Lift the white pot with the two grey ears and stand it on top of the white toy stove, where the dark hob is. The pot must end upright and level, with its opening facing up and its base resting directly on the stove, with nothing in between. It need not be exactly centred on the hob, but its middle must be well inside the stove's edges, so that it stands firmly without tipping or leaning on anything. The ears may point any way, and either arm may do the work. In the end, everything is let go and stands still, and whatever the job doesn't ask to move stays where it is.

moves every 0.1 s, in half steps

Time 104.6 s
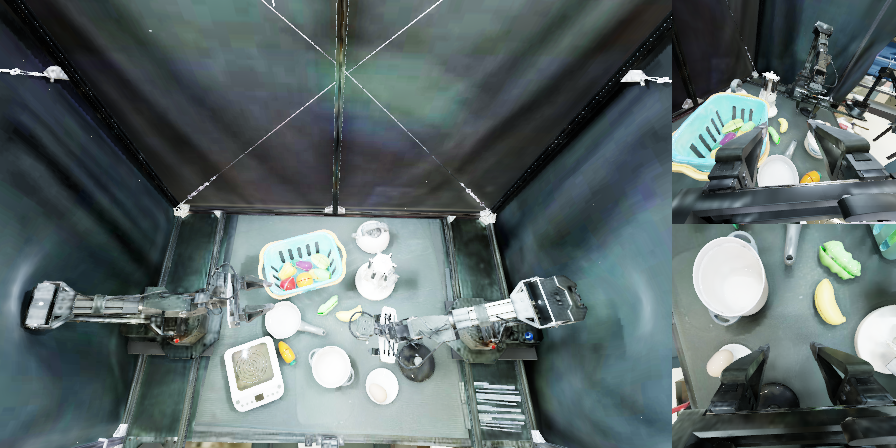C563 R533766285457590499512507599061 L464726308598510517520470407060

L512510483499508508500
L524520464501516517500
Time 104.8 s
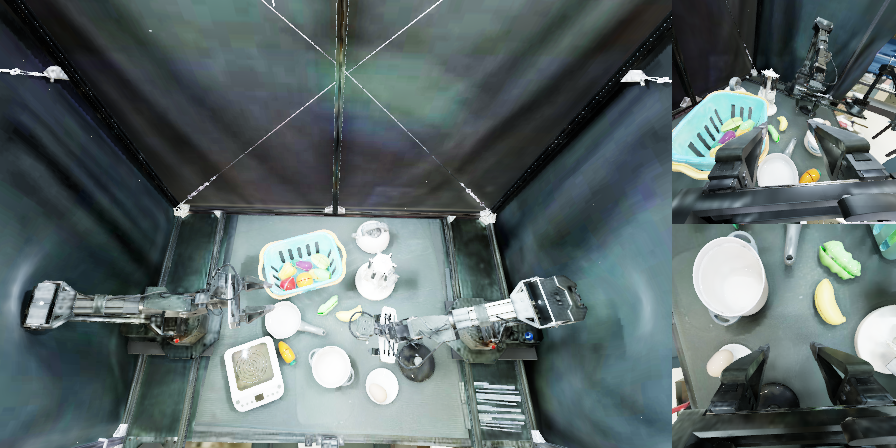C563 R533766285457590499512507599061 L465728307598513515518470406060

L537528444502524526500
L545524437504526528500
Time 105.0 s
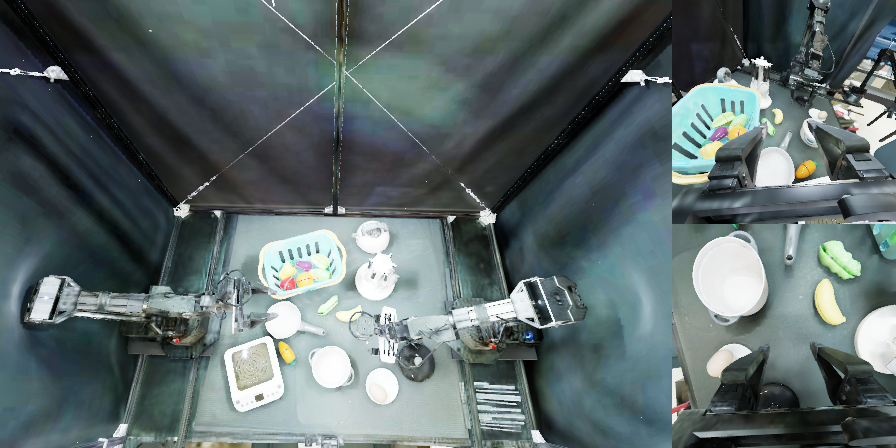C563 R534766285457590499512507599061 L467731302597522508514472405060

L532512458502518520500
L532512458504518520500
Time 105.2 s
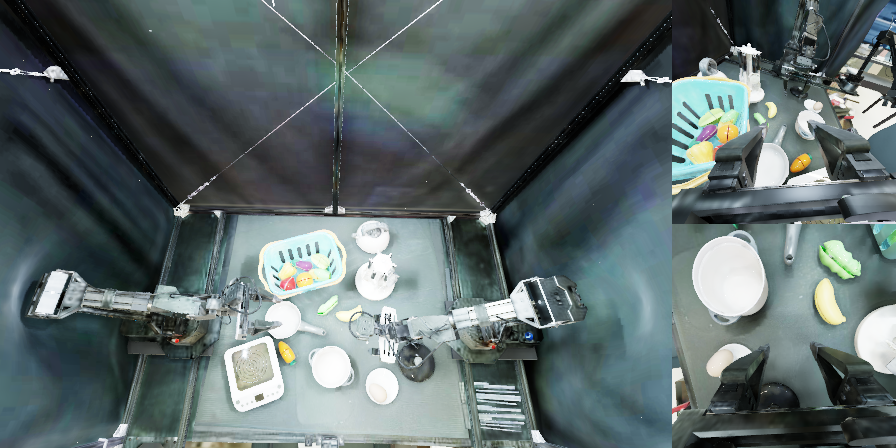C563 R534766285457590499512507599061 L470733297596529502510474404060

L538516453507520525500
L542522440507524532493
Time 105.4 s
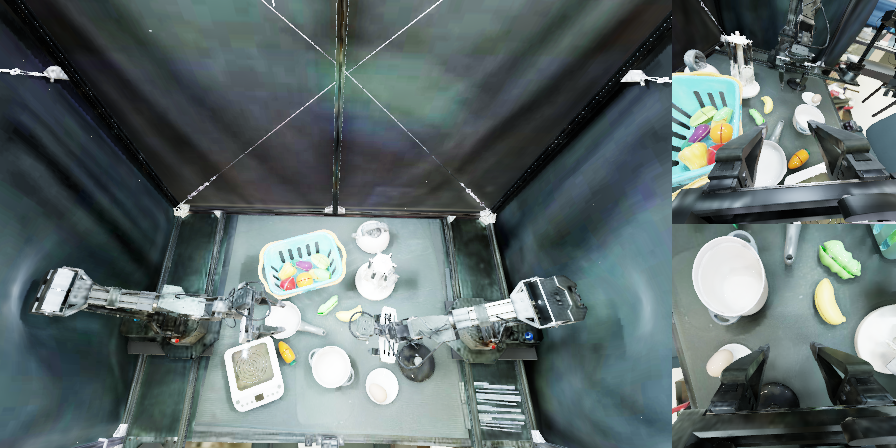C563 R534766285457590499512507599061 L473736293593538497506476403059

L543522436508526534493
L545520439511526533494
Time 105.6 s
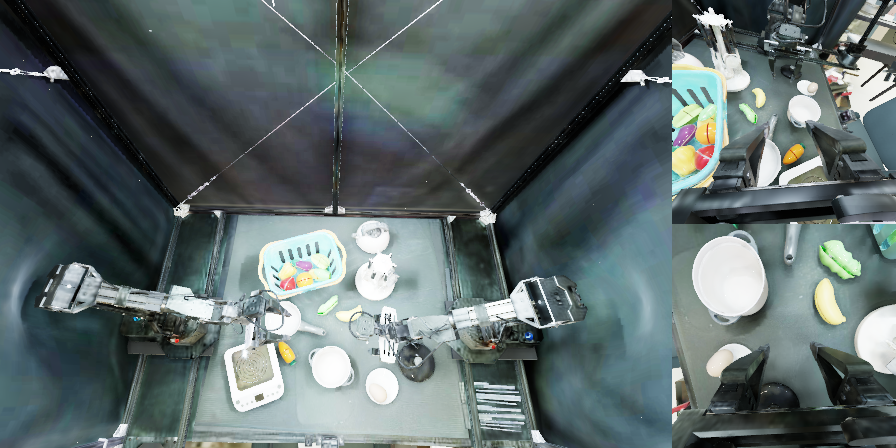C563 R534766285457590499512507599061 L476739287587548491501479402054

L545520439512526533500
L545520439513524531500
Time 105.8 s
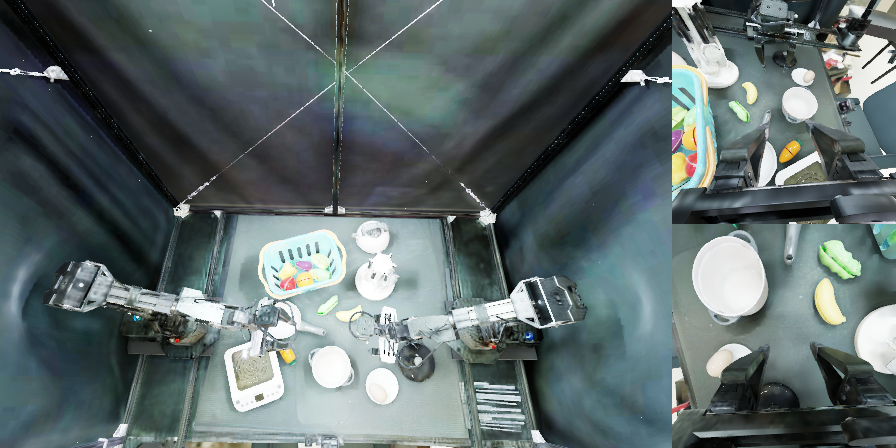C563 R534766285457590499512507599061 L479742282580558486496483402052

L545520439515524532500
L547520437518522531494
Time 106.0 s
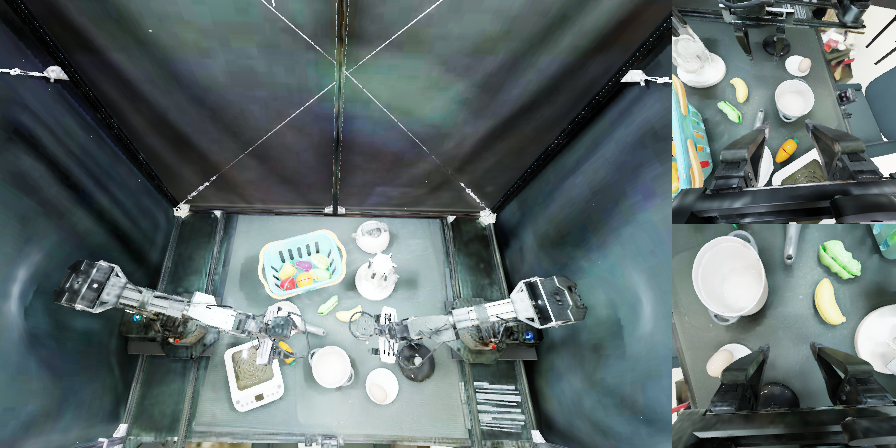C563 R534766285457590499512507599061 L482746277572568484490487401051

L547520437518522531494
L534506458513514519500
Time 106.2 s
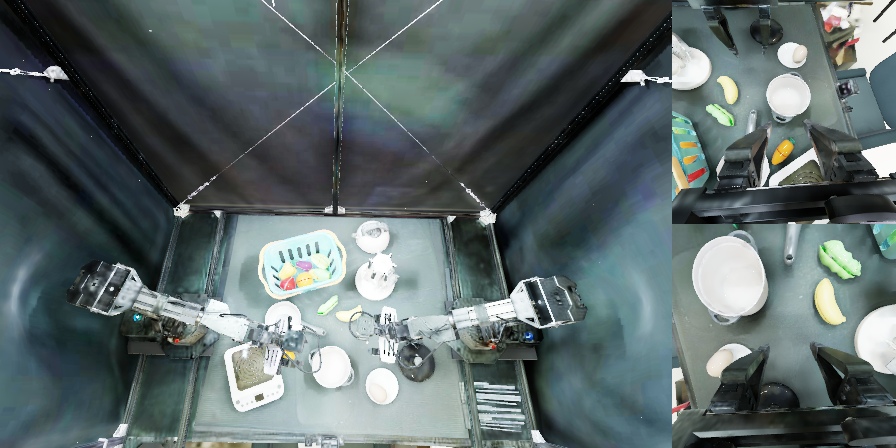C563 R534766285457590499512507599061 L485749272564575483485491402047

L532506458512512516500
L541510450515514517500
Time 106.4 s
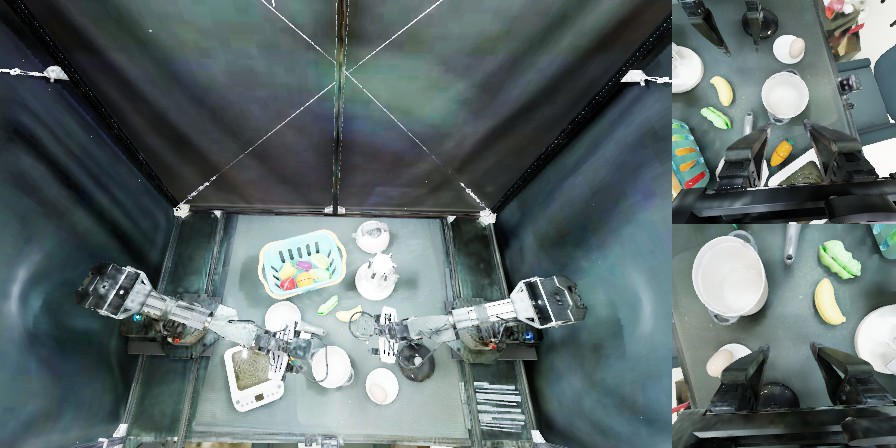C563 R534766285457590499512507599061 L488751268558580484482494402047

L536506453512514514500
L534504454511512512500
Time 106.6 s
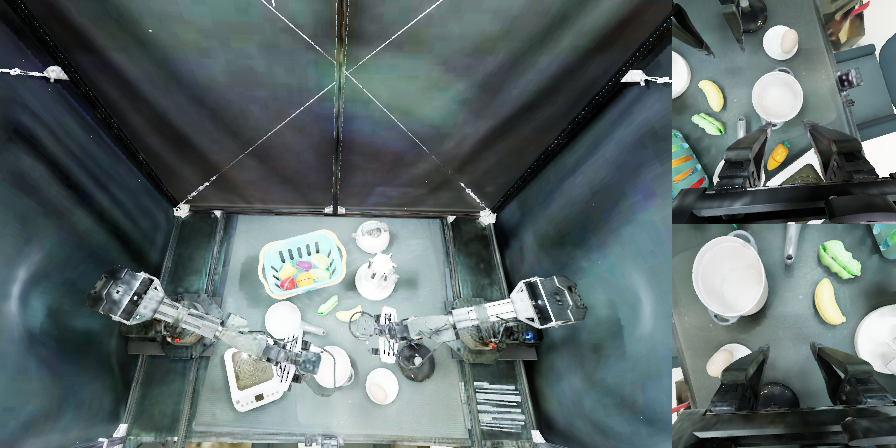C563 R534766285457590499512507599061 L490753264552584485478497403047

L534502458510510509500
L534502460510510507500
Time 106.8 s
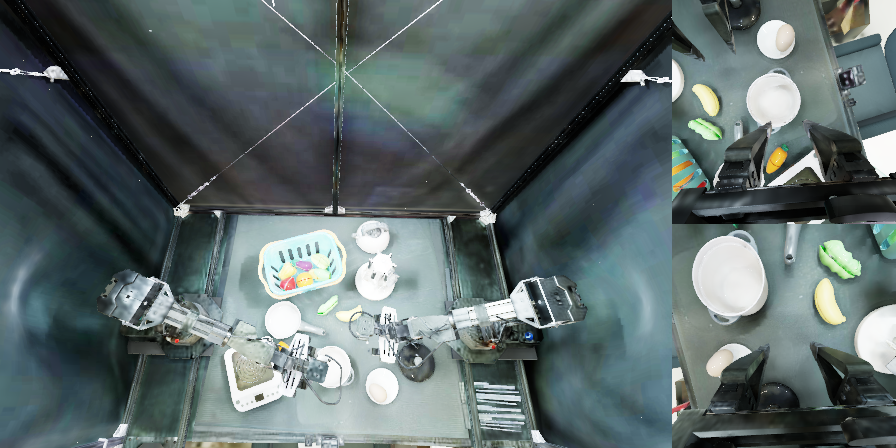C563 R534766285457590499512507599061 L492755261548587487474499403047

L530498464509508505500
L523490474506504502500
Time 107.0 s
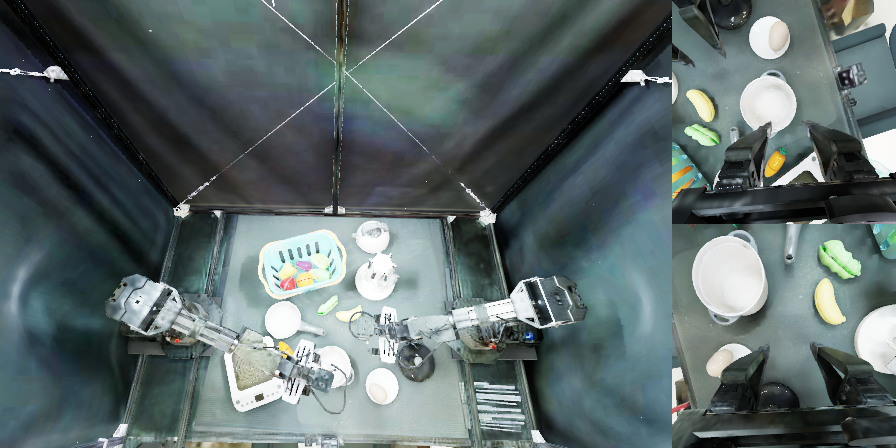C563 R534766285457590499512507599061 L494757258545589488472502404047

L521488479504502501500
L521484481503502499500
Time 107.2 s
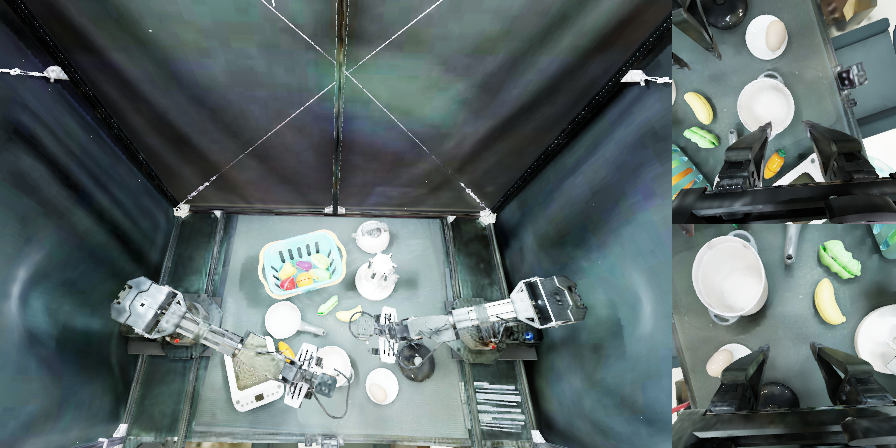C563 R534766285457590499512507599061 L495758257543590490471503404047

L521484481
L518484483501502498500
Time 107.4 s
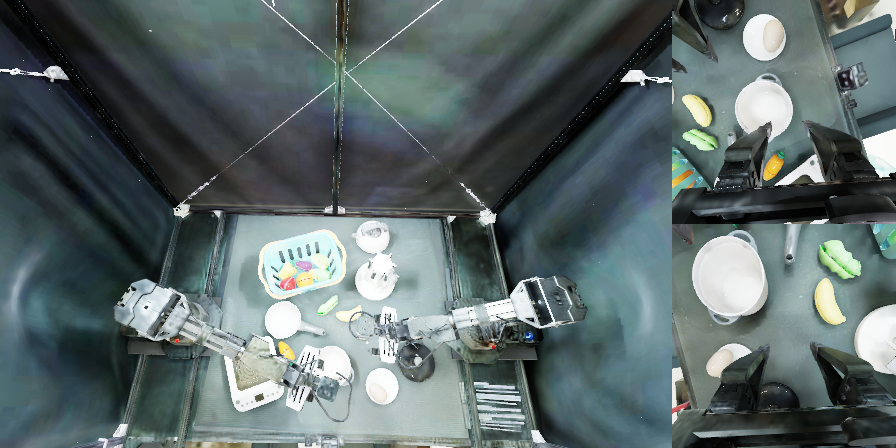C563 R534766285457590499512507599061 L496759255542590490470504405047

L516484482
L518482483501502498500
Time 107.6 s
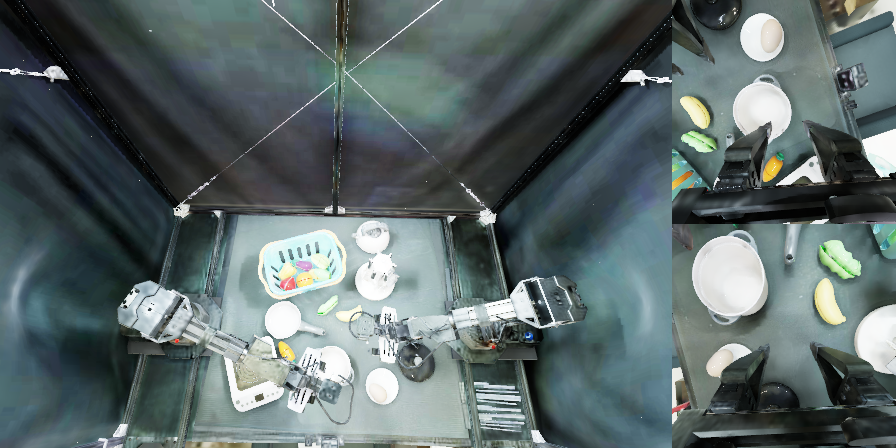C563 R534766285457590499512507599061 L497759254541591491469504405047

L517482485
L514480490
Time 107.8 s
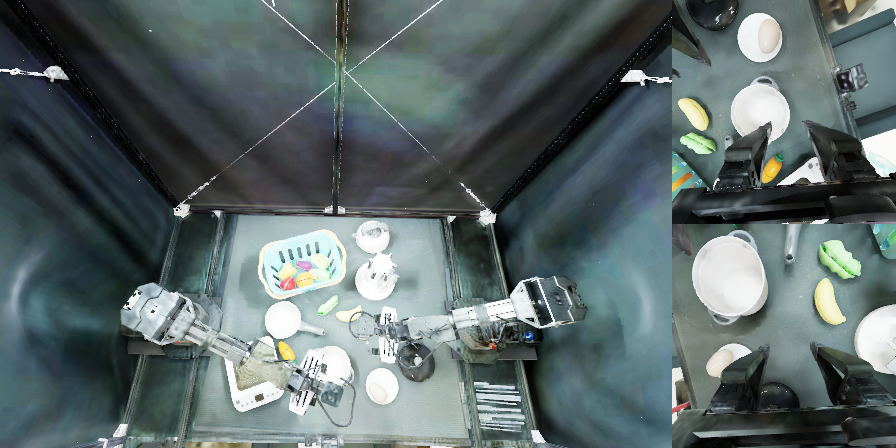C563 R534766285457590499512507599061 L497760253540591491469504405047

L511478493
L510476495
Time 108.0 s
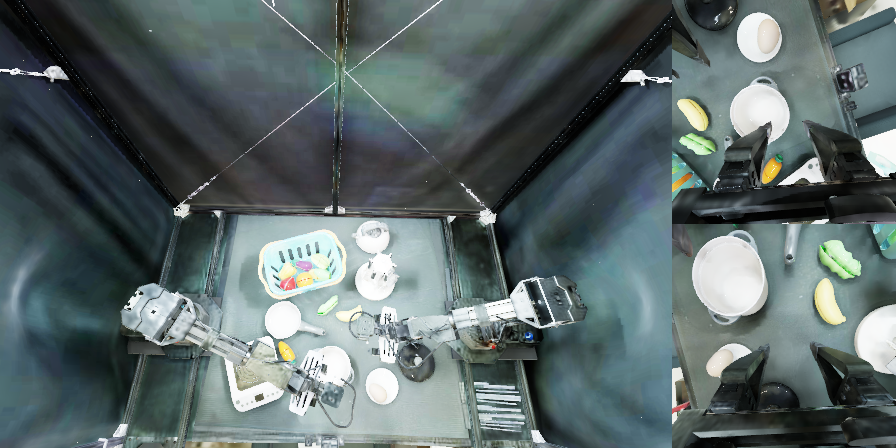C563 R534766285457590499512507599061 L497760253540591491469505405047

L510474495
L508476494
L510476495497500495500
L509476497
L509476497
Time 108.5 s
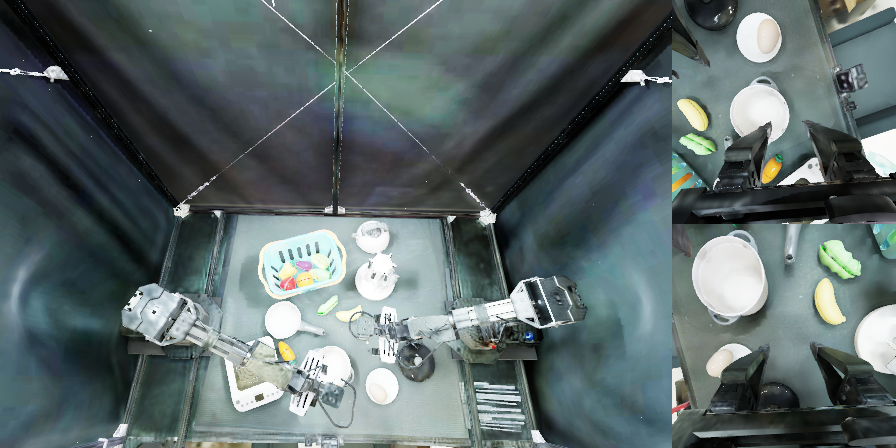C563 R534766285457590499512507599061 L497760253539591491469505405047

L509474497498500493500
L509476497498500493500
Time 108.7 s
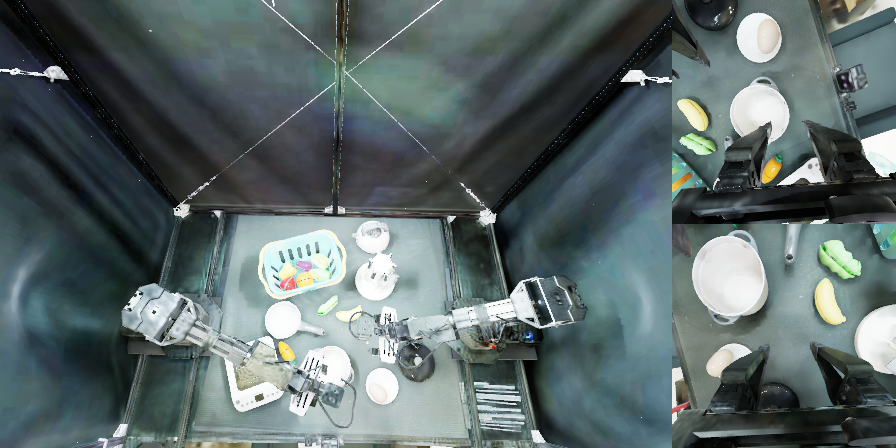C563 R534766285457590499512507599061 L497760253540591491469505405047

L509476497498500493500
L508476496498500493500
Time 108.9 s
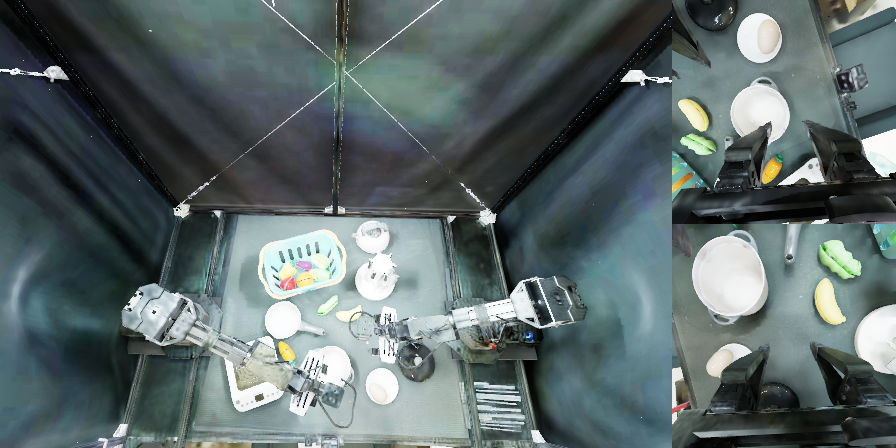C563 R534766285457590499512507599061 L497760253540591492469505405047

L508476496497500495500
L508476496497500495500
L508476496497500495500
L508476494498500493500
L510476495496500492500
L509476497497500495500
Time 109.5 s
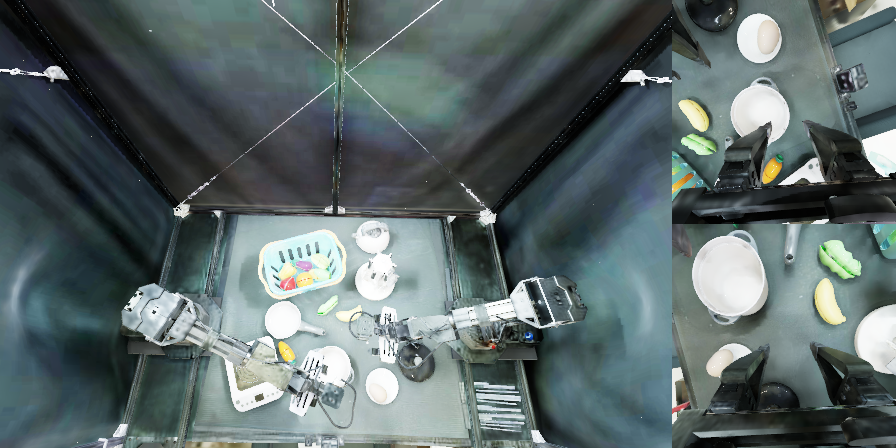C563 R534766285457590499512507599061 L498760253540591492468505405047

L508478496497500495500
L508476496497500495500
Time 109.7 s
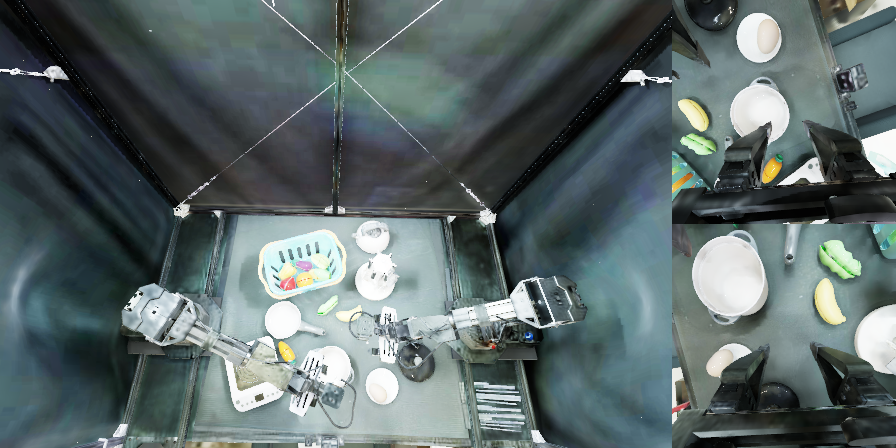C563 R534766285457590499512507599061 L497760253539591492468505405047

L509476497498500493500
L508476496497500495500
L509476497498500493500
L508476496495500494500
L508476496495500494500
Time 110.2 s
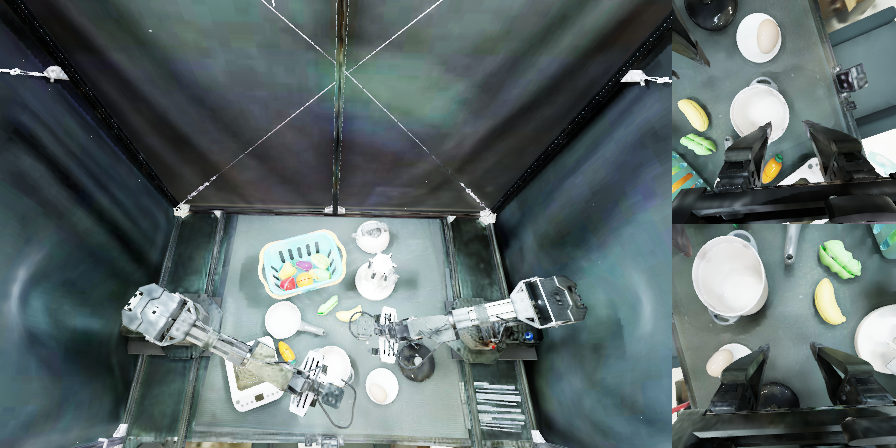C563 R534766285457590499512507599061 L497760253539592491468505405047

L509476497497500495500
L511476499498500493500
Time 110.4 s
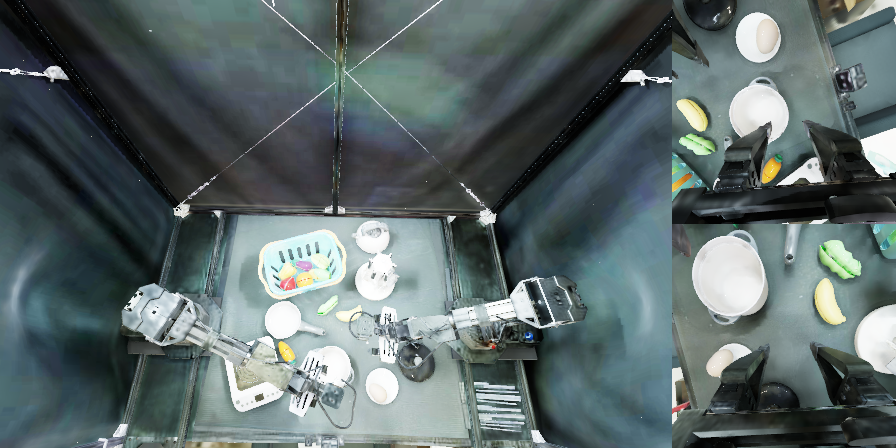C563 R534766285457590499512507599061 L497760253539592491468504405047

L509476499498500493500
L511496497498500493500
L511516497498500493500
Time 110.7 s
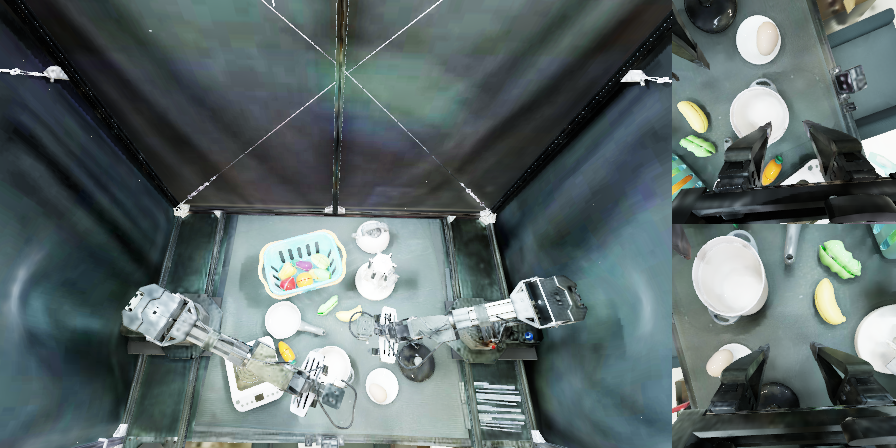C563 R534766285457590499512507599061 L498761253540591491468505405047

L507536498
L504546499
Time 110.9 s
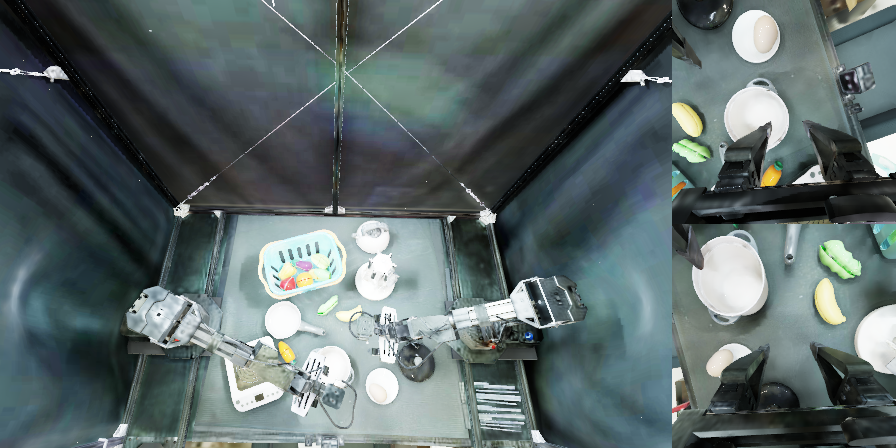C563 R534766285457590499512507599061 L499766252541591491468505405047

L504544499
L506540500
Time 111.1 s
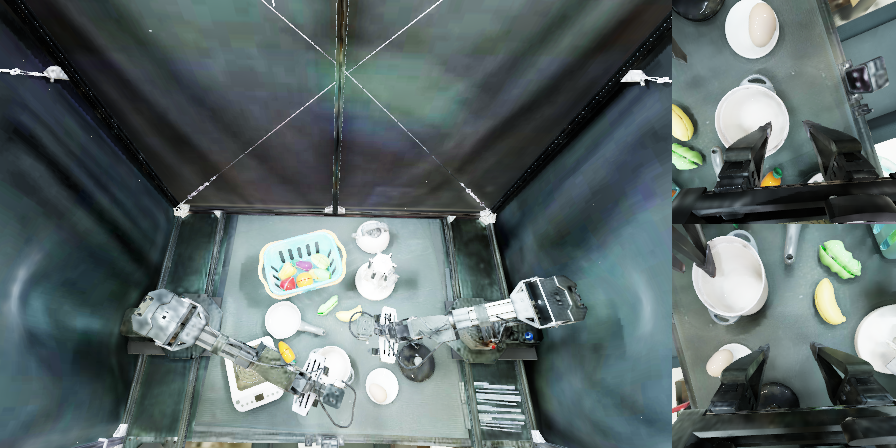C563 R534766285457590499512507599061 L499771252541591491468505405047

L506526500497498497487
L506516500499498497487
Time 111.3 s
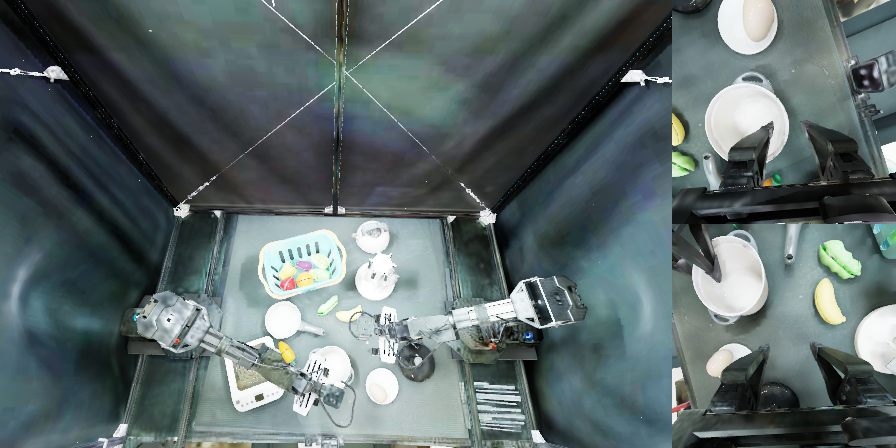C563 R534766285457590499512507599061 L499775252540591491468505405038

L504502499499498497460
L504492501499498496465
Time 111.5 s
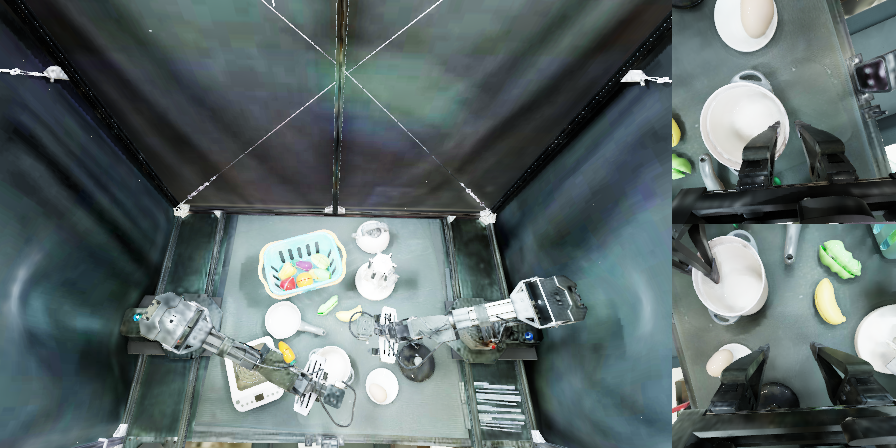C563 R534766285457590499512507599061 L499776252540591491468505405012

L506486502497498495480
L504486499
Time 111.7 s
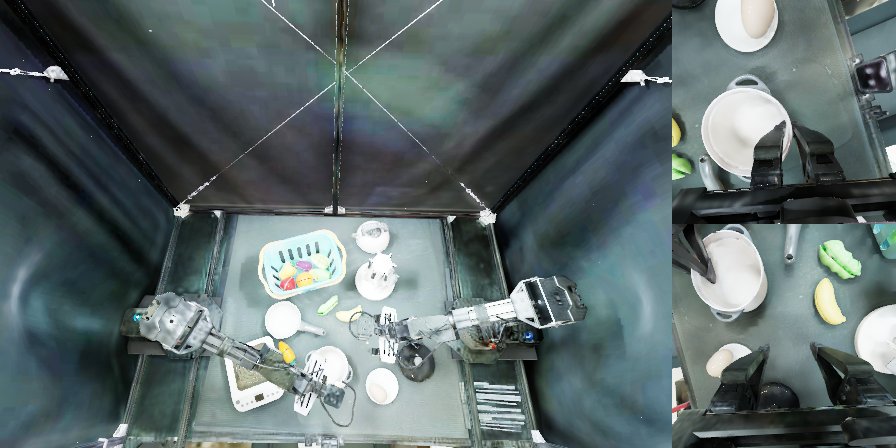C563 R534766285457590499512507599061 L499776252541591491468505405004

L504484501
L504482499
L502472501
L502460501
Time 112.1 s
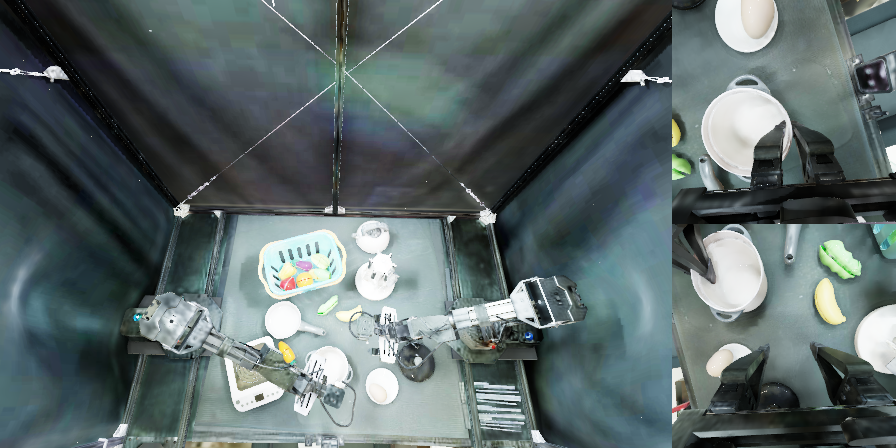C563 R534766285457590499512507599061 L499776252540591491468505405004

L494432500
L492400498497500495497
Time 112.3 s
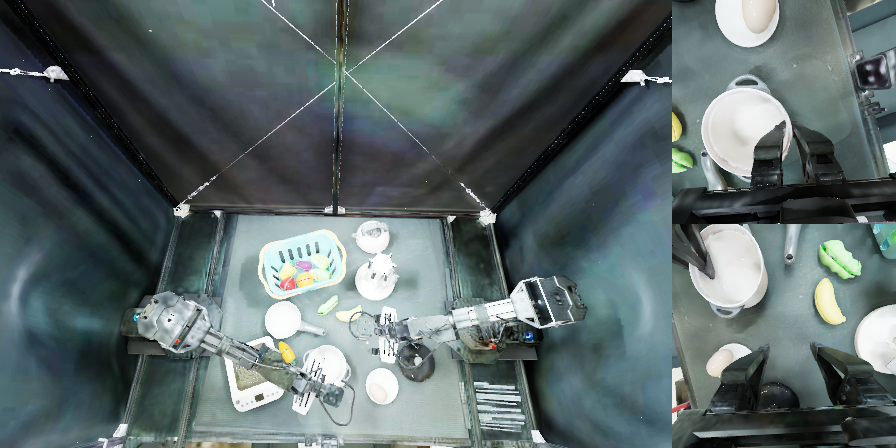C563 R534766285457590499512507599061 L497774253538592492469505405004

L487378494496500492497
L484372491495500490497
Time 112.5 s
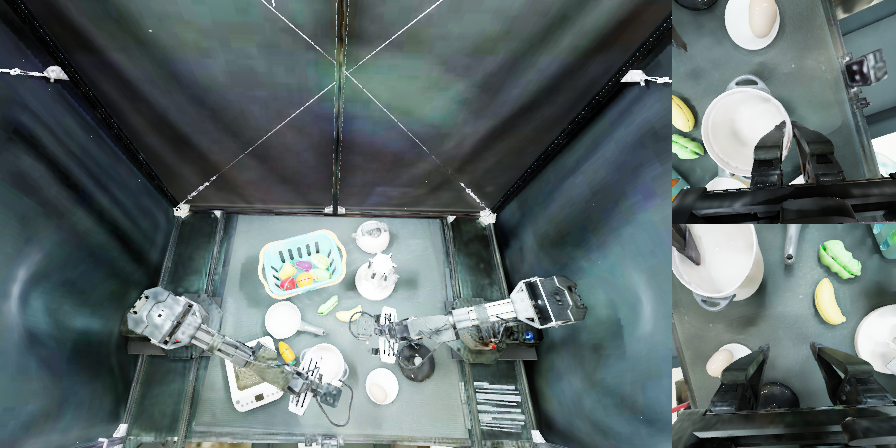C563 R534766285457590499512507599061 L495766253538592493469505405004

L481392494495500490497
L481410494497500491497
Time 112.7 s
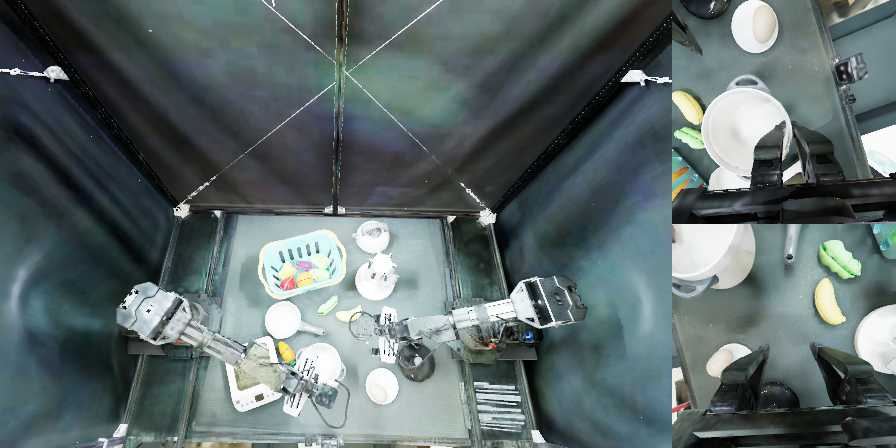C563 R534766285457590499512507599061 L493760253539592492469505405004

L491436495497500491497
L499456497496500492497
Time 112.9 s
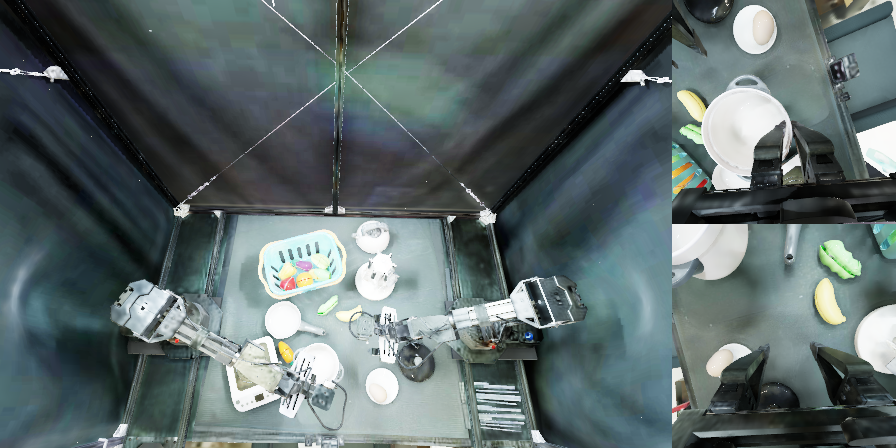C563 R534766285457590499512507599061 L491757252539592492468505405004

L504466499496500492497
L504468499496500492497
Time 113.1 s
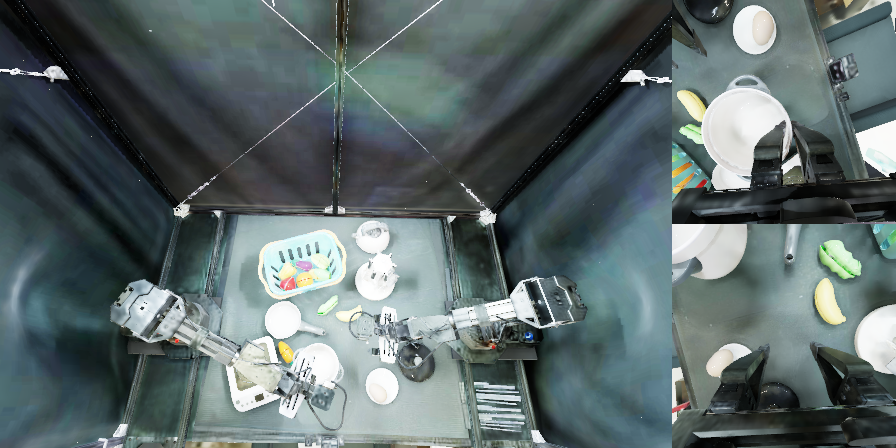C563 R534766285457590499512507599061 L491757252539592492468505405004

L504468499496500492497
L504468499496500492497
L504468499496500492497
L504468499496500492497
L504468499496500492497
L506466502496500492497
L506468500496500492497
L504470501498500493497
L504468499498500493497
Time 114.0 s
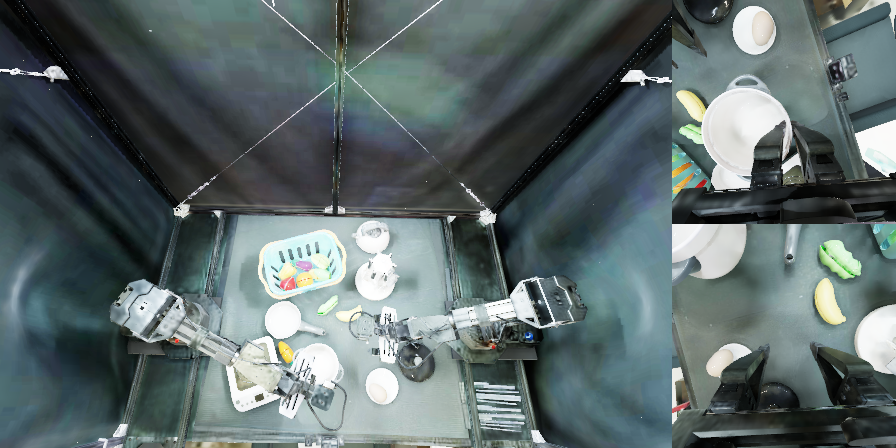C563 R534766285457590499512507599061 L491757252539592492468505405004

L506470502498500493497
L506468500496500492497
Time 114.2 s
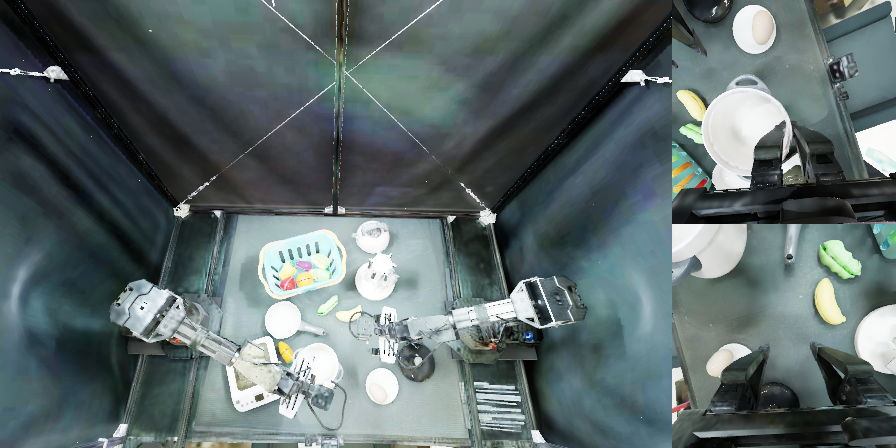C563 R534766285457590499512507599061 L491757252539592492468505405004

L506468500496500492497
L506468500496498492497
L506468500497500491497
L506468500497500491497
L506470500496500492497
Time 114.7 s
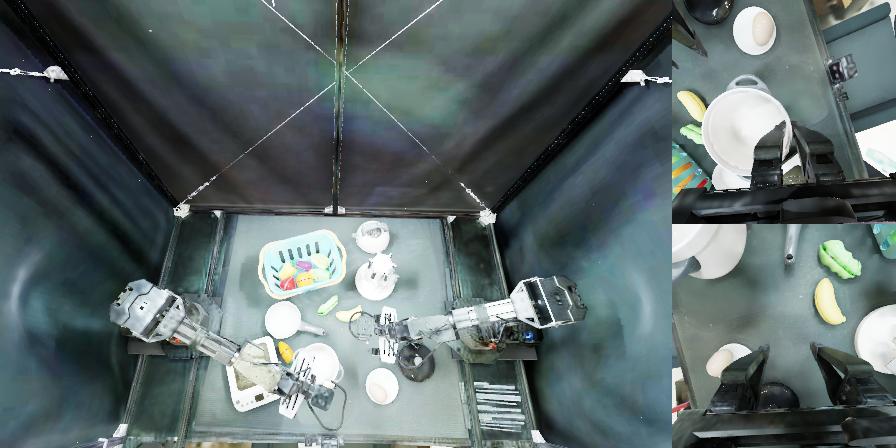C563 R534766285457590499512507599061 L491757252539592492468505405004

L504470499498500493497
L504470501496498492497
L504470499496498492497
L504470499496500492497
L506470502498498493497
L487460500496498492497
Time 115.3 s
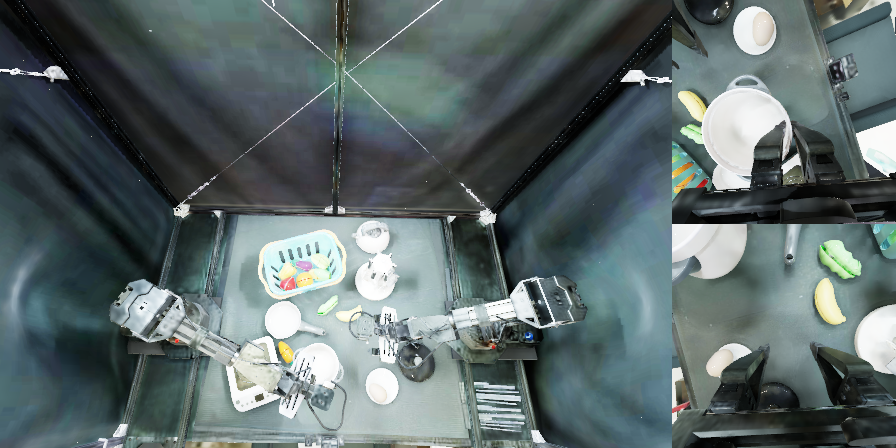C563 R534766285457590499512507599061 L491757252539592492468505405004

L467452498496500492497
L446444498496500492497
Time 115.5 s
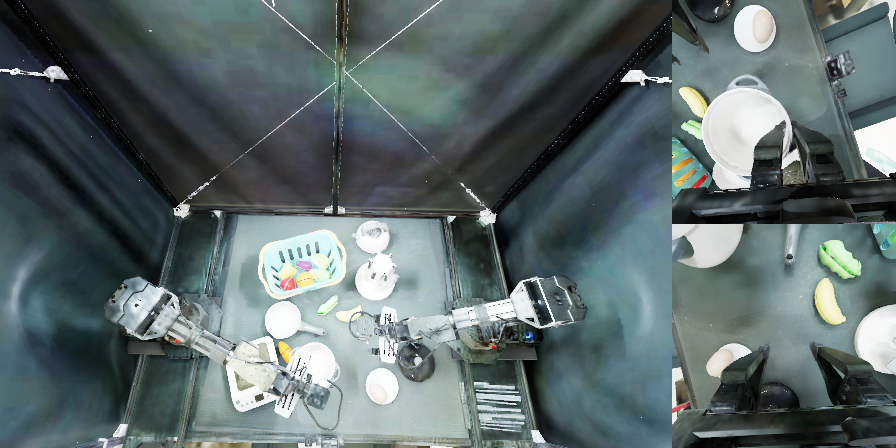C563 R534766285457590499512507599061 L488755252539591492468505405004

L432442495498500493497
L436448496497500495497
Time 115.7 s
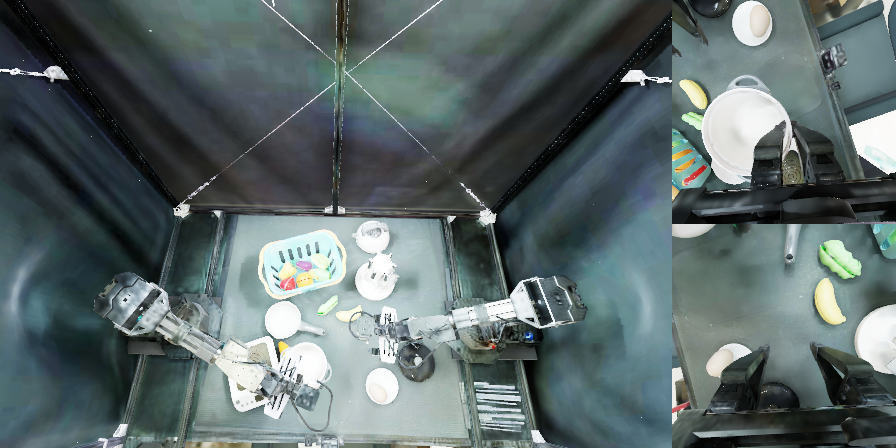C563 R534766285457590499512507599061 L481752252540591491468505405004

L434452498497500495497
L428458502497500495497
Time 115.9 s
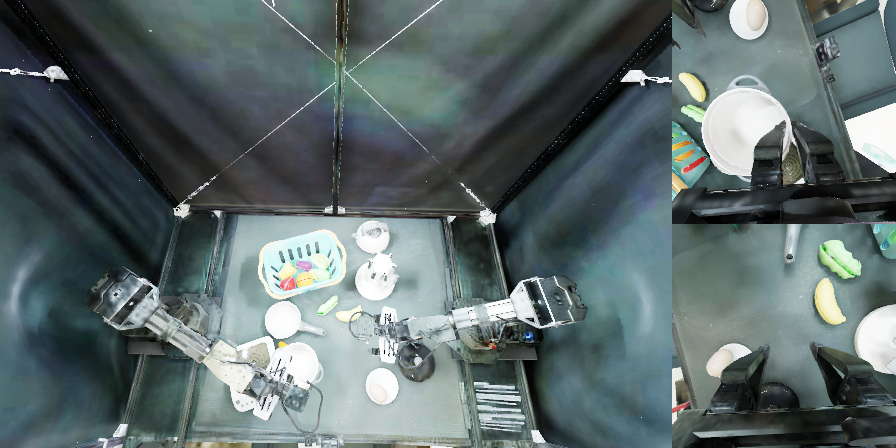C563 R534766285457590499512507599061 L475749252539591491468505405004

L427460500498500493497
L423468499498500493497
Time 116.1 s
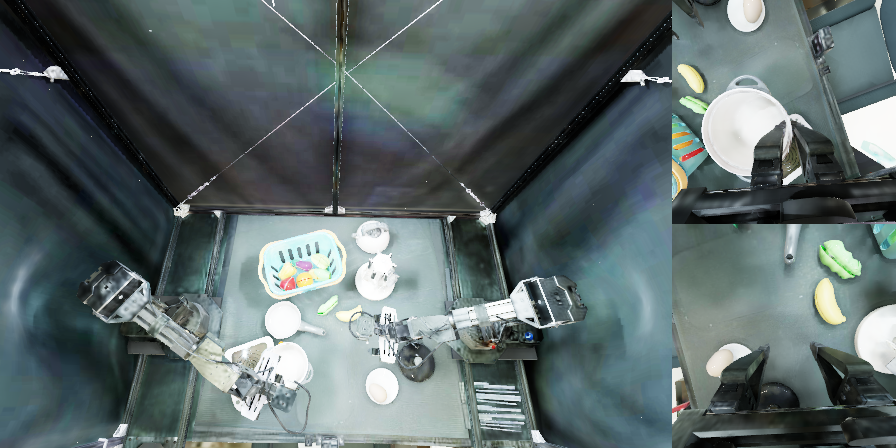C563 R534766285457590499512507599061 L469747251540591491468505405004

L418476499
L421480498
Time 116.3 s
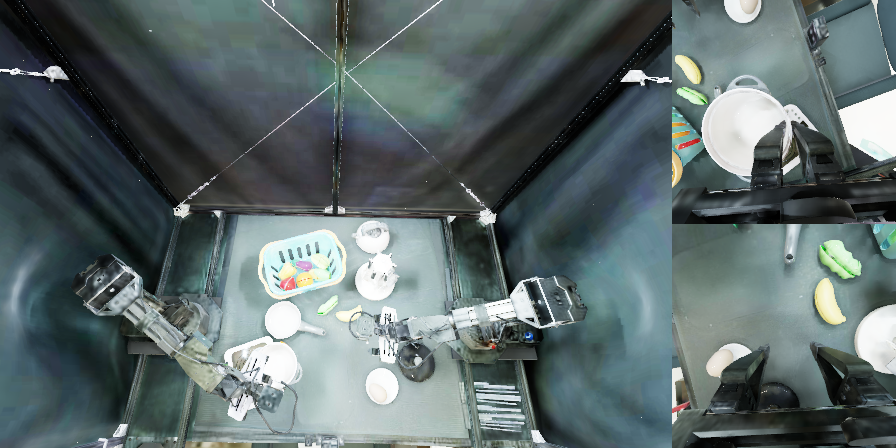C563 R534766285457590499512507599061 L461746251540591491468505405004

L423494499
L422504500
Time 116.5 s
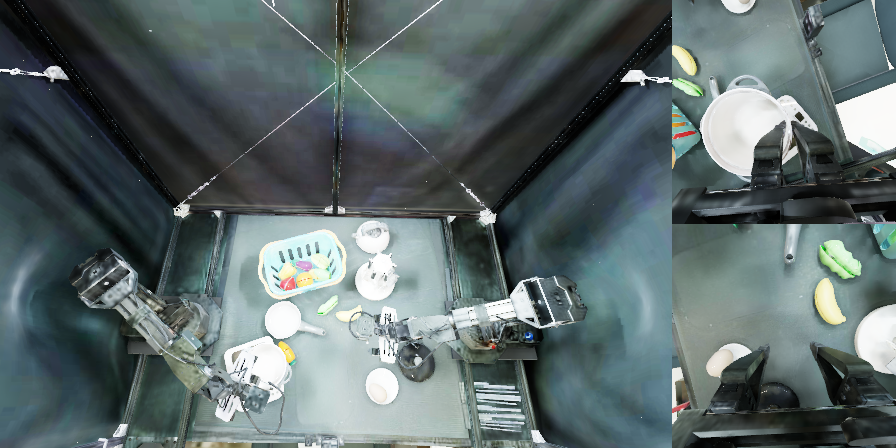C563 R534766285457590499512507599061 L454747251541591491469505405004

L426508502
L443530501
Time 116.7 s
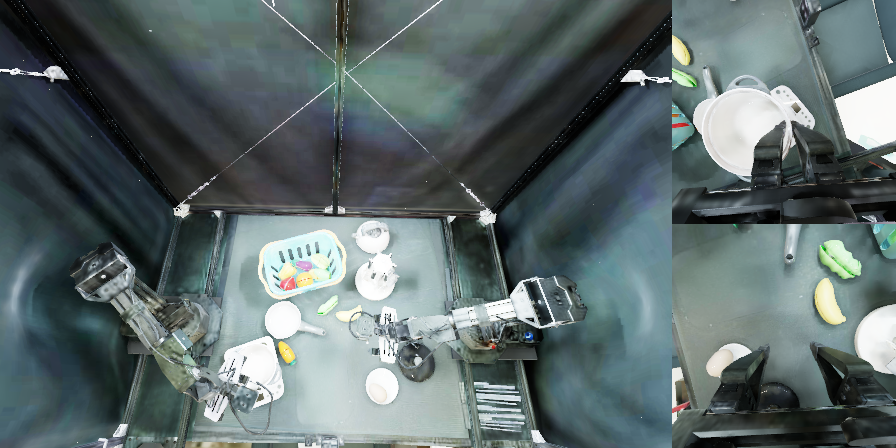C563 R534766285457590499512507599061 L448749251541591491469505405004

L462548501
L475550500
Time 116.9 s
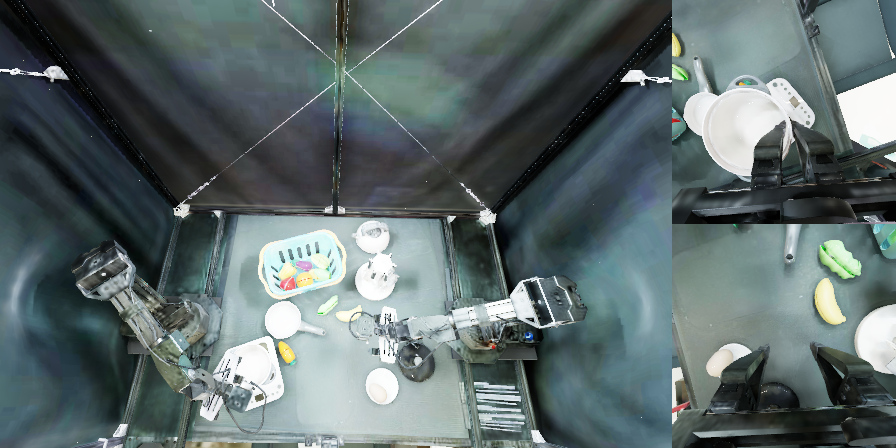C563 R534766285457590499512507599061 L444754251541591491469505405004

L487530500
L494528498
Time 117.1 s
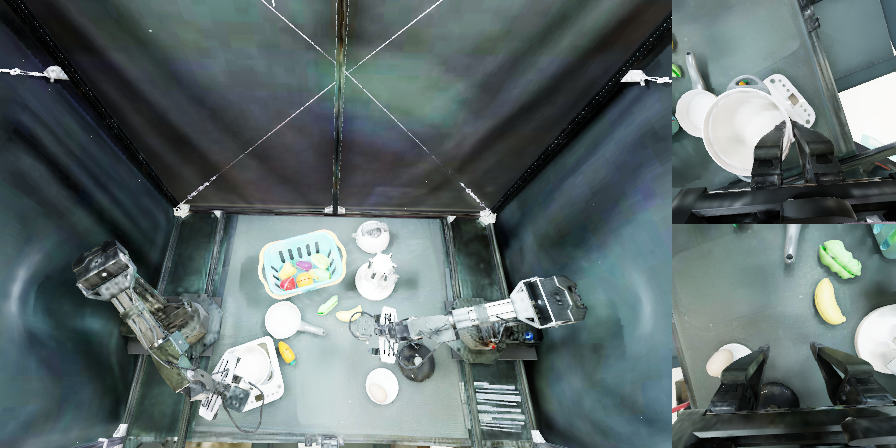C563 R534766285457590499512507599061 L443757251541591491469505405004

L500528500
L500528500
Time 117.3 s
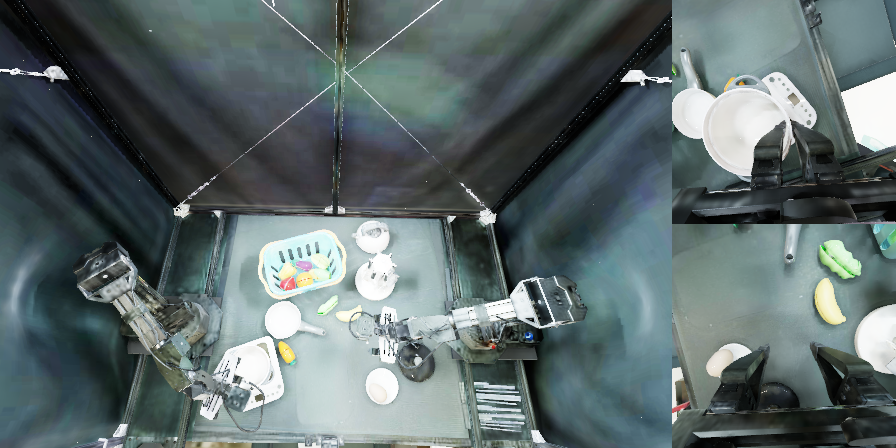C563 R534766285457590499512507599061 L443760251541591491469505405004

L500524500
L500520500
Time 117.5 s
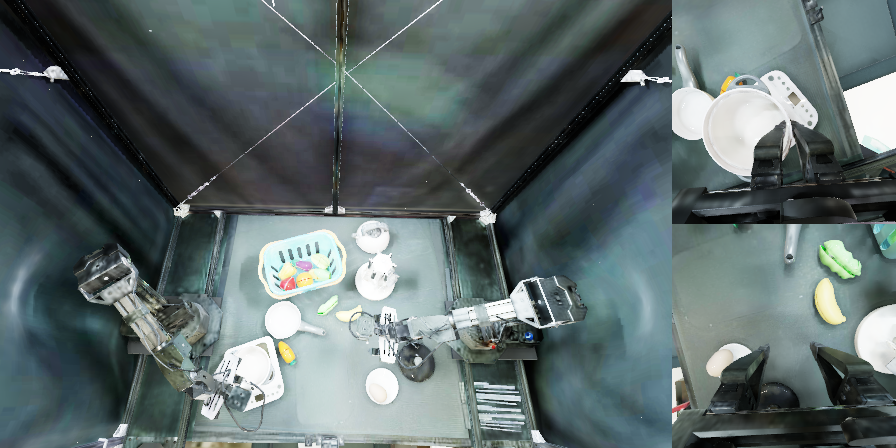C563 R534766285457590499512507599061 L443762251541591491469505405004

L502516501
L502514501
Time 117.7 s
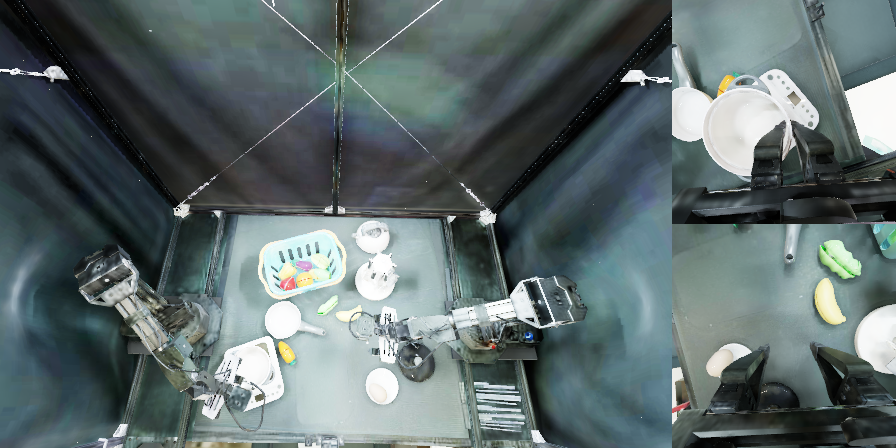C563 R534766285457590499512507599061 L443764250542591491468505405004

L503514499
L502514501
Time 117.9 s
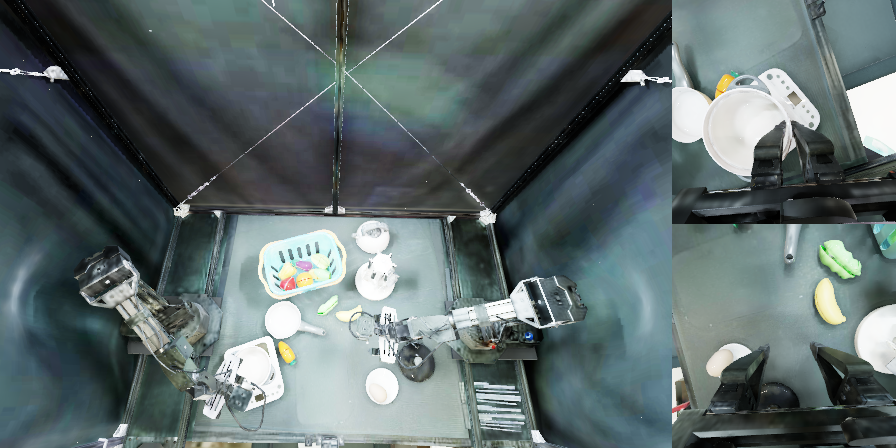C563 R534766285457590499512507599061 L443765250542590491469505405004

L502508501
hold
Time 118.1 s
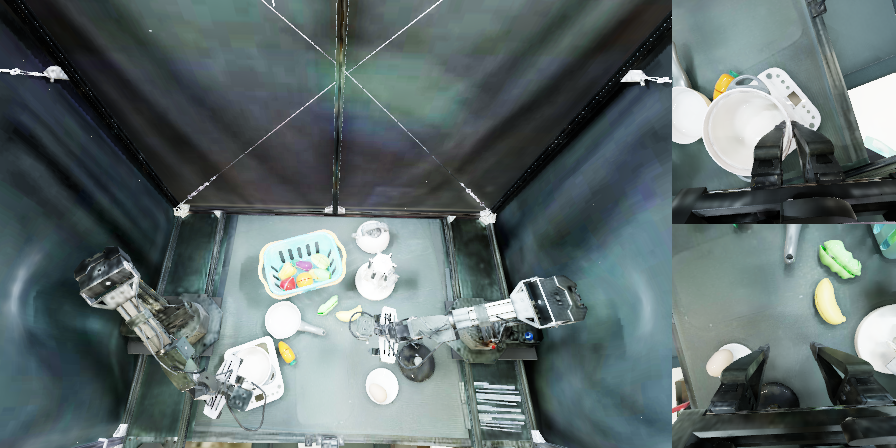C563 R534766285457590499512507599061 L443766250542590491468505405004

hold
hold
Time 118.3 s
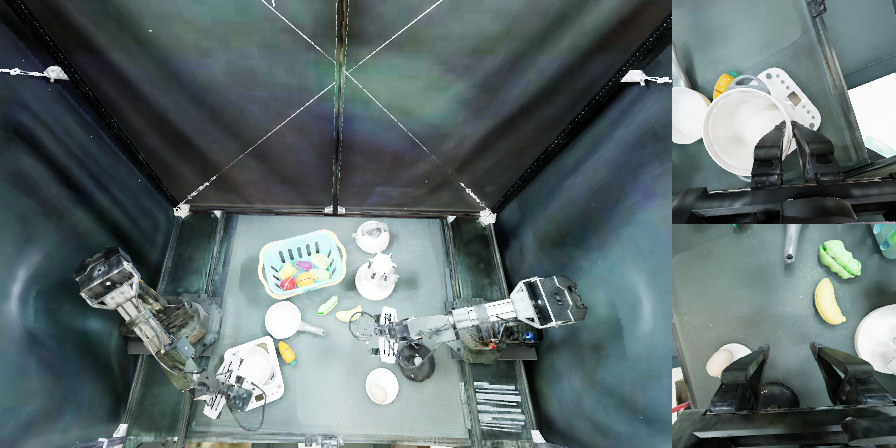C563 R534766285457590499512507599061 L443766250542590491468505405004

hold
hold
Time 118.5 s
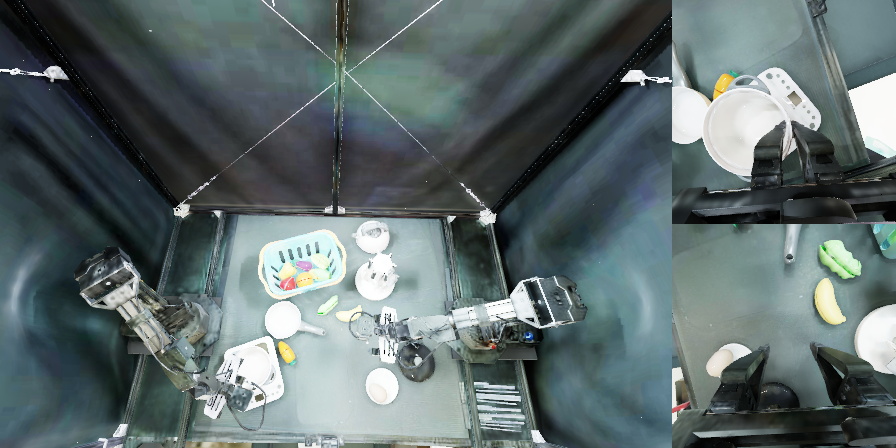C563 R534766285457590499512507599061 L443766251542590491469505405004

hold
L501508498
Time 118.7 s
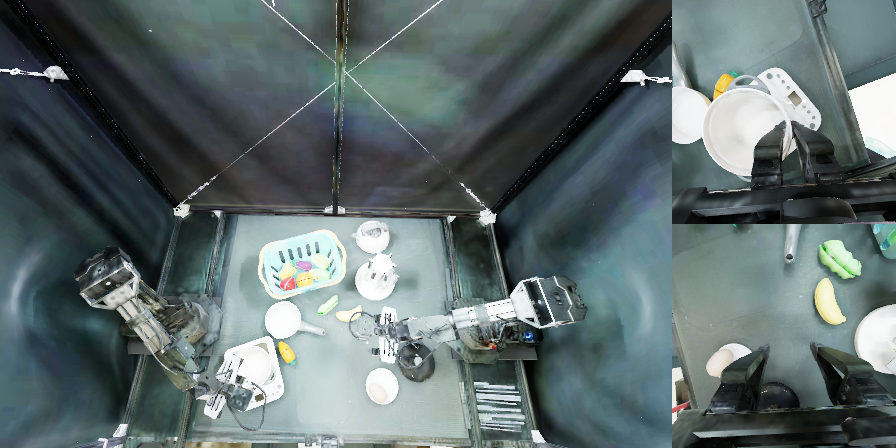C563 R534766285457590499512507599061 L443766251542590491469505405004

L501520498
L500516500500502500529
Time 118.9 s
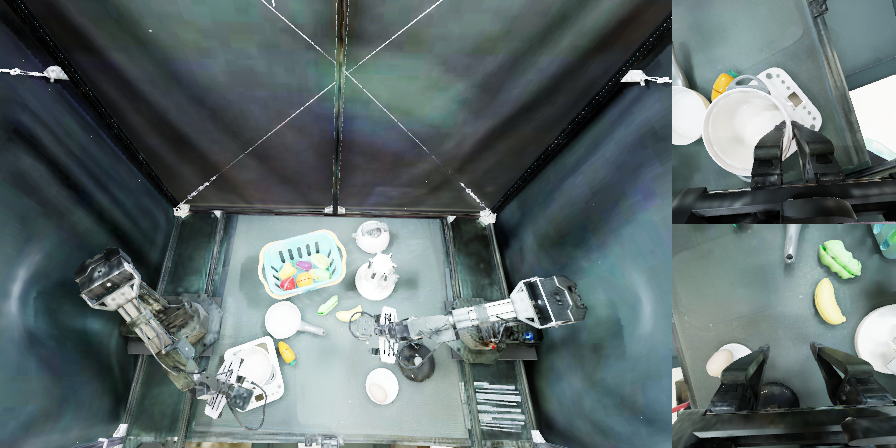C563 R534766285457590499512507599061 L443768250542590490469504405007

L500510500500502500529
L499504502502500501521
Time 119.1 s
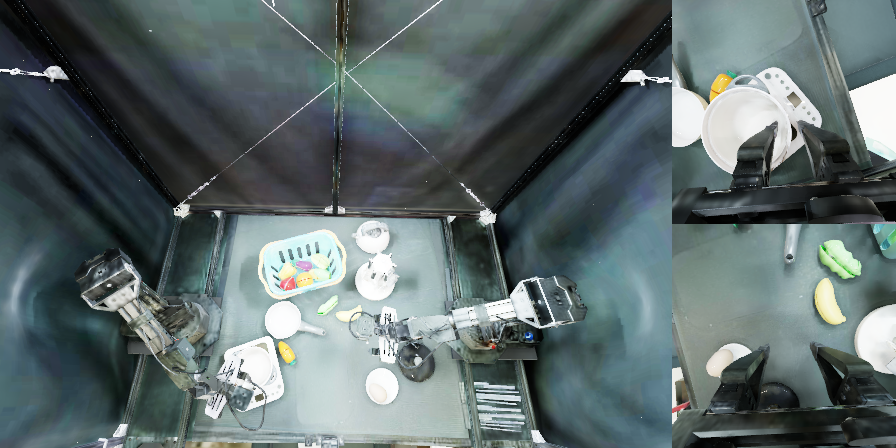C563 R534766285457590499512507599061 L443768250543590490468504405030

L499504502
hold
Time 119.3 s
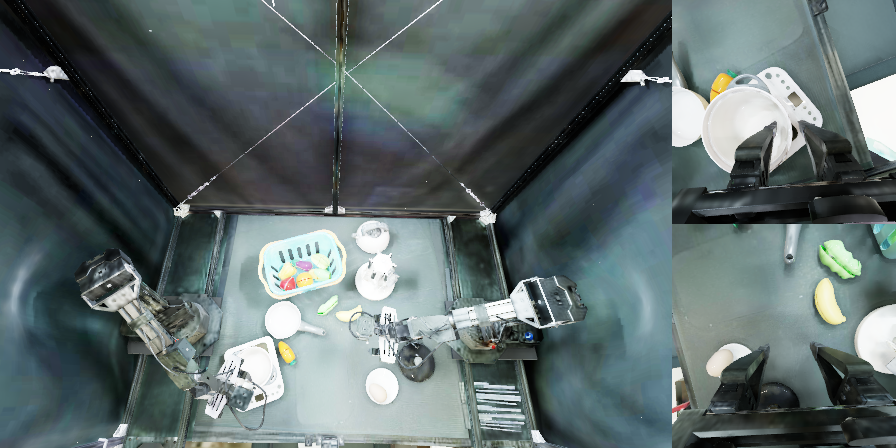C563 R534766285457590499512507599061 L443768250543590490469505405032

hold
hold
L499488502499500502508
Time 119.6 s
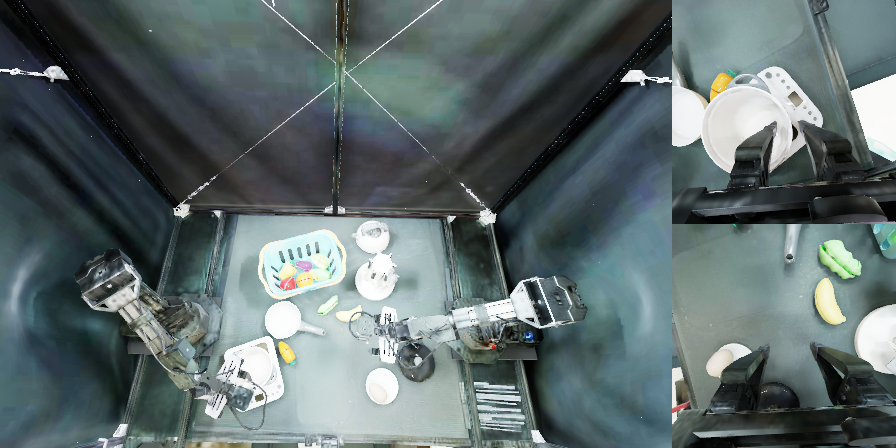C563 R534766285457590499512507599061 L443768251542590491469505405033

L500472500499500502508
L498438499498500499513
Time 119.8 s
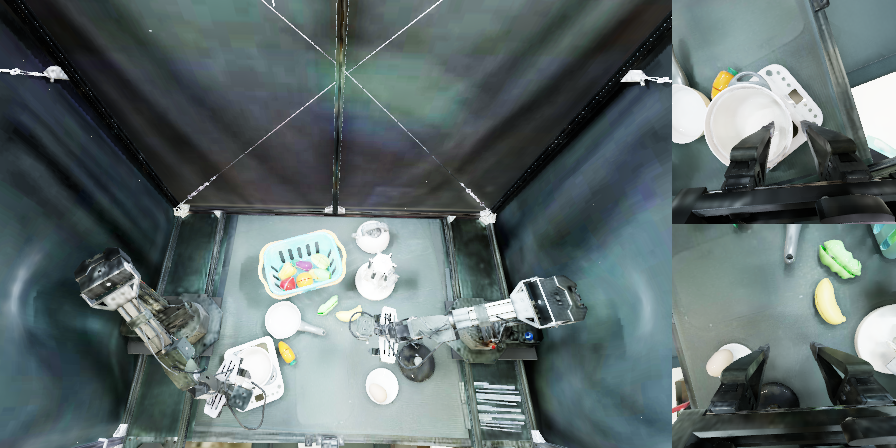C563 R534766285457590499512507599061 L442766251541591491468505405041

L497412497497500497509
L482400498496500499513
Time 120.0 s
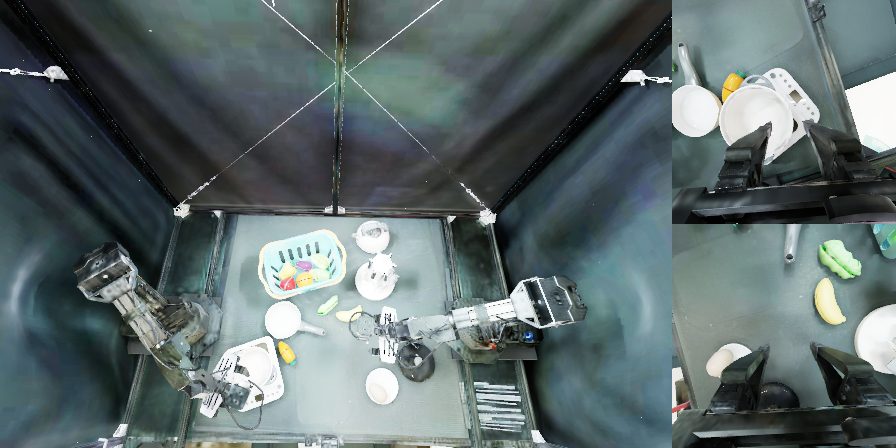C563 R534766285457590499512507599061 L441759252541591492469505405049

L469396499496502499509
L462414501498502499509
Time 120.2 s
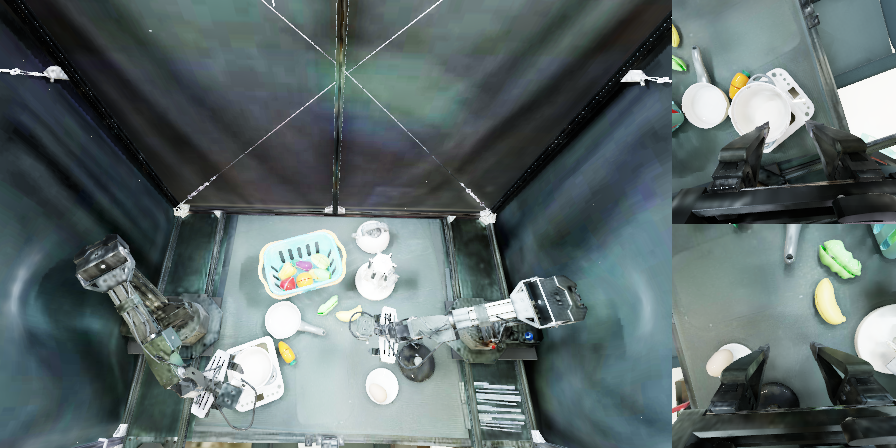C563 R534766285457590499512507599061 L438751252541591491469505405056

L461432502498502499505
L477460501
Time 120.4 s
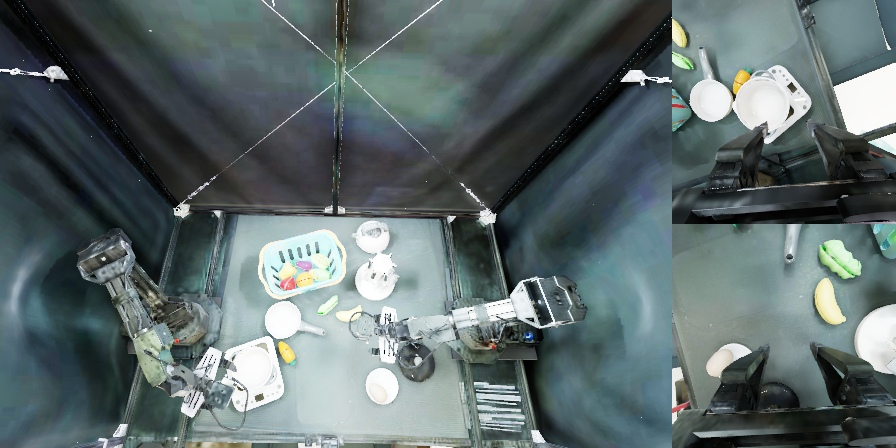C563 R534766285457590499512507599061 L435747253541591491468506405059

L490476497
L502486494
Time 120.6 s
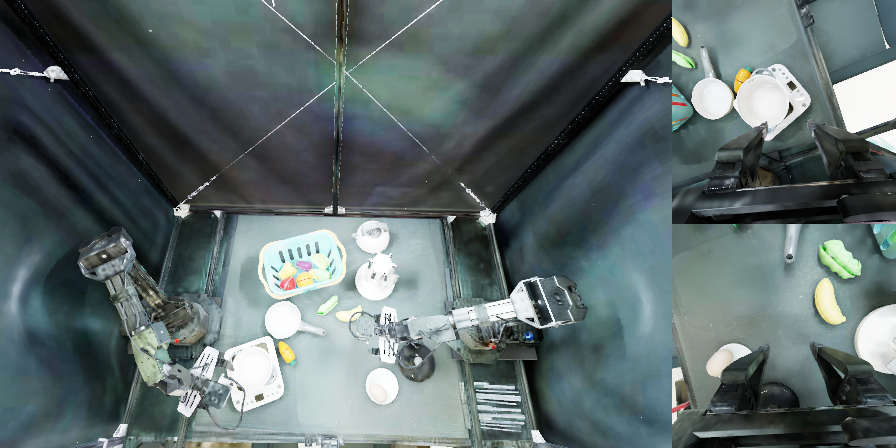C563 R534766285457590499512507599061 L434746253541591492468506405059

L504490493
L502490492
L502490492
L502490492
L504492495
L504492495
L503494497
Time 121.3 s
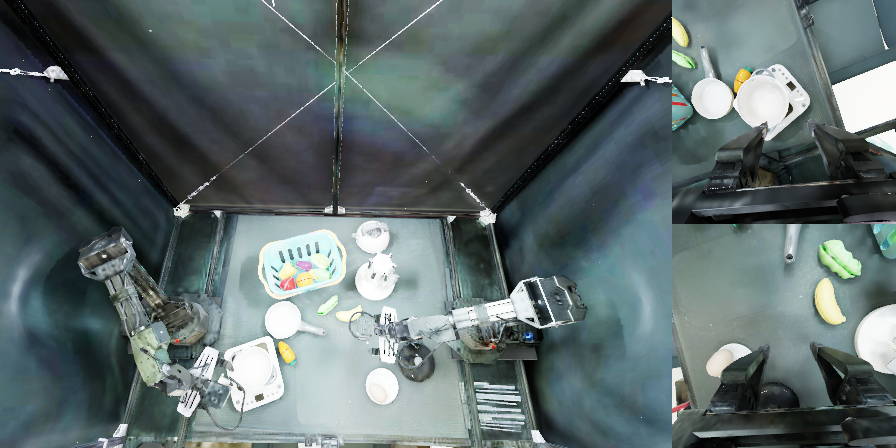C563 R534766285457590499512507599061 L434745253541591491468505405059

L503494497
L502494494
L502494494
L503494497
L503496497
L503494497
L503494497
L503496497
L503496497
L503494497
L503496497
L503494497
L503496497
L503494497
L503496497
L503496497
L503496497
L503496497
L503494497
L501494496
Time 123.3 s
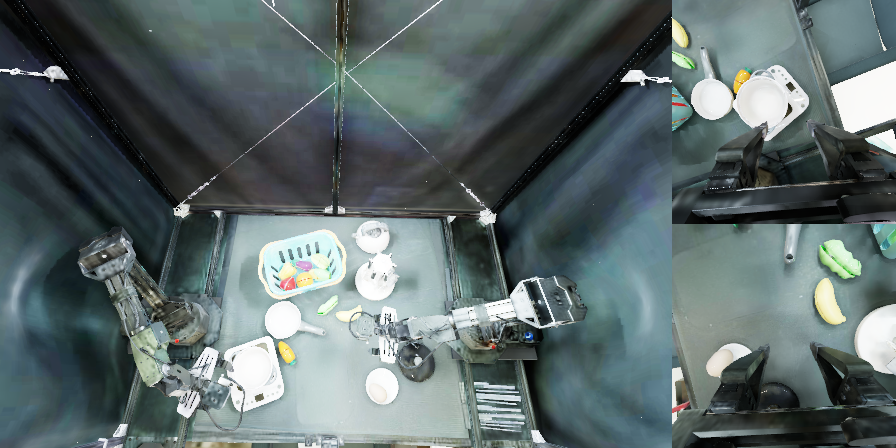C563 R534766285457590499512507599061 L434745253541591491468505405059

hold
hold
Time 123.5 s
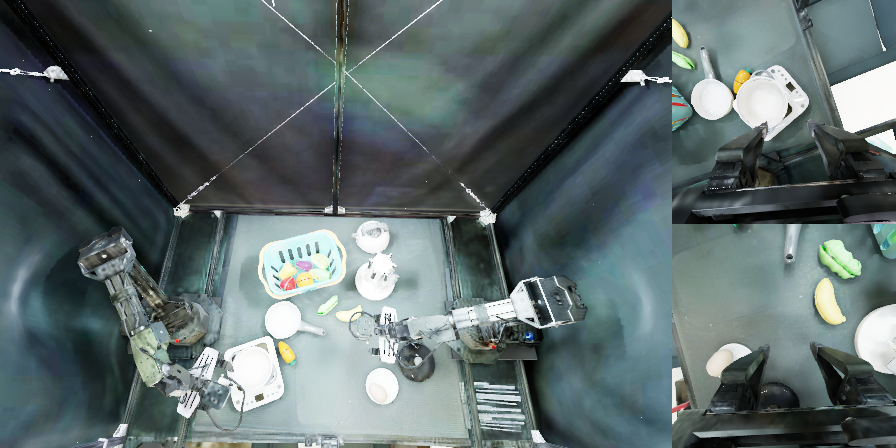C563 R534766285457590499512507599061 L434745253541591491468505405059

hold
hold
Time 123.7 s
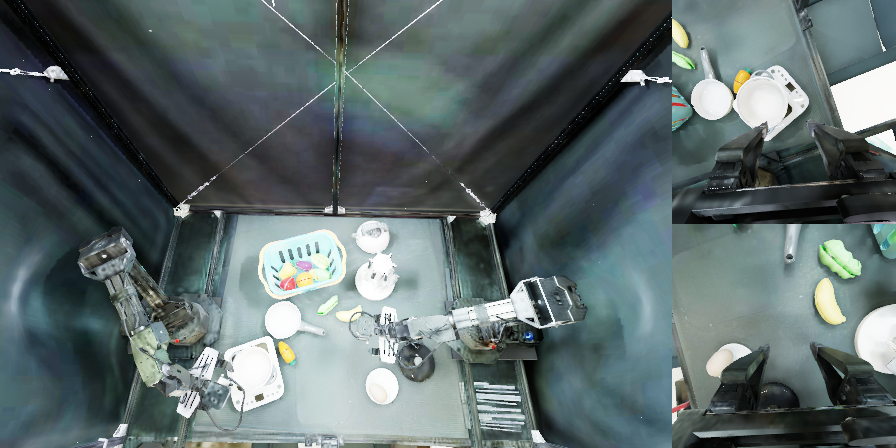C563 R534766285457590499512507599061 L434744253541591490468505405059

hold
hold
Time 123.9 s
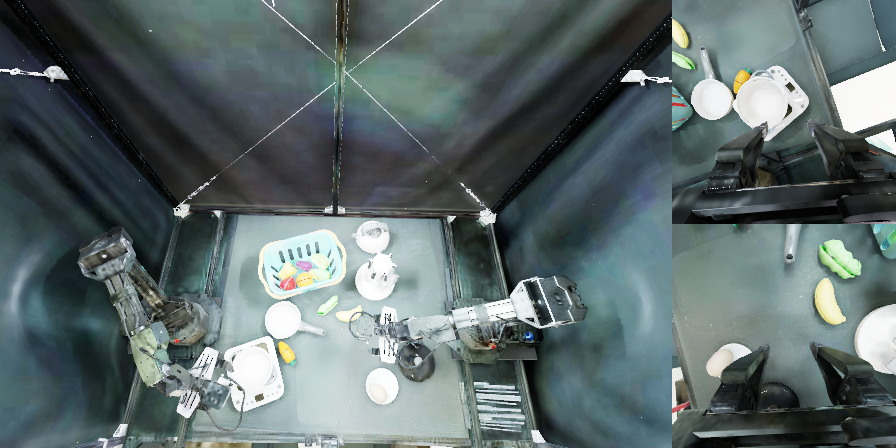C563 R534766285457590499512507599061 L434744253541591490468505405059

done
